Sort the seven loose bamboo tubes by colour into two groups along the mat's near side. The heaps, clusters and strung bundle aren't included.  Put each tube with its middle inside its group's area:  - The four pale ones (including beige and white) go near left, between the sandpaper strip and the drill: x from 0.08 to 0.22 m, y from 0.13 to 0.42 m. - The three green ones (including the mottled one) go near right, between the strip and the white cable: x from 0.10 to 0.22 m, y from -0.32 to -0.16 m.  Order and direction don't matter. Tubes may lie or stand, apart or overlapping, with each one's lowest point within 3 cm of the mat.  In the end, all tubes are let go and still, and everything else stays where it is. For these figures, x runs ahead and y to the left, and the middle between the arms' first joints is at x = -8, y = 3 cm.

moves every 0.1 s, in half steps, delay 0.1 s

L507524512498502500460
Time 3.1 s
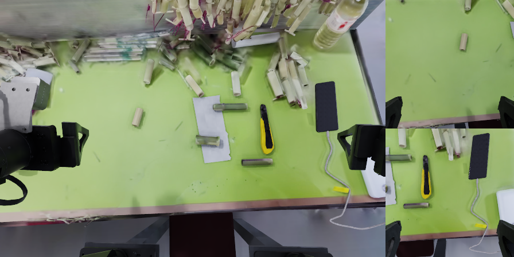C574 R576593272501588547600500498090 L438594275501588547600500497090

L513546523496504500460
L518568533494504502480
L520572539494504502500
L517570545498502502500
L515566547500502500500
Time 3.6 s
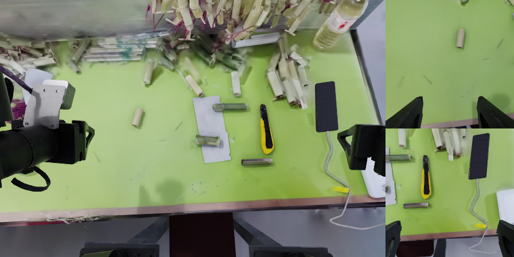C574 R576593272501588547600500498090 L442606280503591542600501492050

L515566547500502500500
L515566547500502500500
L517568545500502500500
L517568545498502502500
L517568545498502502500
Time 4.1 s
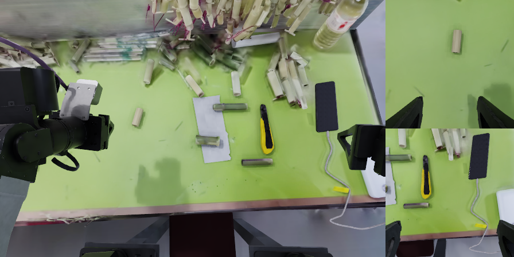C574 R576593272501588547600500498090 L446621287504592539599500489050

L517570545498504502500
L516572541
L516572541498502500500
L516572541498504500500
L516570541498504500500
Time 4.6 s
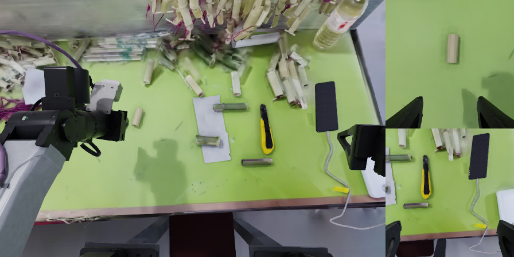C574 R576593272501588547600500498090 L449635295505593535599501485050

L512550529
L511546525498502500500
L509542523
L507546520498502500500
L505538512
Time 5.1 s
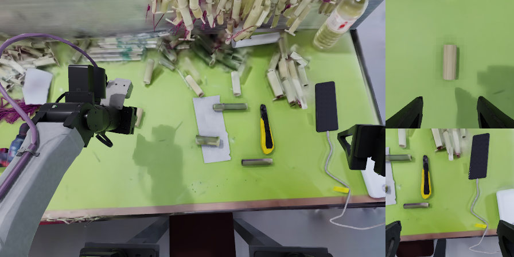C574 R576593272501588547600500498090 L451644300505594534599500483050

L506532508
L506528506
L506530504
L504532502
L504532502
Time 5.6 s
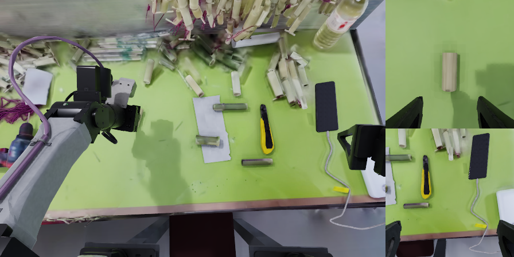C574 R576593272501588547600500498090 L451649302506594535599500483050

L504530502
L504530502
L504526498
L502520496
L502516494
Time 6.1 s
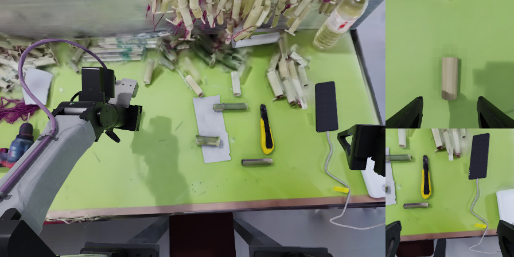C574 R576593272501588547600500498090 L451651304506593535599501483050

L502514492
L502514492
L503514490494500502500
L503514490494500502500
L503514490494500500500
L503514490494500500500
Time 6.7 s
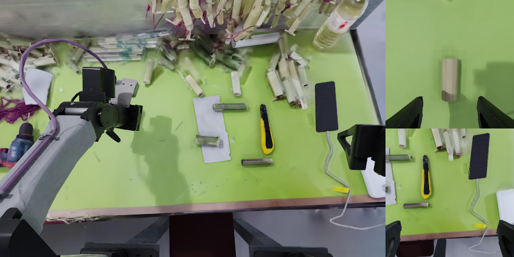C574 R576593272501588547600500498090 L451651304505593536598501483050

L503514490494500500500
L501514490494500500500
L501514490494500500500
L501514490494500500500
L501514490494500502500
L498534492494502502500
L496552494494506500500
L498560500496506500500
L502556508
L503536514
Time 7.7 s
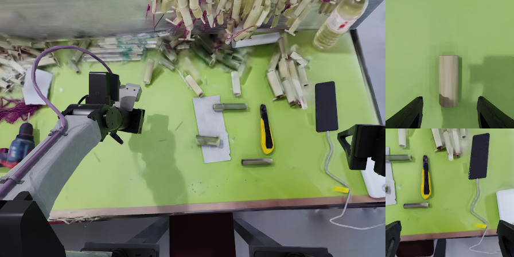C574 R576593272501588547600500498090 L451660303505595532598501481050

L503526516
L503522512
L503524510
L504524506
L504520504
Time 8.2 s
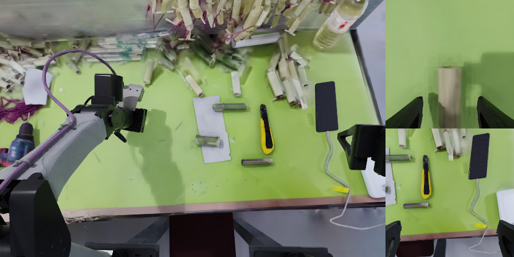C574 R576593272501588547600500498090 L451664306505594533598501481050

L504518504
L504518504
L504520504
L504514502498502500460
L502510500498502500460
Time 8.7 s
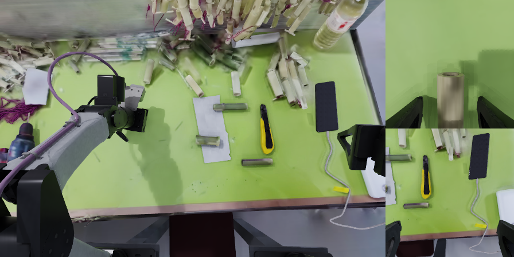C574 R576593272501588547600500498090 L452666307506594533598501481041

L502506500498502500469
L500506500498502500478
L500506500498500500478
L500506500498500500478
L500506500
L500506500
L500506500
L500506500
L500506500
L500504500
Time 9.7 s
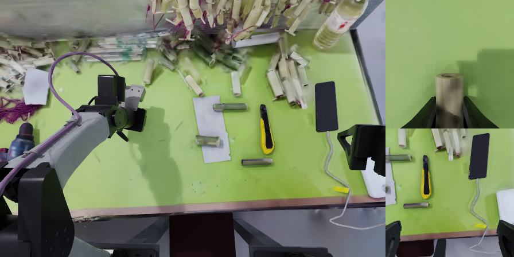C574 R576593272501588547600500498090 L452667307506594533598501481023

L500506498
L500506496
L500504496
L500504496
L500504496
L500506496
L500504496
L500482496
L502458496
L502432492
L501406490
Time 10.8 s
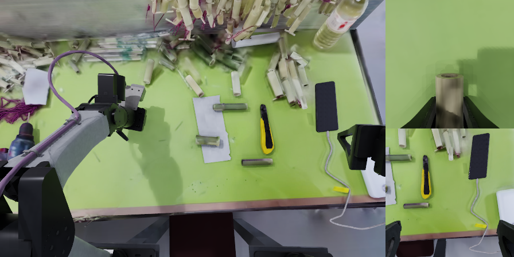C574 R576593272501588547600500498090 L452666307506595531598500481023

L504406464504494500490
L506414440506488500490
L509440414504482500490
L510466398500478500490
L508482396500476500490
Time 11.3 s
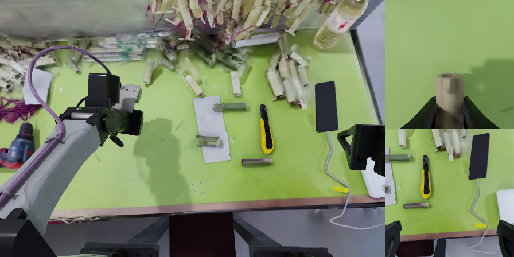C574 R576593272501588547600500498090 L453654299505594533599501484023

L506484402502474500490
L505486408504472500490
L505490414506472500490
L503502414506472500490
L501508422506472500490
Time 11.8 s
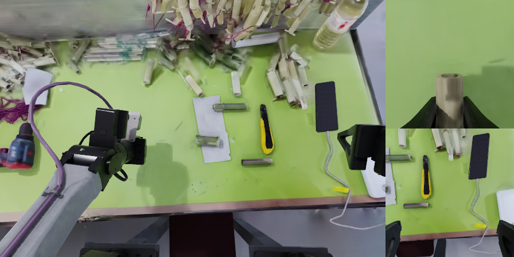C574 R576593272501588547600500498090 L456655277500595531600501498023

L499504448506476500490
L498510468508482500490
L497516480510488501490
L497520480508492500490
L499514486510494501490
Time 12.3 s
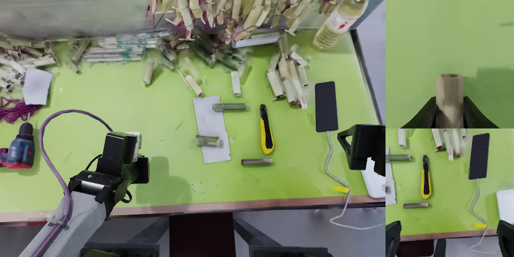C574 R576593272501588547600500498090 L456661267497596528600502506023

L500504498512494499490
L500502502512496499490
L498502506512496499490
L498504506510496501490
L498508506508496500490
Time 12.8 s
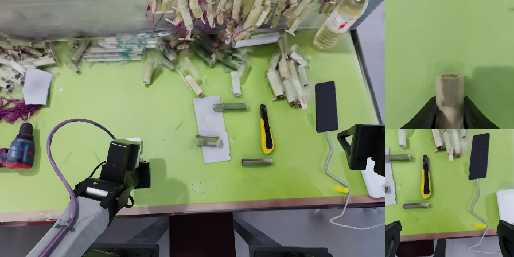C574 R576593272501588547600500498090 L456664266497595531600501507023

L498510504506496500490
L498510502506498500490
L498504500506498500490
L498498502506498500490
L498496500
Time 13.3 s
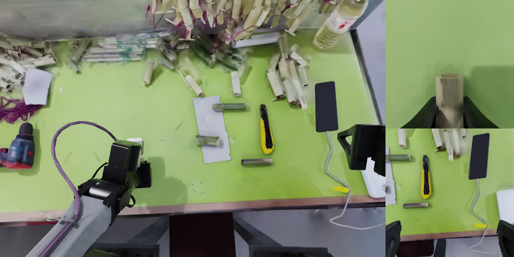C574 R576593272501588547600500498090 L457666266497595532600501507023

L496496500
L496496498
L496496498
L496496498
L496496498
L496496498
L498496498
L498494500
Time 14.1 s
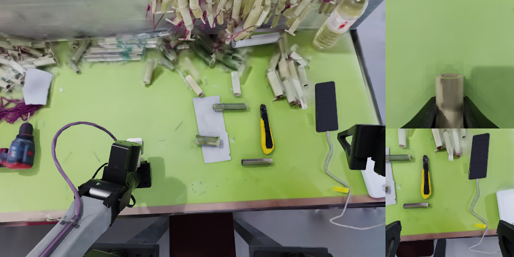C574 R576593272501588547600500498090 L456666266497595532600501507023

L500494502
L500494502
L500494502
L500494502502498500521
L500494502502498500521
L500494502502498500518
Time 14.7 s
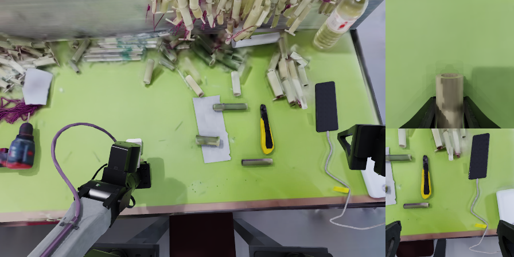C574 R576593272501588547600500498090 L456666266496595532600501508042

L500492502
L502448496
L503404490
L514392507504494500507
L523408521502490502507
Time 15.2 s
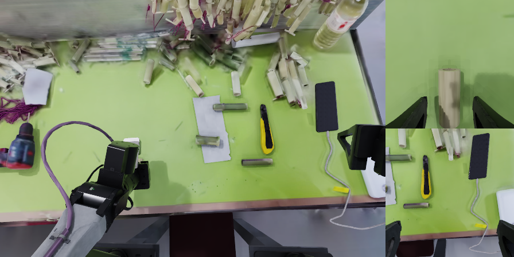C574 R576593272501588547600500498090 L457654268497593538600500508045

L533452524494484504500
L536476530490480503500
L538482542494478504500
L541478555500476504500
L543476559502476502500
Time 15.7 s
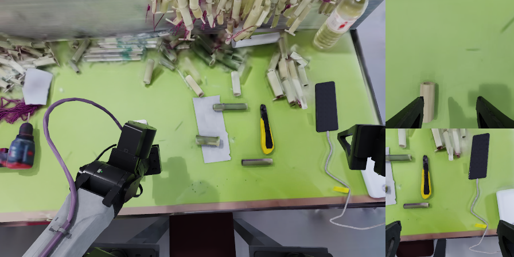C574 R576593272501588547600500498090 L465648275494593536599501515049

L544478563504476502500
L542482563504476502500
L540486561504476504500
L540488561502476504500
L540490561502476504500
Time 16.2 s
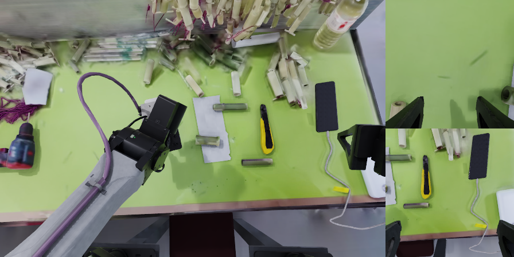C574 R576593272501588547600500498090 L477644290489592538596501527049

L540492561502476504500
L540494561502476506500
L541498559502478506500
L539498558500478506500
L537502556500478508500
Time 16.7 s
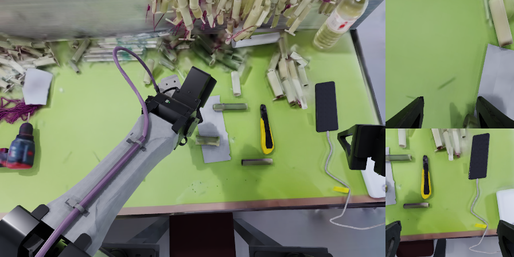C574 R576593272501588547600500498090 L488643304484591539592499539049

L535504556500478508500
L535508554500478508500
L533512552498478508500
L531516554498478508500
L527520552497480510500
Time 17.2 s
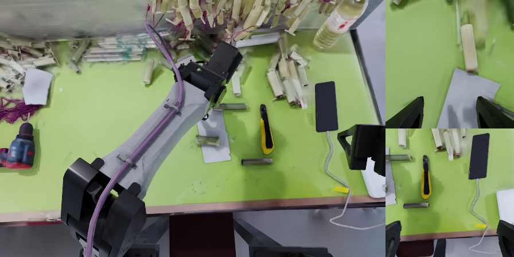C574 R576593272501588547600500498090 L498643318480589540587497548049

L510520527495484510500
L501528518493486512500
L495532514493486512500
L499534524495488510500
L493534514493490510500
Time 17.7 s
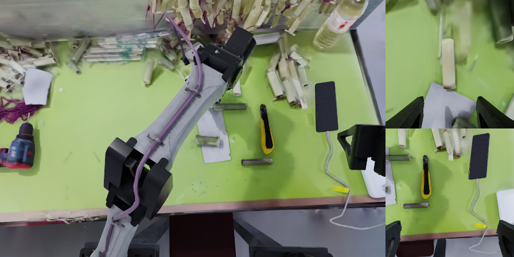C574 R576593272501588547600500498090 L504646328476588541582496557049

L484534503491494510500
L480532499493496510500
L480530499496498508500
L480534501496498508500
L480536503496498508500
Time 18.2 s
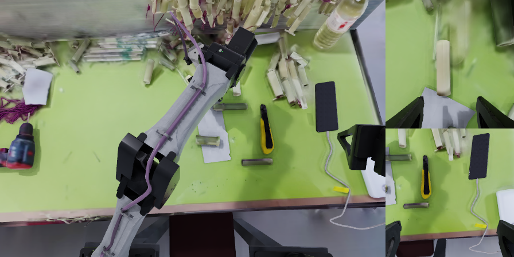C574 R576593272501588547600500498090 L504650329474589538582499558049

L481528509498498506500
L479532511496498506500
L478534507496498508500
L478532505494498508500
L482526503496498508500
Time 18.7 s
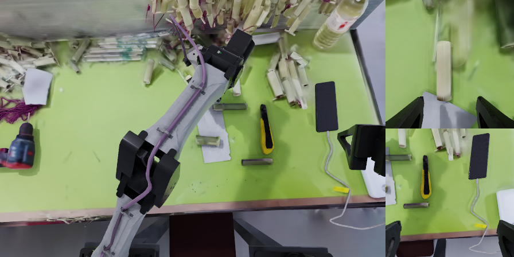C574 R576593272501588547600500498090 L503652330474589539581498559049

L484522501496500508500
L484520501496500506500
L484520501496500506500
L484520501496500508500
L484520499496500508500
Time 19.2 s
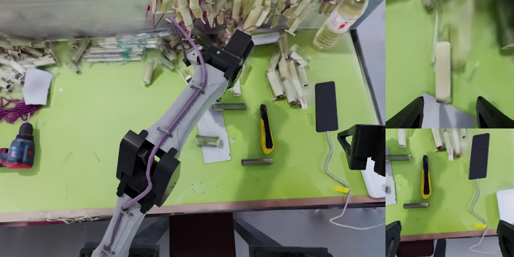C574 R576593272501588547600500498090 L503652330474588539581498559049

L482520499496500508500
L482520499496500508500
L482520499494500508500
L482516499496500508500
L484516499496500508500
L482516499496500508500
L478530503496500508500
L473544508496500508500
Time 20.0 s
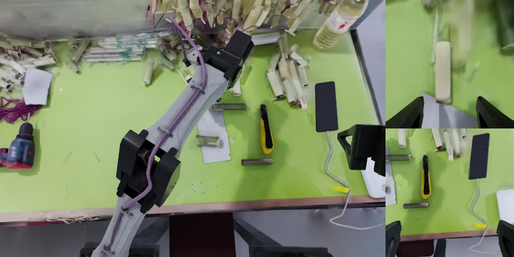C574 R576593272501588547600500498090 L503652330474588539581498559049

L467556512494500508500
L467558516496500508500
L471552512496500506500
L475552509494500506500
L479548509496502506500
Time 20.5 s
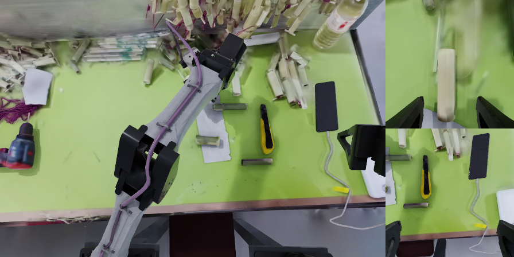C574 R576593272501588547600500498090 L500658333473588539580498559049

L481548509496502506500
L482546507494502506500
L482546507494500506500
L482540505494500506500
L484536505494502506500
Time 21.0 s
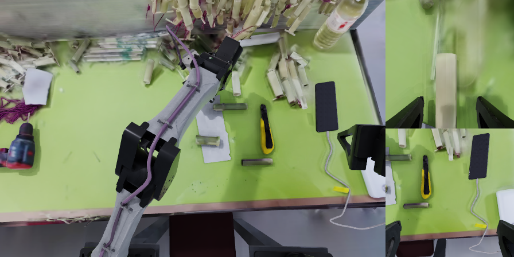C574 R576593272501588547600500498090 L499663334473588538581499559049

L484530507496502506500
L483530509
L484526507496500504460
L486524505496500504460
L486518503496500504470
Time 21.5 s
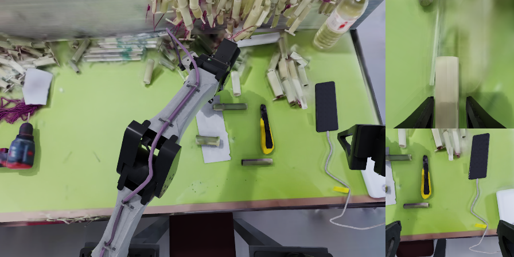C574 R576593272501588547600500498090 L498665335473588538581500559025

L488518503496502504480
L488518503496500504480
L488518503496500504480
L488518501
L488518501
L488518501
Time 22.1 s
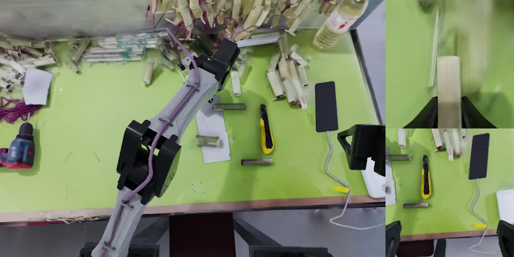C574 R576593272501588547600500498090 L498665335473588538581499559021

L488518501
L488518501
L488518501
L488518499496500504490
L488518495496500504490
L488516495496500504490
L488516493496500504490
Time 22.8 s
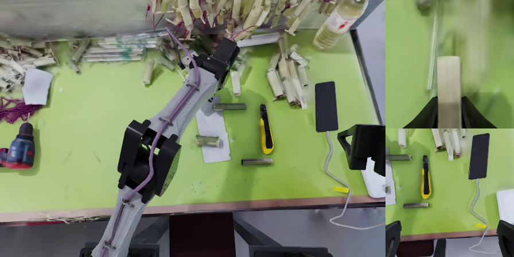C574 R576593272501588547600500498090 L498665336473588539581499559020

L488516493496500504490
L490516493496500504490
L490516493496500504490
L490488493496500504490
L490460493496500504490
L488426491
L489398489
L472414466496506502490
L457432443496512504490
L444448427496516502490
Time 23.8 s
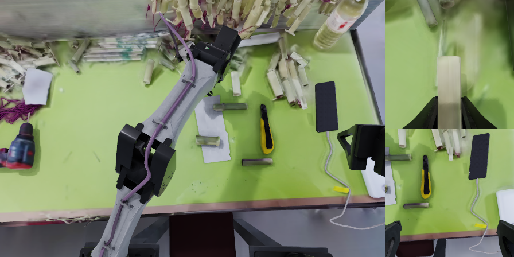C574 R576593272501588547600500498090 L494657331470589534582506558020

L451438443508518494490
L464434460517520489490
L468442462517522489490
L470452460515522489490
L467460456515522489490
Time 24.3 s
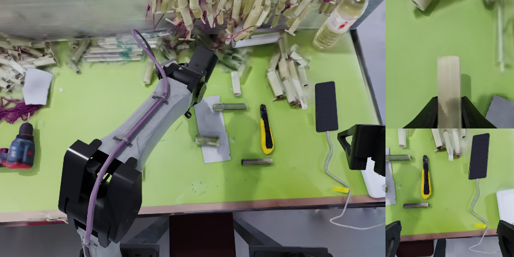C574 R576593272501588547600500498090 L481652316472590534587508549020

L465464454513522491490
L465464454513522491490
L467466456515522491490
L467470452513524491490
L465474450513524491490
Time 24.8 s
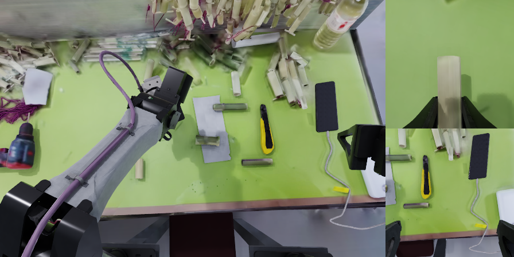C574 R576593272501588547600500498090 L471651304477590537591507541020

L465474452513524491490
L465478452513524491490
L465480450510524493490
L465484450510524493490
L467488448510526493490
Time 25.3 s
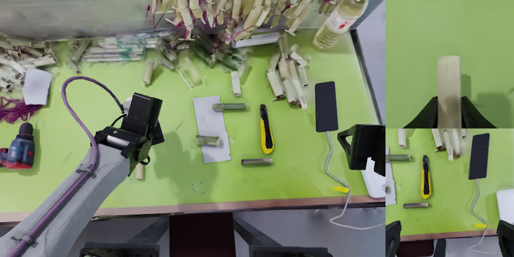C574 R576593272501588547600500498090 L459651290483590540595505530021

L465492448510526493490
L467494448510526495490
L469498450510526495490
L469502448510528495490
L469510450510528495490
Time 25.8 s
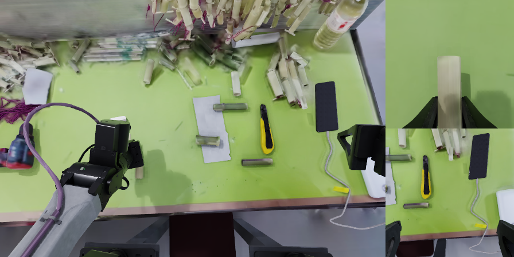C574 R576593272501588547600500498090 L448653276488590541598504520021

L473512454510528495490
L490506473510524495490
L499510486512520495490
L504514494512516495490
L500518494512512495490
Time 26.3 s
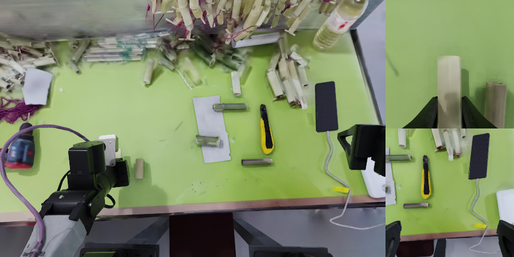C574 R576593272501588547600500498090 L442658267492591541599503512021

L500514498512508495490
L504502506514508495490
L507500512516508497490
L509502515514506497490
L509506513514506497490
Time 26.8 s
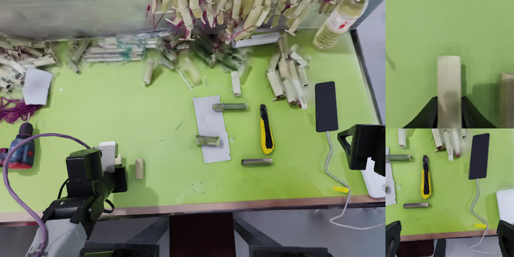C574 R576593272501588547600500498090 L441662265493591542599503510021

L509508513512504495490
L511510511510504495490
L509506513510504495490
L509500513510504497490
L510498509510504497490
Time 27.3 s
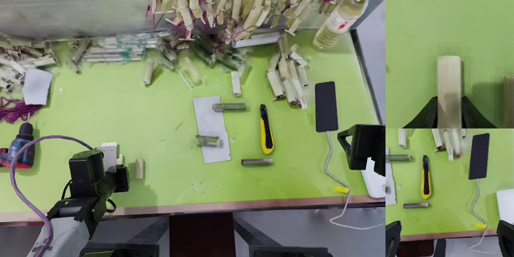C574 R576593272501588547600500498090 L441665266493590543599503510021

L510498507508504496490
L510496505508504496490
L510496505506504496490
L510496505506504496490
L510496505506504496490
L510496505506504496490
L510496505506504496490
L510496505506504496490
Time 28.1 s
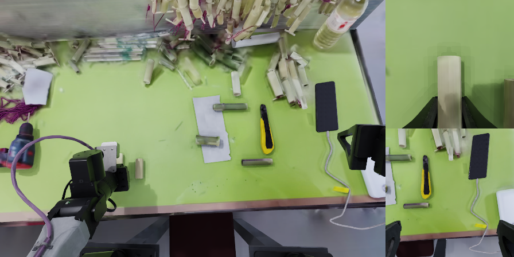C574 R576593272501588547600500498090 L441665266493590544600503510021

L508496502506504496490
L508496502504502496490
L504496502
L502496504
L502496504
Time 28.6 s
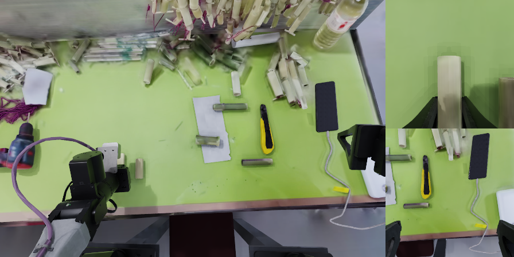C574 R576593272501588547600500498090 L442665266496589545600501508021

L500496504
L500496504
L500496504
L500496504
L500496504
L500496504
L500496504
L500498502502500500522
L500498502502500500522
L500498502502500500519
L500498500
L501454490
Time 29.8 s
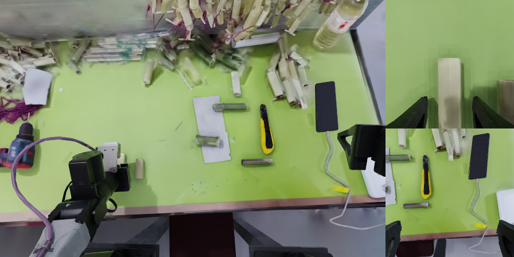C574 R576593272501588547600500498090 L442664267496589546600501508041

L501410482
L506400502500502500509
L509416523496504500509
L514462533486504499505
L517482543486504499500
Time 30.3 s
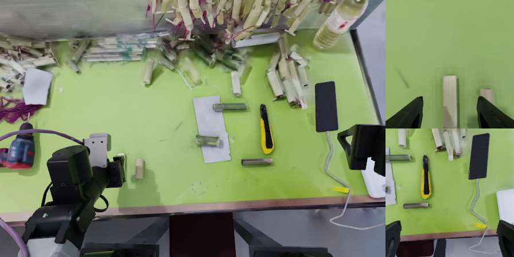C574 R576593272501588547600500498090 L443647272496586552600501506050

L518484559492504500500
L516478575498502500500
L515478583502502500500
L513480587504502502500
L515482591
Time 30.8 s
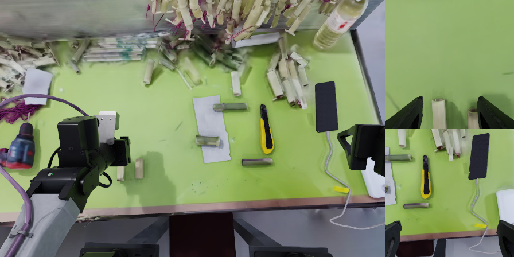C574 R576593272501588547600500498090 L447645285499588548600500502050

L514482593506502502500
L514484595506502500500
L512488595506502502500
L512490595506502502500
L514494593506504502500
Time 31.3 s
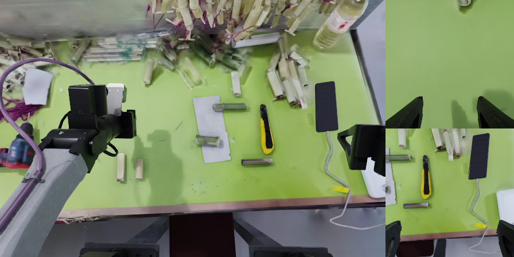C574 R576593272501588547600500498090 L450643303501586550600500498050

L516496593506504502500
L516498593506504502500
L516502593506504502500
L517504591504504502500
L515510591504504502500
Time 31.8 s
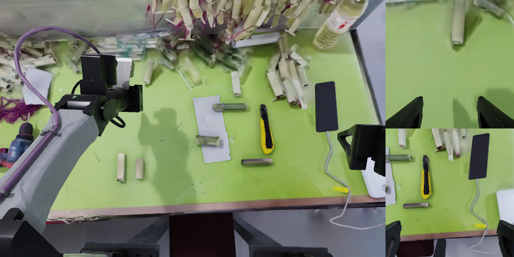C574 R576593272501588547600500498090 L453643321503585553600500496050

L515514587504506502500
L511516557
L511522547
L511526545500506502500
L513526549
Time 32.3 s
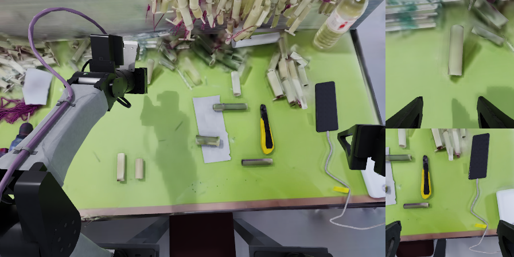C574 R576593272501588547600500498090 L455645334503583555600500494050

L510526537
L508526529
L509522525
L509522525
L509524525
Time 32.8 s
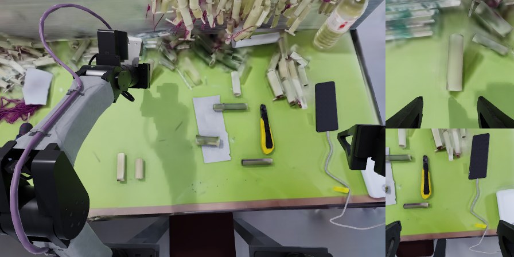C574 R576593272501588547600500498090 L456650338503584554600500493050

L507524522
L507522522
L507522522
L507516522
L507512518
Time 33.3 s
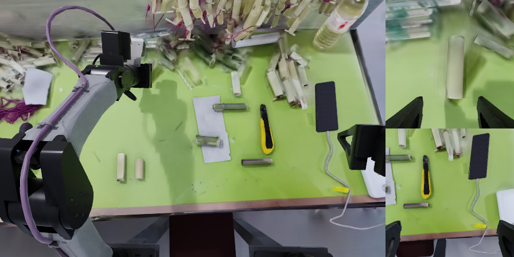C574 R576593272501588547600500498090 L456653340503584554600500493050

L507508514
L507508512
L505508512
L505508512
L505508510
L505508510
L505508510
L505508510
L505508510
L505508510
L506508508
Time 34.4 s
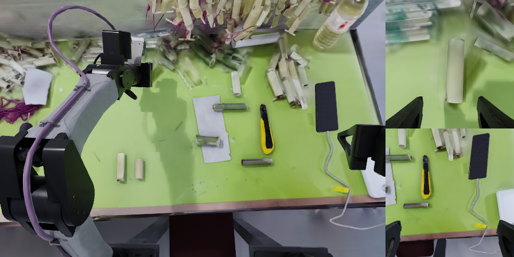C574 R576593272501588547600500498090 L456653341503584555600501493050

L504506506
L502504502
hold
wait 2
L503516514500504500500
L507532524500506500500
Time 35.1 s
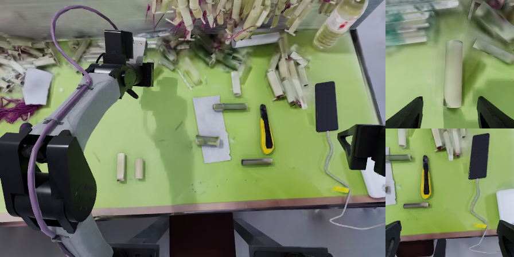C574 R576593272501588547600500498090 L457654342504584555600501492050

L508540531500508500500
L507532518500506500500
L505522516
L503512518
L503512520
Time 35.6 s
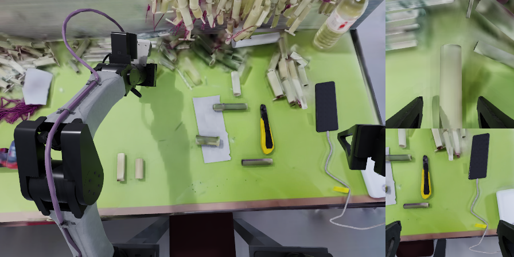C574 R576593272501588547600500498090 L458661346506584554599501488050

L503516516
L503518510
L502512508
L502510508
L501510510
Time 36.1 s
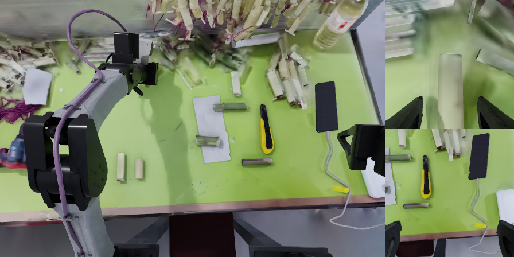C574 R576593272501588547600500498090 L458664348506584555599501488050

L501512510
L502510506500500500460
L502506502498500500460
L502502502500500500468
L500502500498500500477
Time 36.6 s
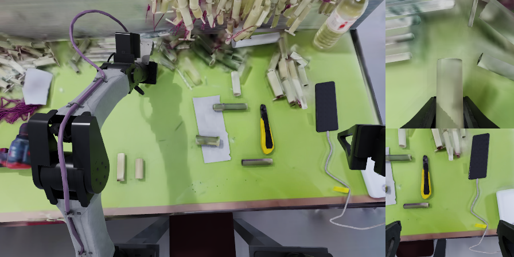C574 R576593272501588547600500498090 L458665350506583555599501488023

L500504496498500500478
L500504496498500500478
L500504496
L500504496
L500504496
L500504496
L500504496
L500504496
L500504496
L500504496
L500504496
L500504496
L500504496
L500504498
hold
L498474498
L498442500
L498408496
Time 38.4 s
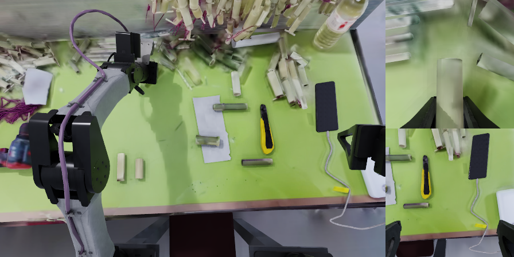C574 R576593272501588547600500498090 L458665349506584553599501488023

L496376496
L488378471506498500490
L477386449508496498490
L468414428508494498490
L465444418506494500490
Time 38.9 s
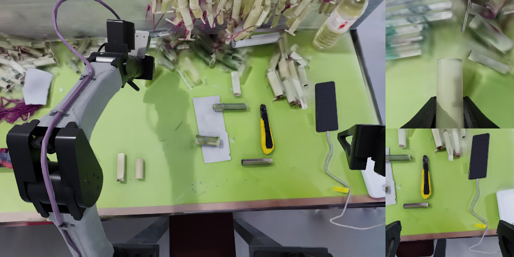C574 R576593272501588547600500498090 L458651342506585552599500488023

L457464423506492500490
L454466429508490500490
L456458435512490501490
L458454437516490501490
L458454439518490501490
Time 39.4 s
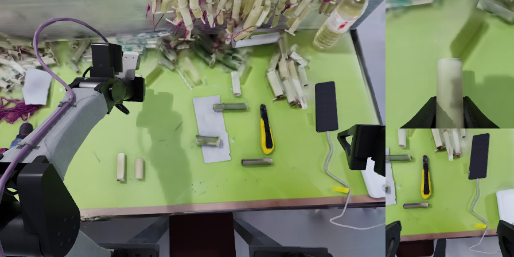C574 R576593272501588547600500498090 L452652326504587549600500492023

L456460437516490501490
L456466437516490501490
L458470435514492501490
L460472435514492501490
L460474435514492501490
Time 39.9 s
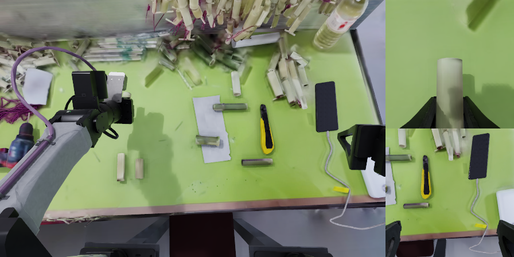C574 R576593272501588547600500498090 L445650308501586550600500497023

L460478433514492501490
L462482432512494501490
L462486432512494501490
L464488432512494501490
L464492432510494501490
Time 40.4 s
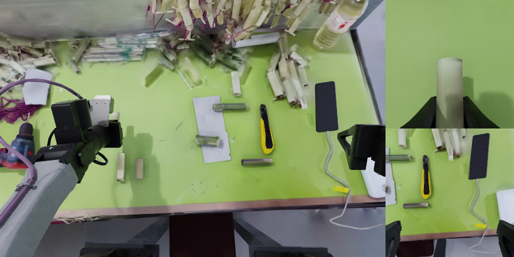C574 R576593272501588547600500498090 L438651292499586552600500502023

L466496432510494503490
L466500432510494503490
L468506428510496503490
L468512430508496502490
L472514438508496502490
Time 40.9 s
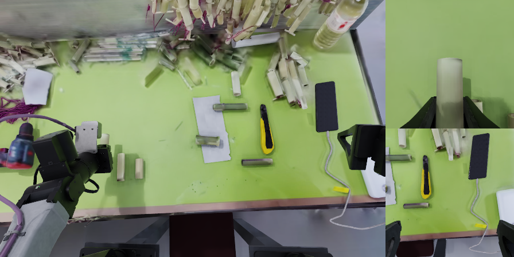C574 R576593272501588547600500498090 L432654276496585552600500508023

L480508461508498502490
L486512473510500503490
L487516483510502503490
L487520483510502503490
L489514487510502503490
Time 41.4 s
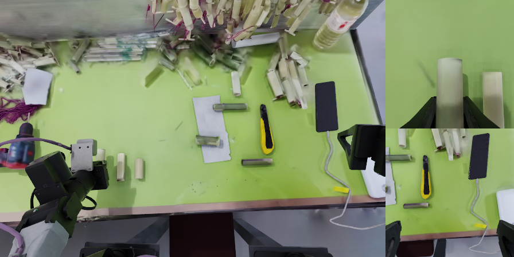C574 R576593272501588547600500498090 L429659268496586552600500509023

L490506495510502503490
L494506502510502503490
L494508504510500503490
L496514502508500502490
L496514502506500502490
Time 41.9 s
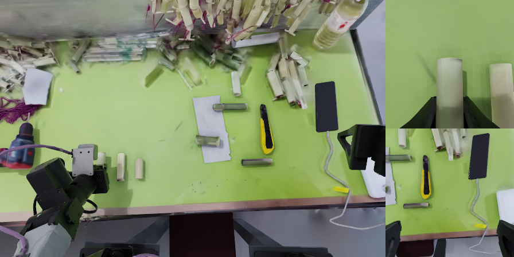C574 R576593272501588547600500498090 L428663267496585553600500508023

L494512504506498502490
L494506506508498502490
L494502504508498502490
L494498502508498502490
L494496502506498500490
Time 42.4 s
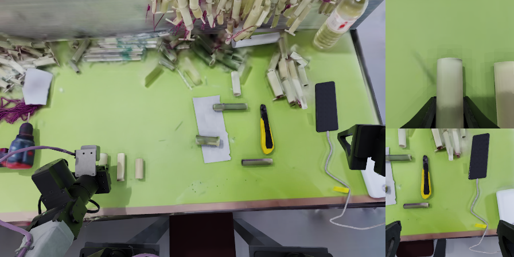C574 R576593272501588547600500498090 L428665267496584554600500507023

L496496500
L496498500
L496496500
L496496500
L496496500
L496496500
L496496500
L496496500
L496496500
L496496500
L498496500
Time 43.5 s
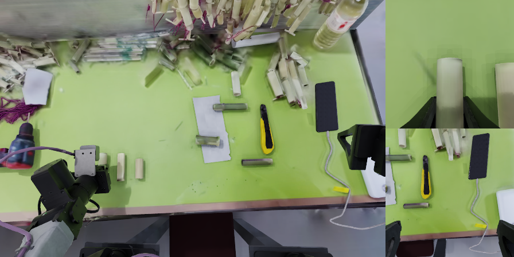C574 R576593272501588547600500498090 L428665267496584554600500508023

L498496502
L498494502
L498494502
L500496500
R485516519498500500463 L500496500502500502521
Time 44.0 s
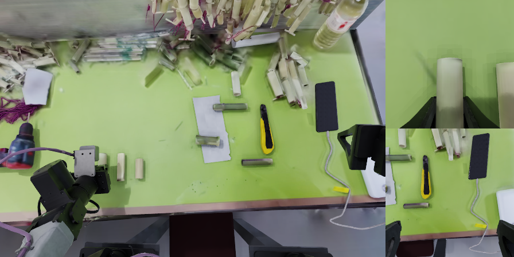C574 R576593272501588547600500498090 L428665267496584554600499508023

R472530538498498500463 L500498500502500502521
R459544554496498500481 L498496502502500502518
R460554562 L500494500
R468546560498504500500 L500466494
R475538555 L501436486
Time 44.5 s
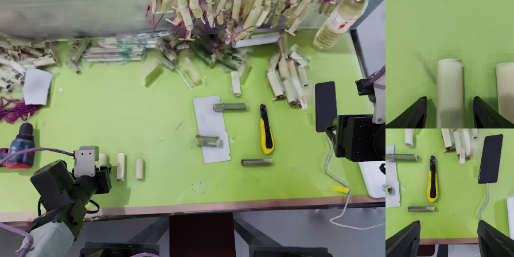C574 R568601280499590543600500503054 L428664267496583555600500508043

R477532551 L501414480
R484522535 L499436484
R478530541500504498500 L501448480492500496500
R471538550498502498500 L502456474486502493500
R462550560 L489438477490502495500
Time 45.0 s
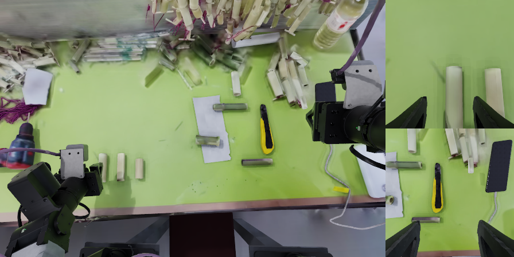C574 R563606288499590544600500502054 L427651265494582557600501509043

R460554564496502500500 L479422483
R460550564 L473428480
R460548566500502500500 L473436474494504496500
R458546568 L487460479494506496500
R460544570502502500500 L503480484494506496500
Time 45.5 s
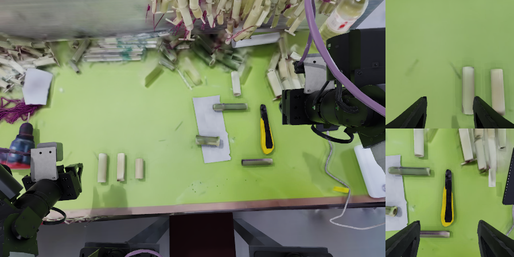C574 R555617297498592539600500504054 L419637264492581558599502511043

R458538572502502500500 L515498489492508496500
R458536572 L512498493494506496500
R458538570 L508496496
R458542568502502498500 L506492500
R458544568 L504490502
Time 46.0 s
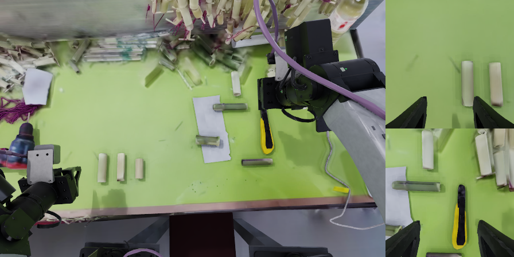C574 R546628309497593537600501505054 L420637262495583555600501509043

R460544570502502498500 L504490502
R460548564500500500500 L504490502
R460550564 L504490502
R460552562 L504490502
R460556558500500498500 L504490502
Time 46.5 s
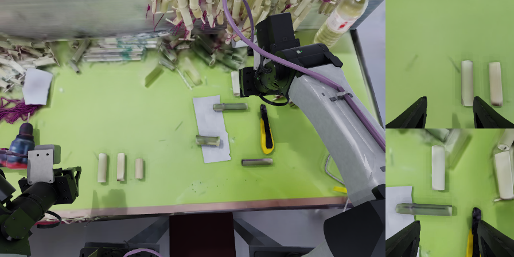C574 R539638321497594535600501506054 L420637262495583555600500509043

R471538542 L502490502
R478538537 L502494502
R484536531500502498500
R484538533
R486534527
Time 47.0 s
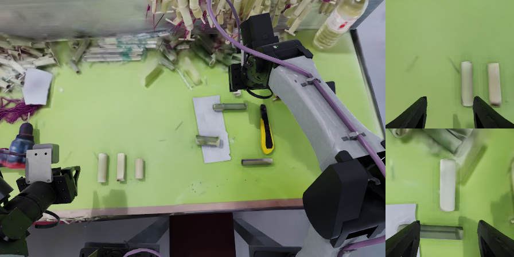C574 R535646328497594535600501507054 L420636262495583555600500509043

R489534519
R493528516
R493526516
R493526516
R495530514
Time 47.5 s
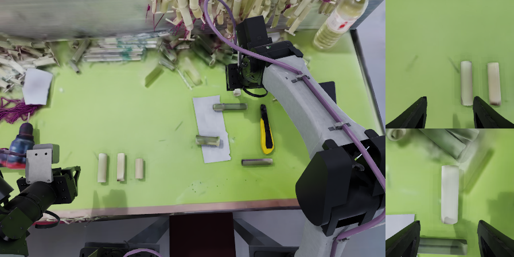C574 R534650330497594535600501507054 L420636262495583555600500509043

R495530514
R495530514
R495524512
R495518510
R498512508
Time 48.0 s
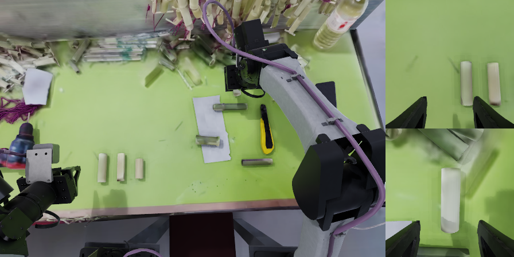C574 R534653331497594534600501507054 L420636262495583555600500508043

R498510508
R498510506
R498512506
R498512506
R498512506
R498512504
R498512504
R498510504
R498508504
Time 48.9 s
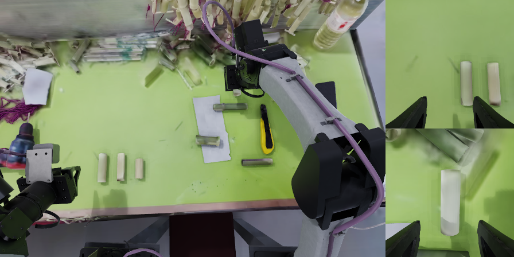C574 R534654332497594535600501507054 L420636262495583555600500508043

R496508504
R496508504
R498506504
R496506504
R496506504
R496506504
R498508502
R498508502
R498528508
R497544512498504500500
R499550514
R499548514
R499536516
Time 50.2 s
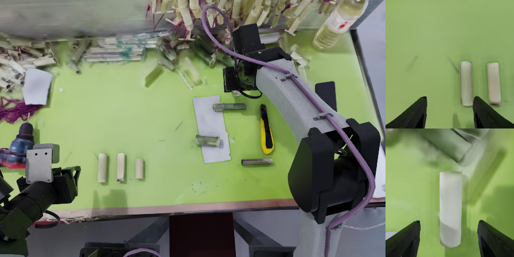C574 R534659333498594533600500506054 L420636262495583555600500508043

R499526518
R499522518
R501522516
R501516512
R501518510
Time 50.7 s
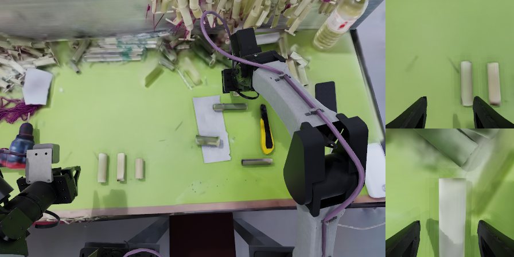C574 R533664335497594534600501506054 L420636262495583555600500508043

R501518510
R501520512
R502518508500502498460
R502514506500502498460
R504508504500504498468
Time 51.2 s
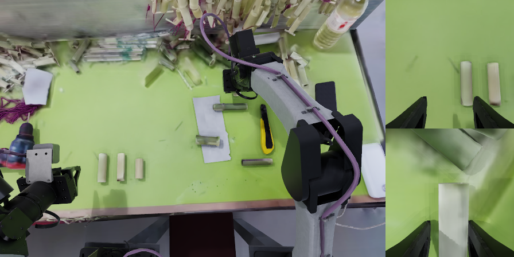C574 R533666336497594534600501506025 L420636262495583555600500508043

R504508504500502500477
R504508504500502500477
R504508504500502500477
R502508504
R502508504
R502508504
R502508504
R502508504
R502508504
R502508502
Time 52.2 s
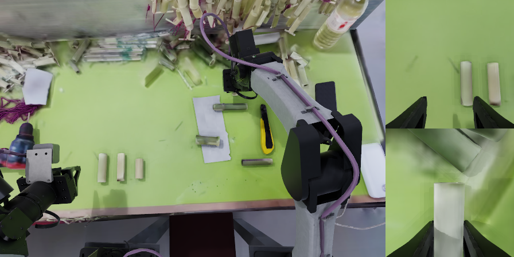C574 R533666336498594535600501506025 L420636262495583555600500508043

R502508500
R502508498
R502508498
R502508498
R500508498
R500508498
R502480498
R502452498
R498418494
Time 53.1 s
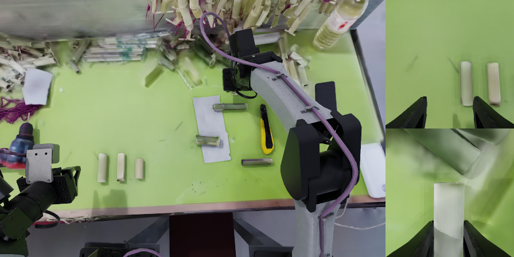C574 R533664337497594535600501505025 L420636262495583555600500508043

R497396488
R482406463
R466420438
R447432421
R435444414
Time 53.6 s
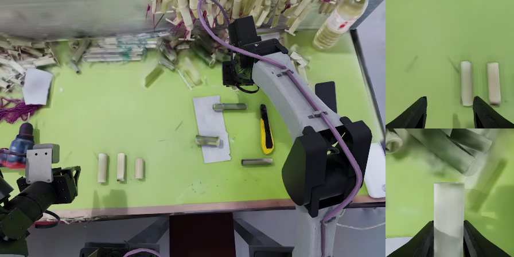C574 R529654332498594533600500505025 L420636262495583555600500508043

R437452418
R444458425
R448460431506504500490
R448460435508504500490
R444460435510504501490
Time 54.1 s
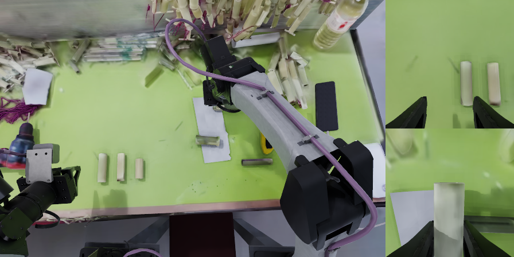C574 R516652316499595530600499507025 L420636262495583555600500508043

R444462433510504501490
R446464433510504503490
R448466433508504502490
R450468433508504502490
R450470433508506502490
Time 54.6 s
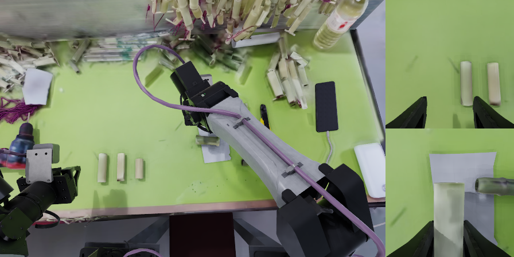C574 R503652303499595531600499508025 L420636262495583555600500508043

R448474431508506502490
R448474431508506502490
R452476431508506502490
R454478431508506502490
R454480431508506500490
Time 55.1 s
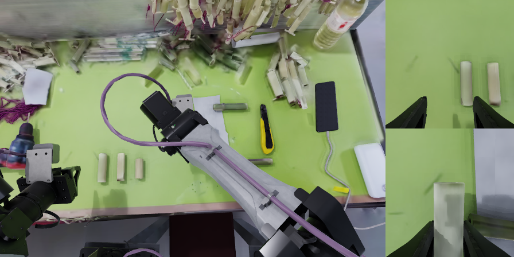C574 R491653288499595531600499508025 L420636263495583555600500508043

R454482433508506502490
R456488433506506500490
R460494431506506500490
R462504434504506498490
R466514438504506498490
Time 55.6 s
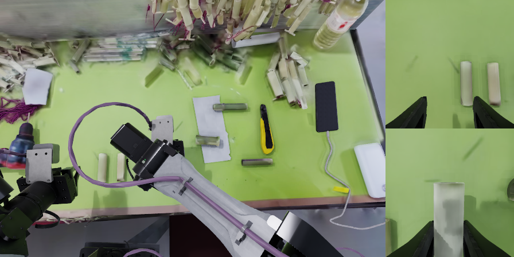C574 R478653275496594534600501508025 L420636263495583555600500508043

R483516455502506496490
R492526469502506494490
R499532478502506494490
R499534480502504494490
R499532478502502494490
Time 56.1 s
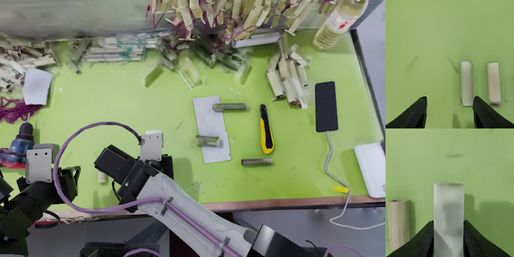C574 R472657268497594534600501506025 L420636263495583555600500508043

R503524482502500494490
R509520488502500494490
R512520493502502494490
R514522495502502494490
R514524493502500494490
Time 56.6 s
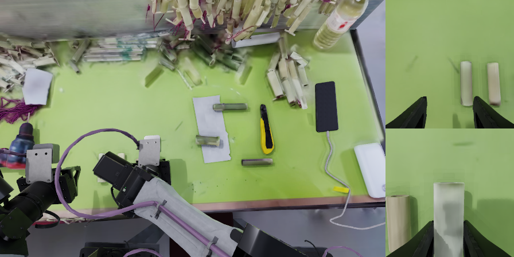C574 R471661267496594534600502506025 L420636263495583555600500508043

R514526493502500494490
R514520493502500494490
R512514495502500494490
R512508495502500494490
R514504493502498492490
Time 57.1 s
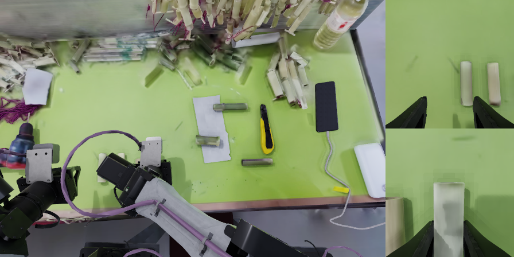C574 R471664267496594534600502506025 L420636263495583555600500508043

R514504493502498492490
R514504493502498492490
R514504493502498492490
R514504493502498492490
R514504493502498492490
R514504493500500494490
R510502495
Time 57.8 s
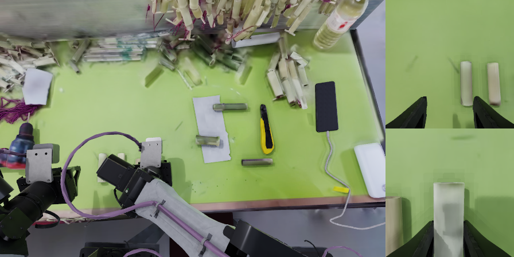C574 R472665266498594535600500506025 L420636263495583555600500508043

R508500498
R506498498
R506498498
R506498498
R506498498
R506498498
R506498498
R506498498
R504498500
R502496500
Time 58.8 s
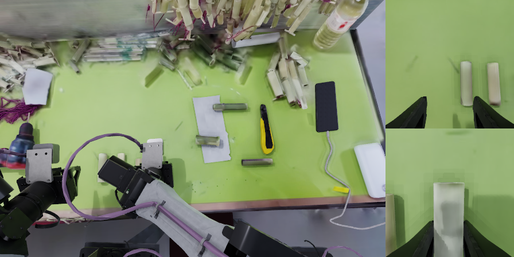C574 R473665266499594535600499506025 L420636263495583555600500508043

R500494502
R500494502
R500496502502500500522
R498494502502500500522
R498494502502500500519
R498492500
R498448494
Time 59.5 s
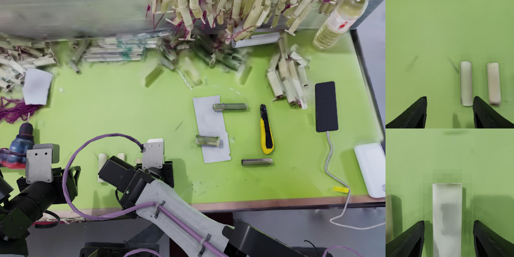C574 R473665266500594535600498506046 L420636263495583555600500508043

R497404488
R508388502502486504505
R519380519504472508505
R542404537502458508500
R561436544498452504500
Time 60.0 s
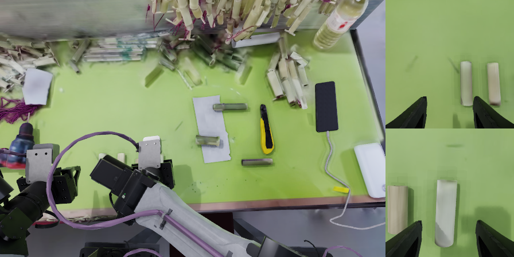C574 R476650267496593536599499515050 L420636263495583555600500508043

R569464546496448500500
R557470546498442502500
R545466545500438508500
R539460548501438512500
R539460550503438512500
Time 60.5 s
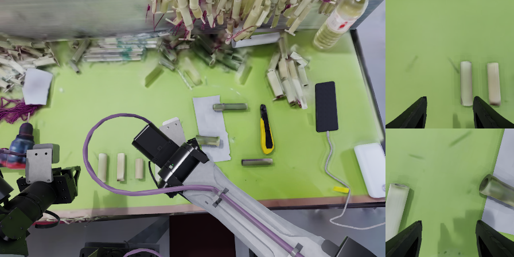C574 R494648276492595529591495541050 L420636263495583555600500508043

R539462550503436512500
R541468549503436512500
R543470549503434512500
R543470547503434512500
R543468547503434512500
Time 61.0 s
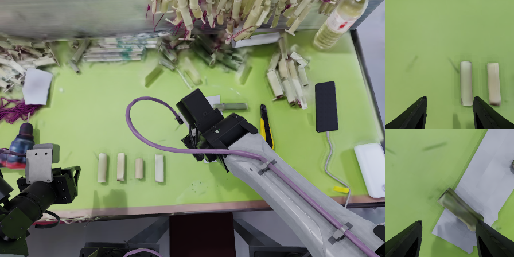C574 R508647288483596523575498566050 L420636263495583555600500508043

R539468546503434512500
R539472550503434512500
R541486547501434510500
R544496543497434510500
R546496543497436510500
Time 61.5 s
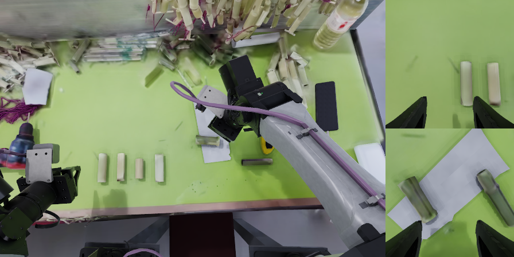C574 R520644299475596516551499586050 L420636263495583555600500508043

R544494543497436512500
R544498541497436512500
R542502539497438512500
R525502520497452512500
R513510513497454512500
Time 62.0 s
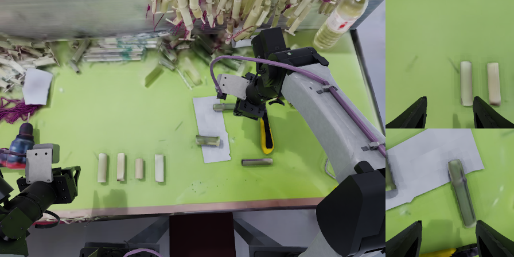C574 R532646311472596507522499598050 L420636263495583555600500508043

R505512510495458512500
R503516520497460512500
R499512512497470512500
R496512502495482512500
R486508499497490514500
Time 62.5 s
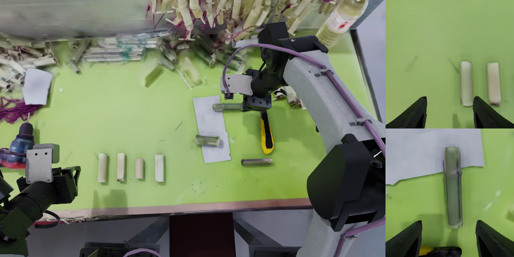C574 R535651314471596500503501600050 L420636263495583555600500508043

R480508503499494514500
R478510505499496514500
R478514507499496512500
R480518505497498512500
R478520505497498512500
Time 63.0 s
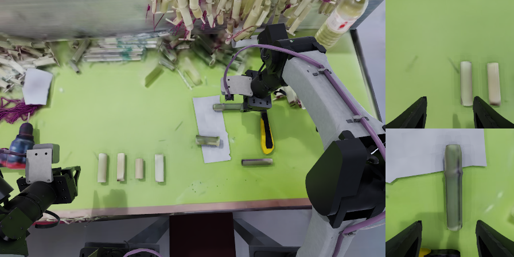C574 R535653315471596500502501600050 L420636263495583555600500508043

R478514503497498512500
R478508501499498512500
R478504499497496512500
R478502497497496512500
R480502497497498512500
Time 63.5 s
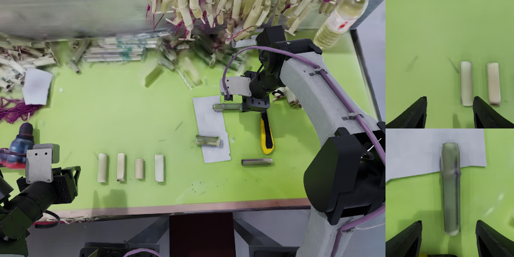C574 R534654315471596500502501600050 L420636263495583555600500508043

R480502497497498512500
R480500497497498512500
R480502497497498512500
R480502497497498512500
R480502497497498512500
R480502497497498512500
R480502495497498512500
R482502495497498510500
R484502495495498510500
R484500497497498510500
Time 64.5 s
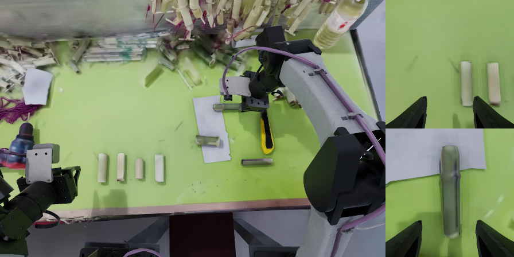C574 R534655315470595500501500600050 L420636263495583555600500508043

R486500497497498510500
R486500497498498508500
R486500497498498508500
R486500497498498508500
R486500497498498508500
R486500497498498508500
R486500497498498508500
R488500497498498506500
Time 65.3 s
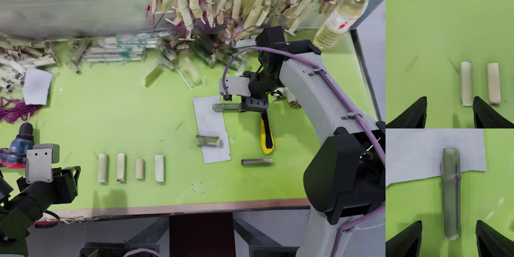C574 R533655315468595499501501600050 L420636263495583555600500508043

R492498500
R496496500
R498496500
R500494502
R500494502
R500494502
R500494502
R500494502
R500496502
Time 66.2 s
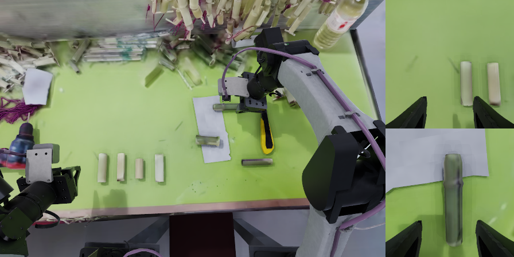C574 R532655315466594499501502600050 L420636263495583555600500508043

hold
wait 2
R494518498
R486532495500498500500
R484538495
R484542497
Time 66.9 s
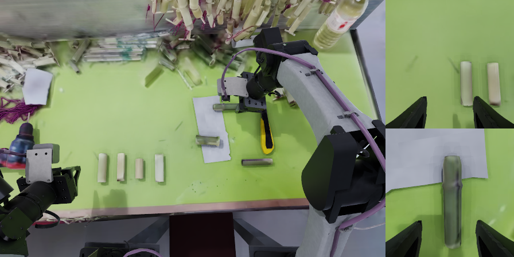C574 R530657314466594498499502600050 L420636263495583555600500508043

R486538503
R490532507
R492528506
R492528504
R494522502
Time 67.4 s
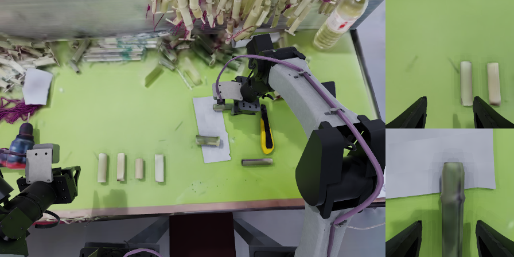C574 R528662315466594498498501600050 L420636263495583555600500508043

R492522500
R492522500
R492524500
R496520498498504500460
R498516498498504500460
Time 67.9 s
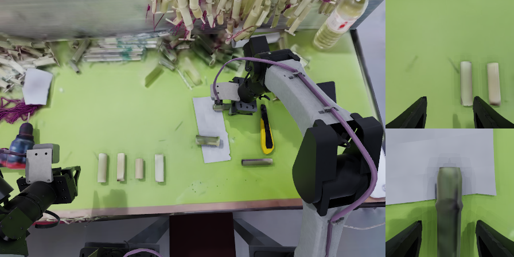C574 R527664316466594498498501600031 L420636263495583555600500508043

R500512496498504500470
R500510496498504500480
R500510496498504500480
R500510496498504500480
R500510498
R500510496
R500510496
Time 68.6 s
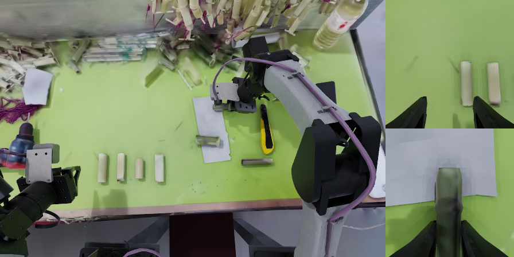C574 R527664316466594498498501600022 L420636263495583555600500508043

R500510496
R500510496
R500510496
R500510496
R500510496
R500510494
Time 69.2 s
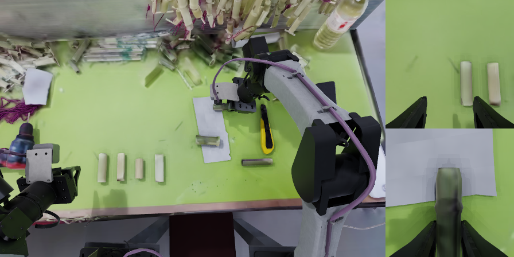C574 R527665316466594498499501600022 L420636263495583555600500508043

R500510494
R500510494
R500510494
R500510494
R500484494
R500460494
R502430494
R506400492
R523398481504516500490
R542404466506534500490
R559418451506548500490
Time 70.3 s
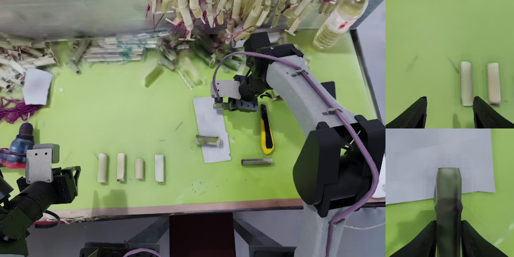C574 R528658311467594495504506600022 L420636263495583555600500508043

R568428462510556501490
R572442474514560499490
R571452478514560499490
R569456478516560497490
R571456480516560495490
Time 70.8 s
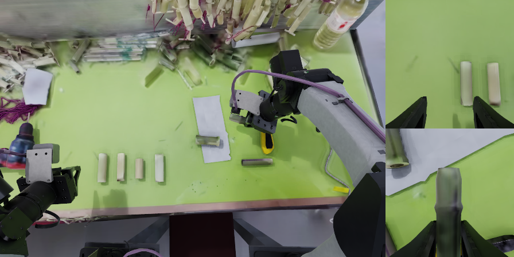C574 R541653297466594504537509592022 L420636263495583555600500508043

R575458480516560493490
R575460480516562493490
R577466479516562493490
R578470475514562493490
R580470477514562493490
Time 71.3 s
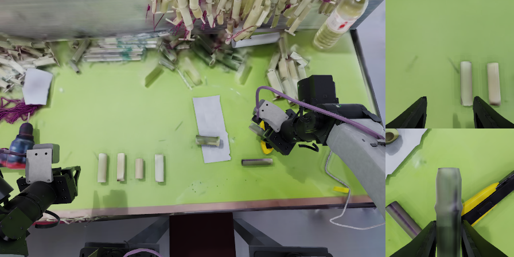C574 R553652286472595515568508573022 L420636263495583555600500508043

R580472477514560493490
R580474475515560491490
R580478471513560491490
R580480471513560491490
R582484471513560491490
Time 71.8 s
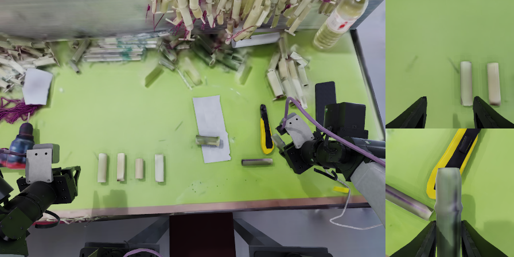C574 R565652275481595524590507543022 L420636263495583555600500508043

R582488469513560491490
R580490469513560489490
R580496469511560489490
R578498473511556489490
R563494488511542489490
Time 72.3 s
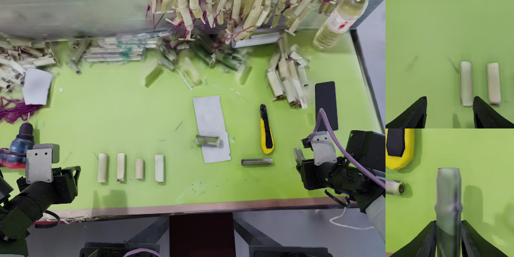C574 R577656264492596528599506508022 L420636263495583555600500508043

R552500497513526487490
R546502505513514487490
R544506503513508487490
R542502507513504487490
R535498510513500487490
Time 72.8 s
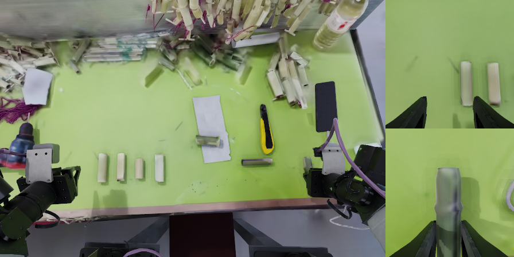C574 R582660259496596529600506496022 L420636263495583555600500508043

R529498514511498489490
R525498518511498491490
R521500517509498490490
R519502517509500490490
R519502517509500490490
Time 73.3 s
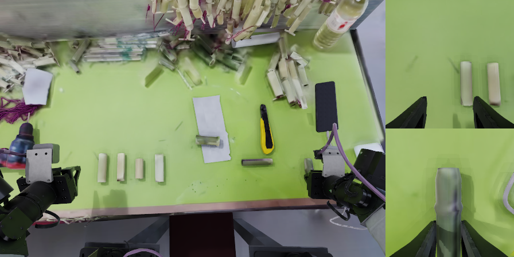C574 R583664259497596529600505496022 L420636263495583555600500508043

R519498517509500490490
R521492517511500491490
R519490513509500490490
R515490509506500492490
R515490509504500492490
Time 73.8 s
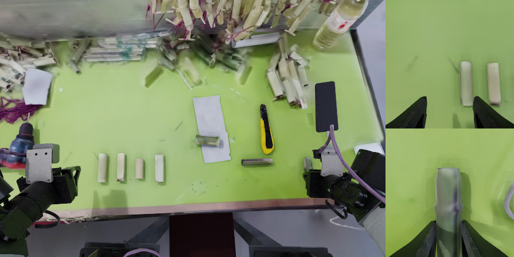C574 R584665260497595531600504496022 L420636263495583555600500508043

R516490507504500492490
R516488507504500492490
R516488507504500492490
R516488507504500492490
R516490507504500492490
R516488507504500492490
R516490507504500492490
R516490507504500492490
R516490507504500492490
R516488507504500492522
R516488507504500492522
R514488507504502492519
R514486507504502494500
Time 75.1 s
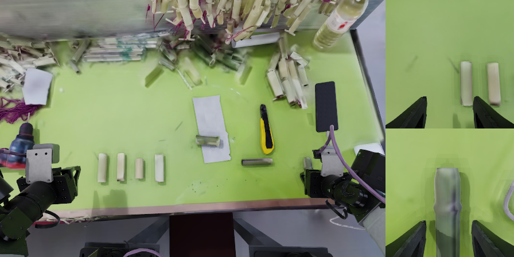C574 R584665260497595531600504497043 L420636263495583555600500508043

R514442501504502494500
R512398495504502494500
R494382506504484494511
R473396512504468494511
R441440509494454500506
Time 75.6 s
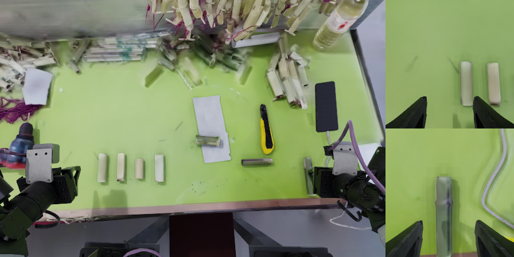C574 R585650263500593537600500501054 L420636263495583555600500508043

R419464507492448502500
R415466517496446502500
R418466525500446500500
R420470529502448500500
R420472531502448500500
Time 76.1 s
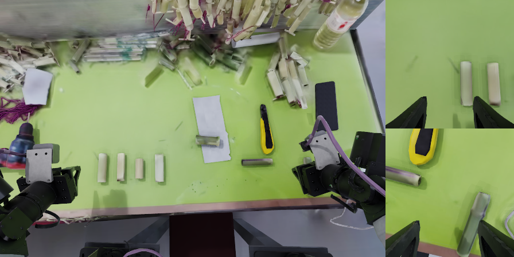C574 R570646265488595530595501532054 L420636263495583555600500508043

R420476531502448500500
R420476535504448500500
R420478535504448500500
R418478535504448502500
R418480535506448502500
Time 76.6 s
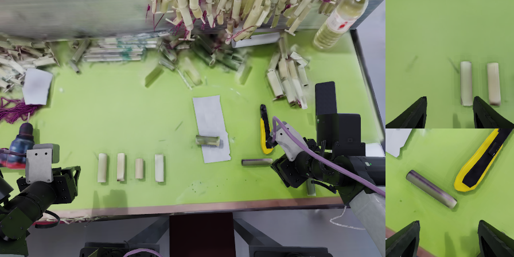C574 R553644272478595522576502565054 L420636263495583555600500508043

R416482535506446502500
R416484533506446502500
R416486535504446502500
R416488533504446502500
R416492531504446502500
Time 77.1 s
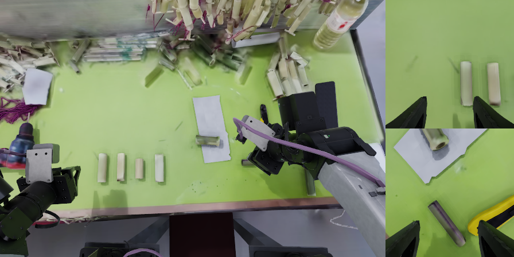C574 R538644278472595515553502585054 L420636263495583555600500508043

R414496529504444502500
R416500527502446504500
R441496518502460504500
R451502515502464504500
R457506511502466502500
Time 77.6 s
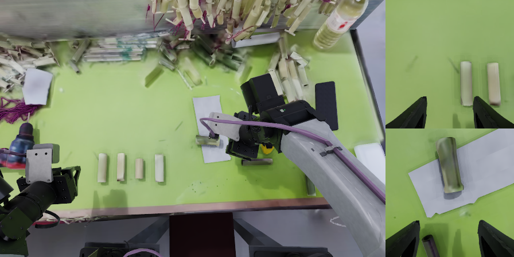C574 R523647284468594506523502597054 L420636263495583555600500508043

R453510513502466502500
R461506510502472502500
R472504506502482504500
R478504507502490504500
R477506509502494504500
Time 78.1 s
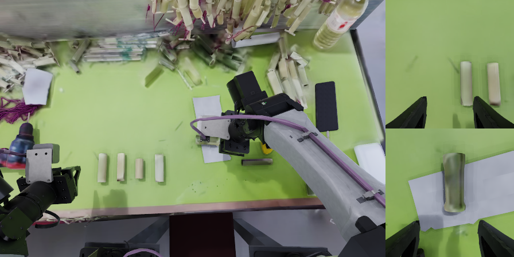C574 R518651285468595501510503600054 L420636263495583555600500508043

R477508509502494504500
R477508509504496504500
R479506509504496504500
R480508507
R484510503
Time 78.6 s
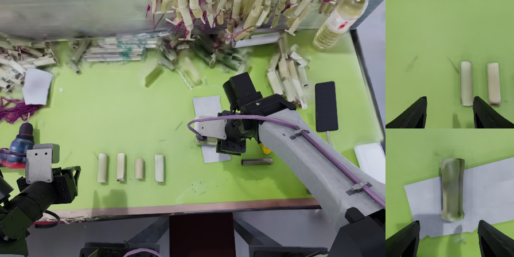C574 R516653287467594501508501600054 L420636263495583555600500508043

R486508499
R490502497
R490500497
R490500495
R490500495
R490500495
R492500496
R492500496
R492500496
R494500498
R494500496
R494500498
R494500498
R494500498
R494500498
R494500498
R494498498
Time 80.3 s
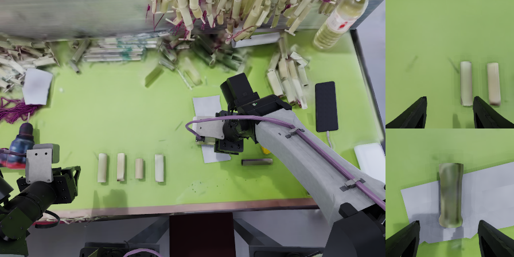C574 R515654287467594501507501600054 L420636263495583555600500508043

R496498498
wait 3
R490510499500502500500
R480522499500504500500
R482524499
R486528501
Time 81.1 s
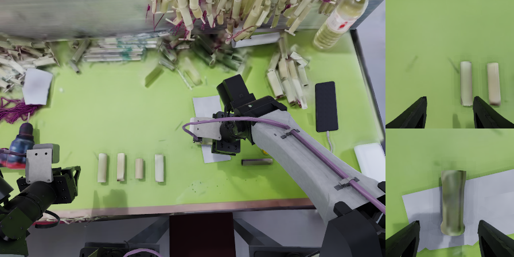C574 R512656286466594500506502600054 L420636263495583555600500508043

R492526508
R491526510
R492524508
R494522506
R498516506
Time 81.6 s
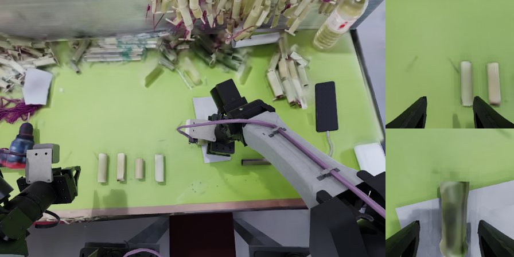C574 R510661287466594500507502600054 L420636263495583555600500508043

R498516506
R498518506
R496518504
R498514502
R500508502
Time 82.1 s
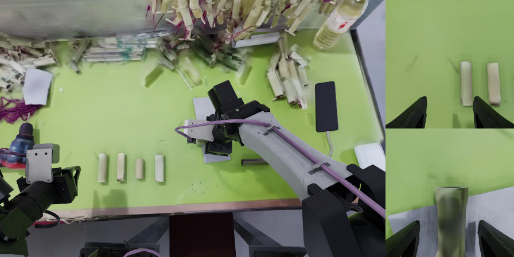C574 R509663287465594500507502600054 L420636263495583555600500508043

R502504502
R504506502
R504506502
R504506502
R504506500
R504504500
R504504500
R504504500
R504504500
R504504500
R504504500
R504504500
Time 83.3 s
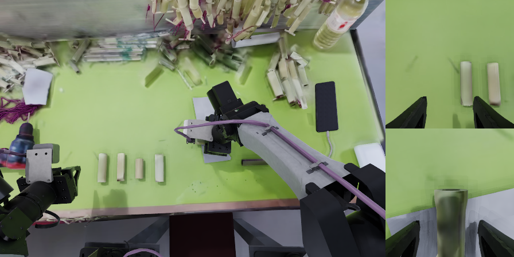C574 R509663287465594501508502600054 L420636263495583555600500508043

R504502502
R504502502
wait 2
R502500502500500498460
R502502502500500498460
R502500502500500498466
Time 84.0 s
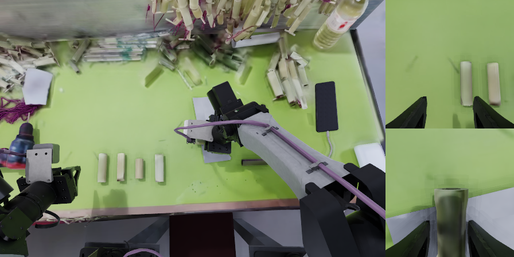C574 R509664287466594501508502600027 L420636263495583555600500508043

R502500502500500498475
R502500502500500498475
R502500502500500498475
R502476502
R502454502
R504426502
R506404502
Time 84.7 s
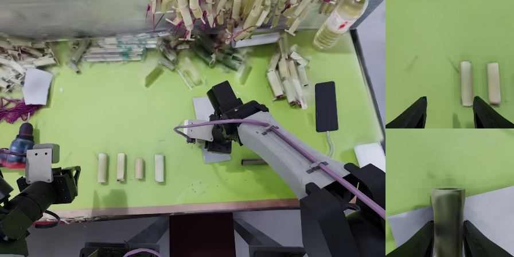C574 R509662287467594499508503600027 L420636263495583555600500508043

R526404494504516502490
R545414487506532502490
R563436478504546502490
R576458474502554500490
R577470481502556500490
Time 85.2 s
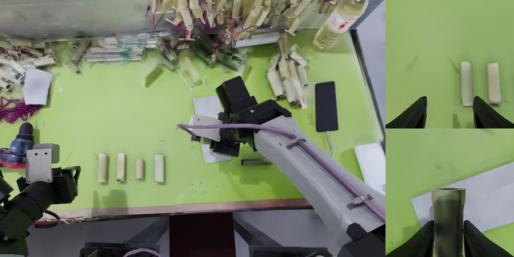C574 R516651283468595505525503597027 L420636263495583555600500508043

R573472484504558500490
R571470490508558502490
R571470492510558503490
R573472492510558503490
R572476494510556501490
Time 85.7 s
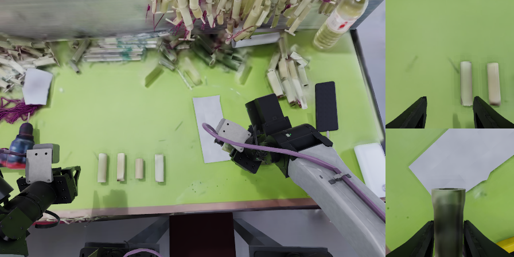C574 R531649276473595514556504582027 L420636263495583555600500508043

R571478492510556501490
R571482492510556501490
R573484490510558501490
R575484490510558501490
R575486490510556501490
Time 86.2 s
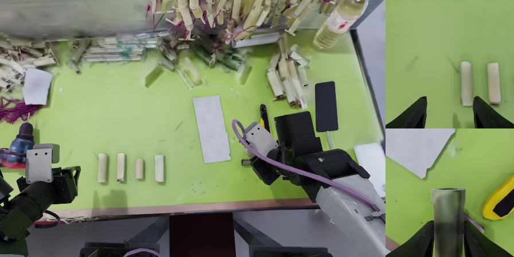C574 R543649271479595522579503561027 L420636263495583555600500508043

R575488490510556499490
R573492488508556498490
R573494488508556498490
R575498488510556499490
R575502486510556499490
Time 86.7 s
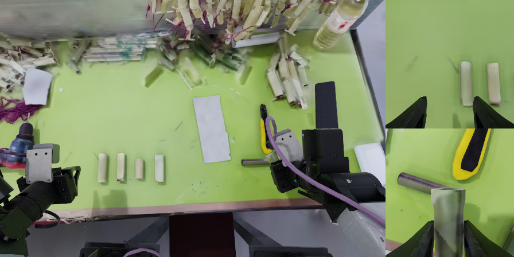C574 R558650265490596527596502526027 L420636263495583555600500508043

R573506488510554497490
R569510490510552497490
R550502501510536497490
R542508505512522497490
R533510510512510497490
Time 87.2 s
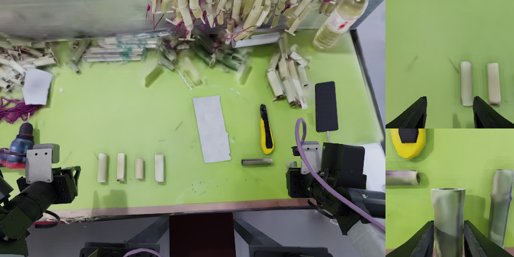C574 R568655260498596528600502500027 L420636263495583555600500508043

R532516508512506497490
R525514510512502497490
R519508515512498497490
R513506517510496497490
R509504519510496497490
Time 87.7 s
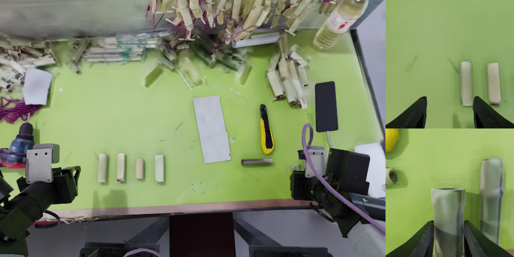C574 R572659258500596529600501495027 L420636263495583555600500508043

R505506516510496499490
R505508514510498499490
R505508514510498499490
R507504514510498499490
R507498516510498499490
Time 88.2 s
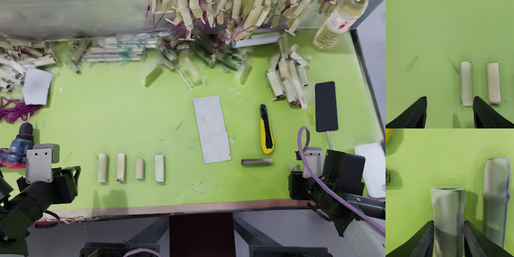C574 R572663258500596529600501496027 L420636263495583555600500508043

R507494516508498498490
R505492516508498498490
R505492514508498498490
R505490514508498498490
R505490512508498498490
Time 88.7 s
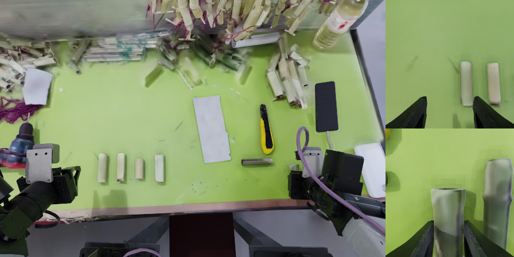C574 R572663259500595530600501496027 L420636263495583555600500508043

R505490512508498498490
R505490512508498498490
R505490512508498498490
R505490512508498498490
R505490512508498498490
R505490510508500498490
R504492508506500498490
R502494506
R502496504
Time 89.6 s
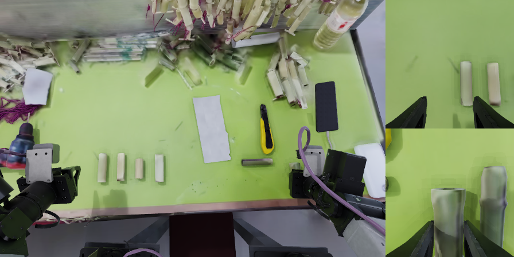C574 R573663260501595532600500496027 L420636263495583555600500508043

R500496502
R500496502
R500496502
R500496502
R500496502
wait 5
R502502500500500500522
R502504500500500500522
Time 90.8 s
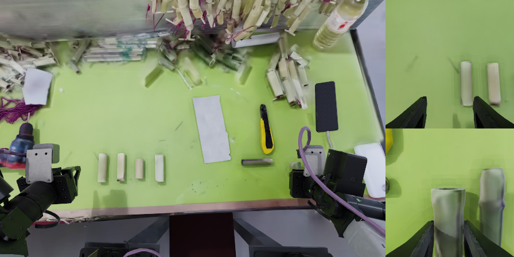C574 R573662261501594533600500496028 L420636263495583555600500508043

R500502500500500500519
R500500498
R500456492
R499412486
R495404490500516500516
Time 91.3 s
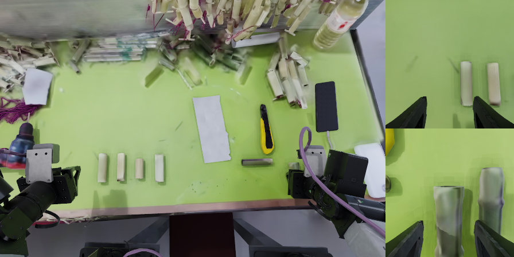C574 R573657260501594535600500496047 L420636263495583555600500508043

R489424489496534502516
R475468474486548505508
R468486472484558505500
R469484480490564501500
R473478490494570500500
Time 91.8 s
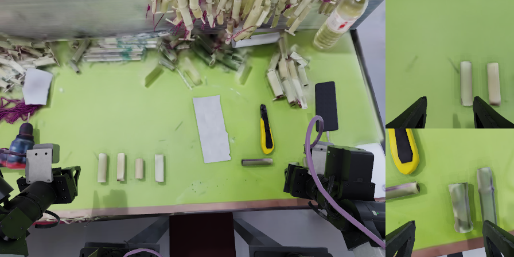C574 R566646260507594534597501477063 L420636263495583555600500508043

R474482494496574498500
R476486497496574498500
R476490495496574496500
R476490495498576494500
R474490496500574494500
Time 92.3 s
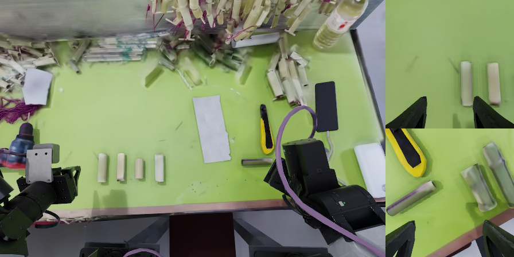C574 R557644260517595527583501444063 L420636263495583555600500508043

R474492496500574494500
R476496497500574492500
R476498497500572492500
R476500497501572490500
R476502495501570490500
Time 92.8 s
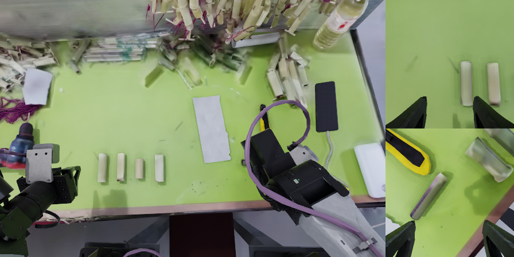C574 R547644261525595518555502417063 L420636263495583555600500508043

R476506499499570490500
R478512499499568490500
R488520501497568490500
R494528500497564490500
R502520494496548492500
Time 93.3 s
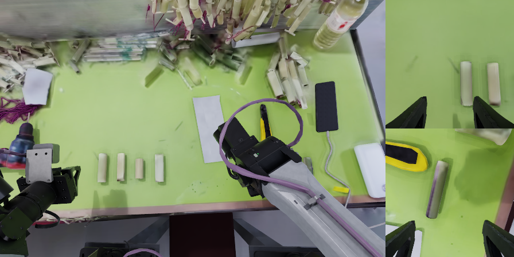C574 R540647264531595508519502402063 L420636263495583555600500508043

R508520494496530492500
R514516497496516492500
R514520499494508492500
R514522501494504492500
R516522501492504492500
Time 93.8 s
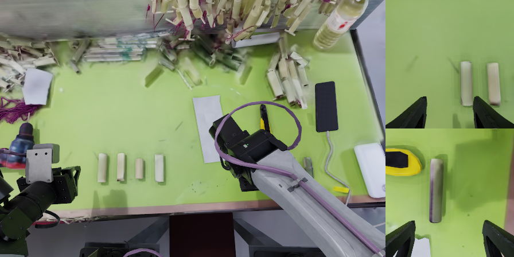C574 R539650265532595505508503400063 L420636263495583555600500508043

R518524499492504492500
R520526499492502492500
R518522495492502492500
R519516491492500492500
R517514489491500489500
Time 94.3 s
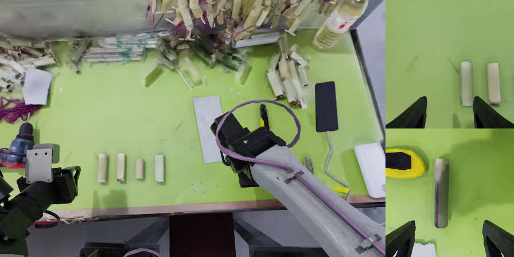C574 R540653267531595506506504400063 L420636263495583555600500508043

R517512487491500489500
R517512487491500489500
R517510487491500489500
R517510487491500489500
R517510487491500489500
R517508487491500489500
R517508487491500489500
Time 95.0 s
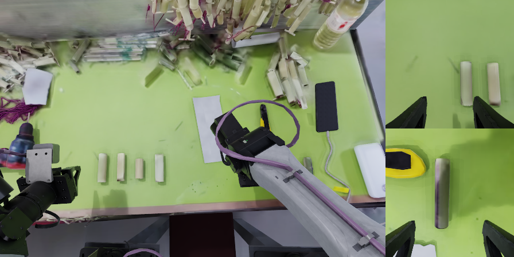C574 R540654267532595505506503400063 L420636263495583555600500508043

R517506487492500492500
R517504489492500492500
R517502489492500492500
R517502489492500492500
R515502489492500492500
R515502489492500492500
R515502489492500492500
R515502489492500492500
R515502489492500492500
R515502491494500492500
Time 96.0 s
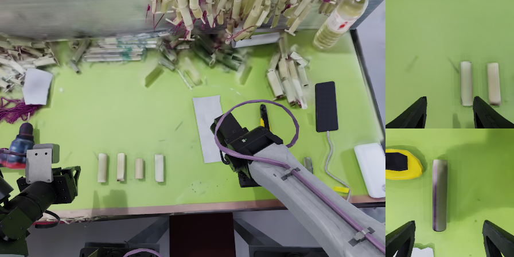C574 R540654266533594503506501400063 L420636263495583555600500508043

R510500495498498494500
R508498498
R506498498
R506498498
R504498498
R504498498
R504498498
R504498498
R504498498
R504498498
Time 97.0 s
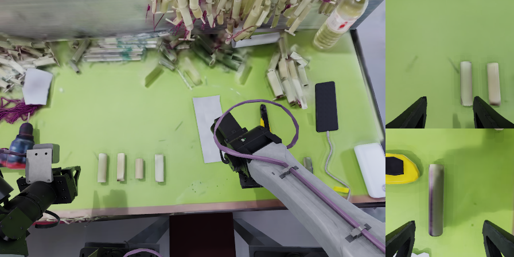C574 R541654265535594502506500400063 L420636263495583555600500508043

R504500498
R502500496
hold
hold
hold
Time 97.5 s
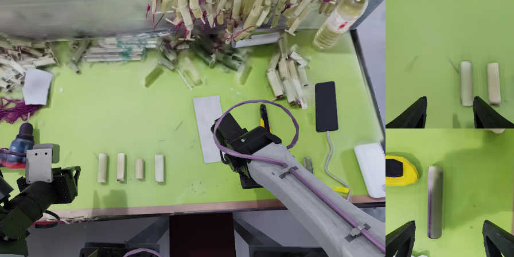C574 R542655265536593502507500400063 L420636263495583555600500508043

hold
R508516506500504502485
R515530513500508502485
R517540517500508502491
R511544521502506502500
R503540522
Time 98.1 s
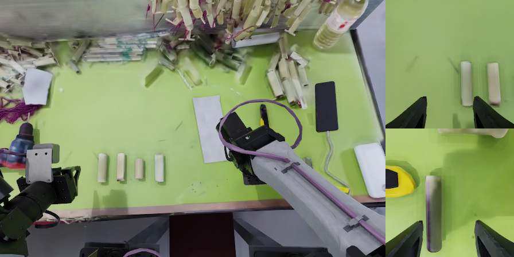C574 R545659266536593499503498400048 L420636263495583555600500508043

R499534524
R499528524
R501528520
R501522514
R501522514
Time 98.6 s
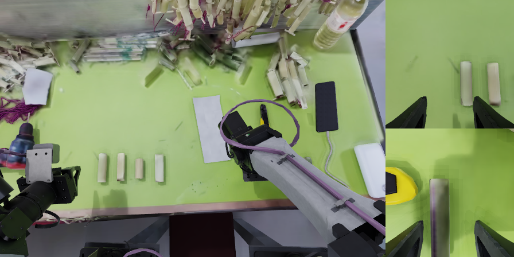C574 R545663268535594500503499400048 L420636263495583555600500508043

R501522516
R501524516
R501520512500500500460
R499514510502500500460
R499510510502500500475
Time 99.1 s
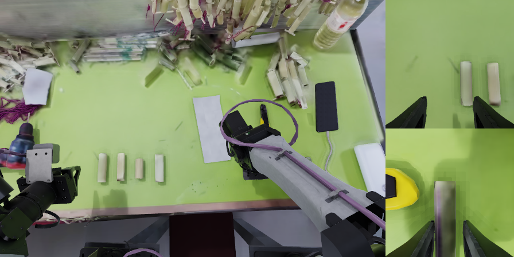C574 R546665269535594500503499400019 L420636263495583555600500508043

R500508508502500500483
R500508508502500500483
R500508508502500500483
R500510508
R500510508
R500508508
R500508508
R500508506
R500510506
R500508506
R500508506
R500508506
R500508506
R500508506
R500508506
R500508506
R500488506
R500468506
R502446502
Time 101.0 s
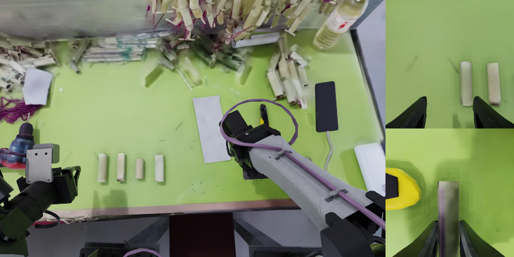C574 R546665269536593501503499400019 L420636263495583555600500508043

R504424498
R508430492500484500490
R511440491500468502490
R511458487500456500490
R513474485498448500490
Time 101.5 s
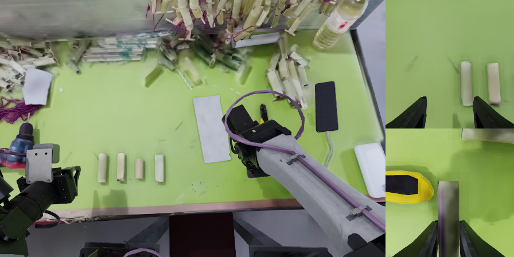C574 R547657270535594504513500401019 L420636263495583555600500508043

R511480491500446500490
R506480498502444502490
R504480504504442502490
R504480506506442502490
R504480506506442502490
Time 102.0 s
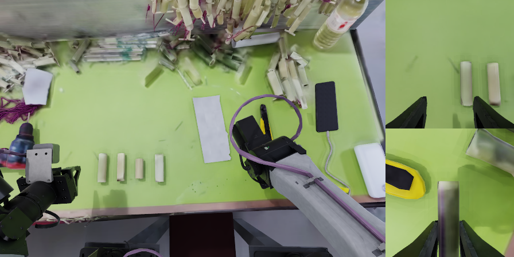C574 R550657266532594512544496410019 L420636263495583555600500508043

R504480506508442504490
R502482508508440504490
R498482508506440504490
R494484508506440506490
R492486508506440506490
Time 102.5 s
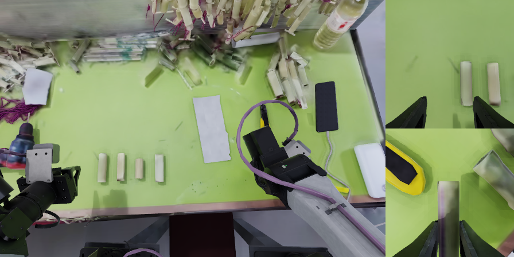C574 R554656265528594521571495430019 L420636263495583555600500508043

R492486506506438508490
R490486507506438508490
R487484509508438508490
R485486509508438508490
R485486509507436510490
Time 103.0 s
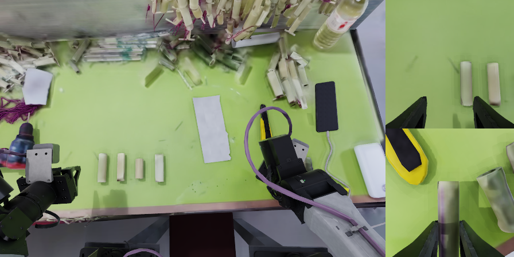C574 R557657263519595527590494457019 L420636263495583555600500508043

R485486509507436510490
R485486509507436510490
R483486509507436510490
R492494504509452511490
R496502500510466509490
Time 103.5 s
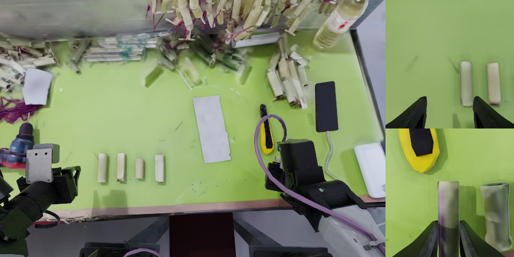C574 R559658262508596528599496487019 L420636263495583555600500508043

R498506498512478509490
R496502504512484509490
R493494512513488509490
R487492519515492509490
R483494521515492511490
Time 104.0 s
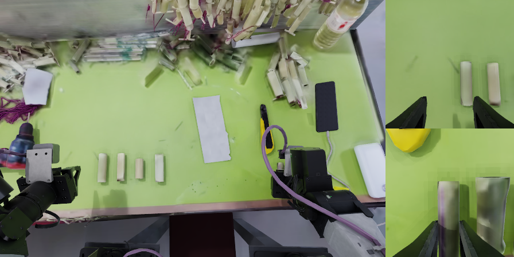C574 R563662259506596527600495494019 L420636263495583555600500508043

R483498521513494511490
R483500519513494511490
R483502519512496509490
R483500517510496509490
R483496517510496509490
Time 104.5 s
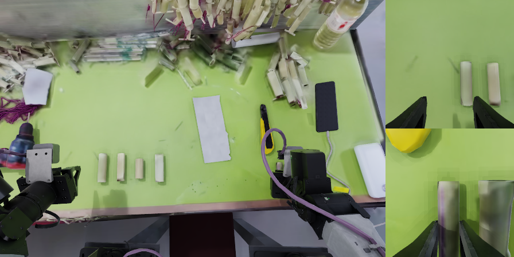C574 R563664260505595530600496495019 L420636263495583555600500508043

R483494513508496508490
R483494509506496508490
R484494507506496508490
R484494507506496508490
R484494507506496508490
R484494507506496508490
R484494505506496508490
R484494505506496508490
R484494505506496508490
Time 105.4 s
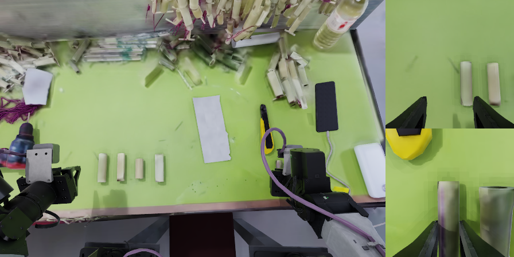C574 R562664261505595531600496495019 L420636263495583555600500508043

R484494505506496508490
R484494505504496508490
R484494505504496508490
R484494503504496508490
R484494503504496508522
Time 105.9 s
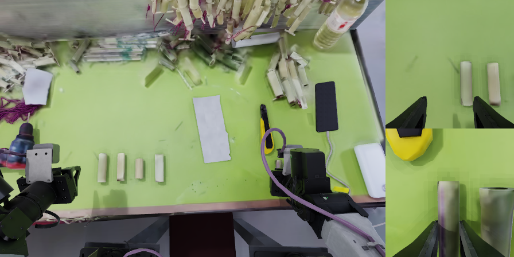C574 R562664261505595532600496495019 L420636263495583555600500508043

R486492503504496508522
R486490503504496508518
R486488505504496506500
R488444499504498506500
R488400495506498506500
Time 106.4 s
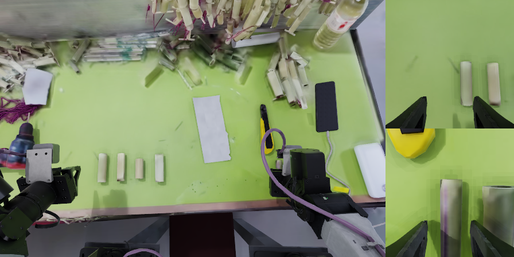C574 R562665260504595531600497496040 L420636263495583555600500508043

R492378500508498506500
R496382500506498506500
R509412481496498506500
R518426471492498504500
R526424471496496504500
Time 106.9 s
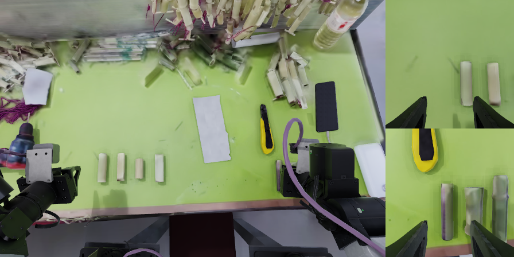C574 R565645260504594533600498494040 L420636263495583555600500508043

R525418477500494504500
R513438485502492506500
R497462490502490506500
R486480493502490506500
R486482497504492506500
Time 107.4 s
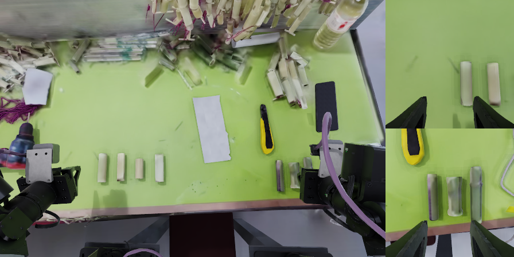C574 R569637257504595531600498494040 L420636263495583555600500508043

R488480503506494506500
R490478507508496506500
R489478509508496504500
R489478509510498505500
R489478509510498505500
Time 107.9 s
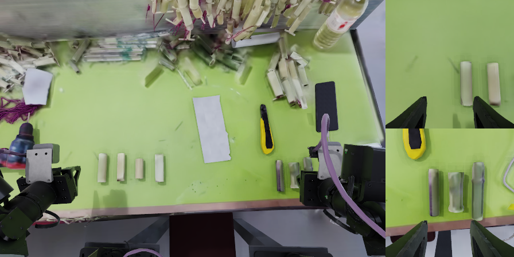C574 R569637256503595530600498495040 L420636263495583555600500508043

R489478509510498505500
R489478509510498505500
R491478510510498505500
R491478510510498505500
R489478509510498505500
R489478509510498505500
R489478509510498505500
R491478510510498505500
R489478509510498505500
R489478509510498505500
R489478509510498505500
R491478510510498505500
R491478510510498505500
R491480510508498504500
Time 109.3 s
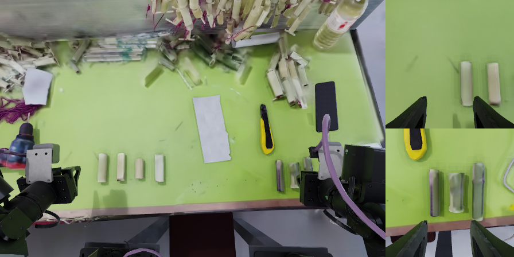C574 R569637257503595530600498495040 L420636263495583555600500508043

done
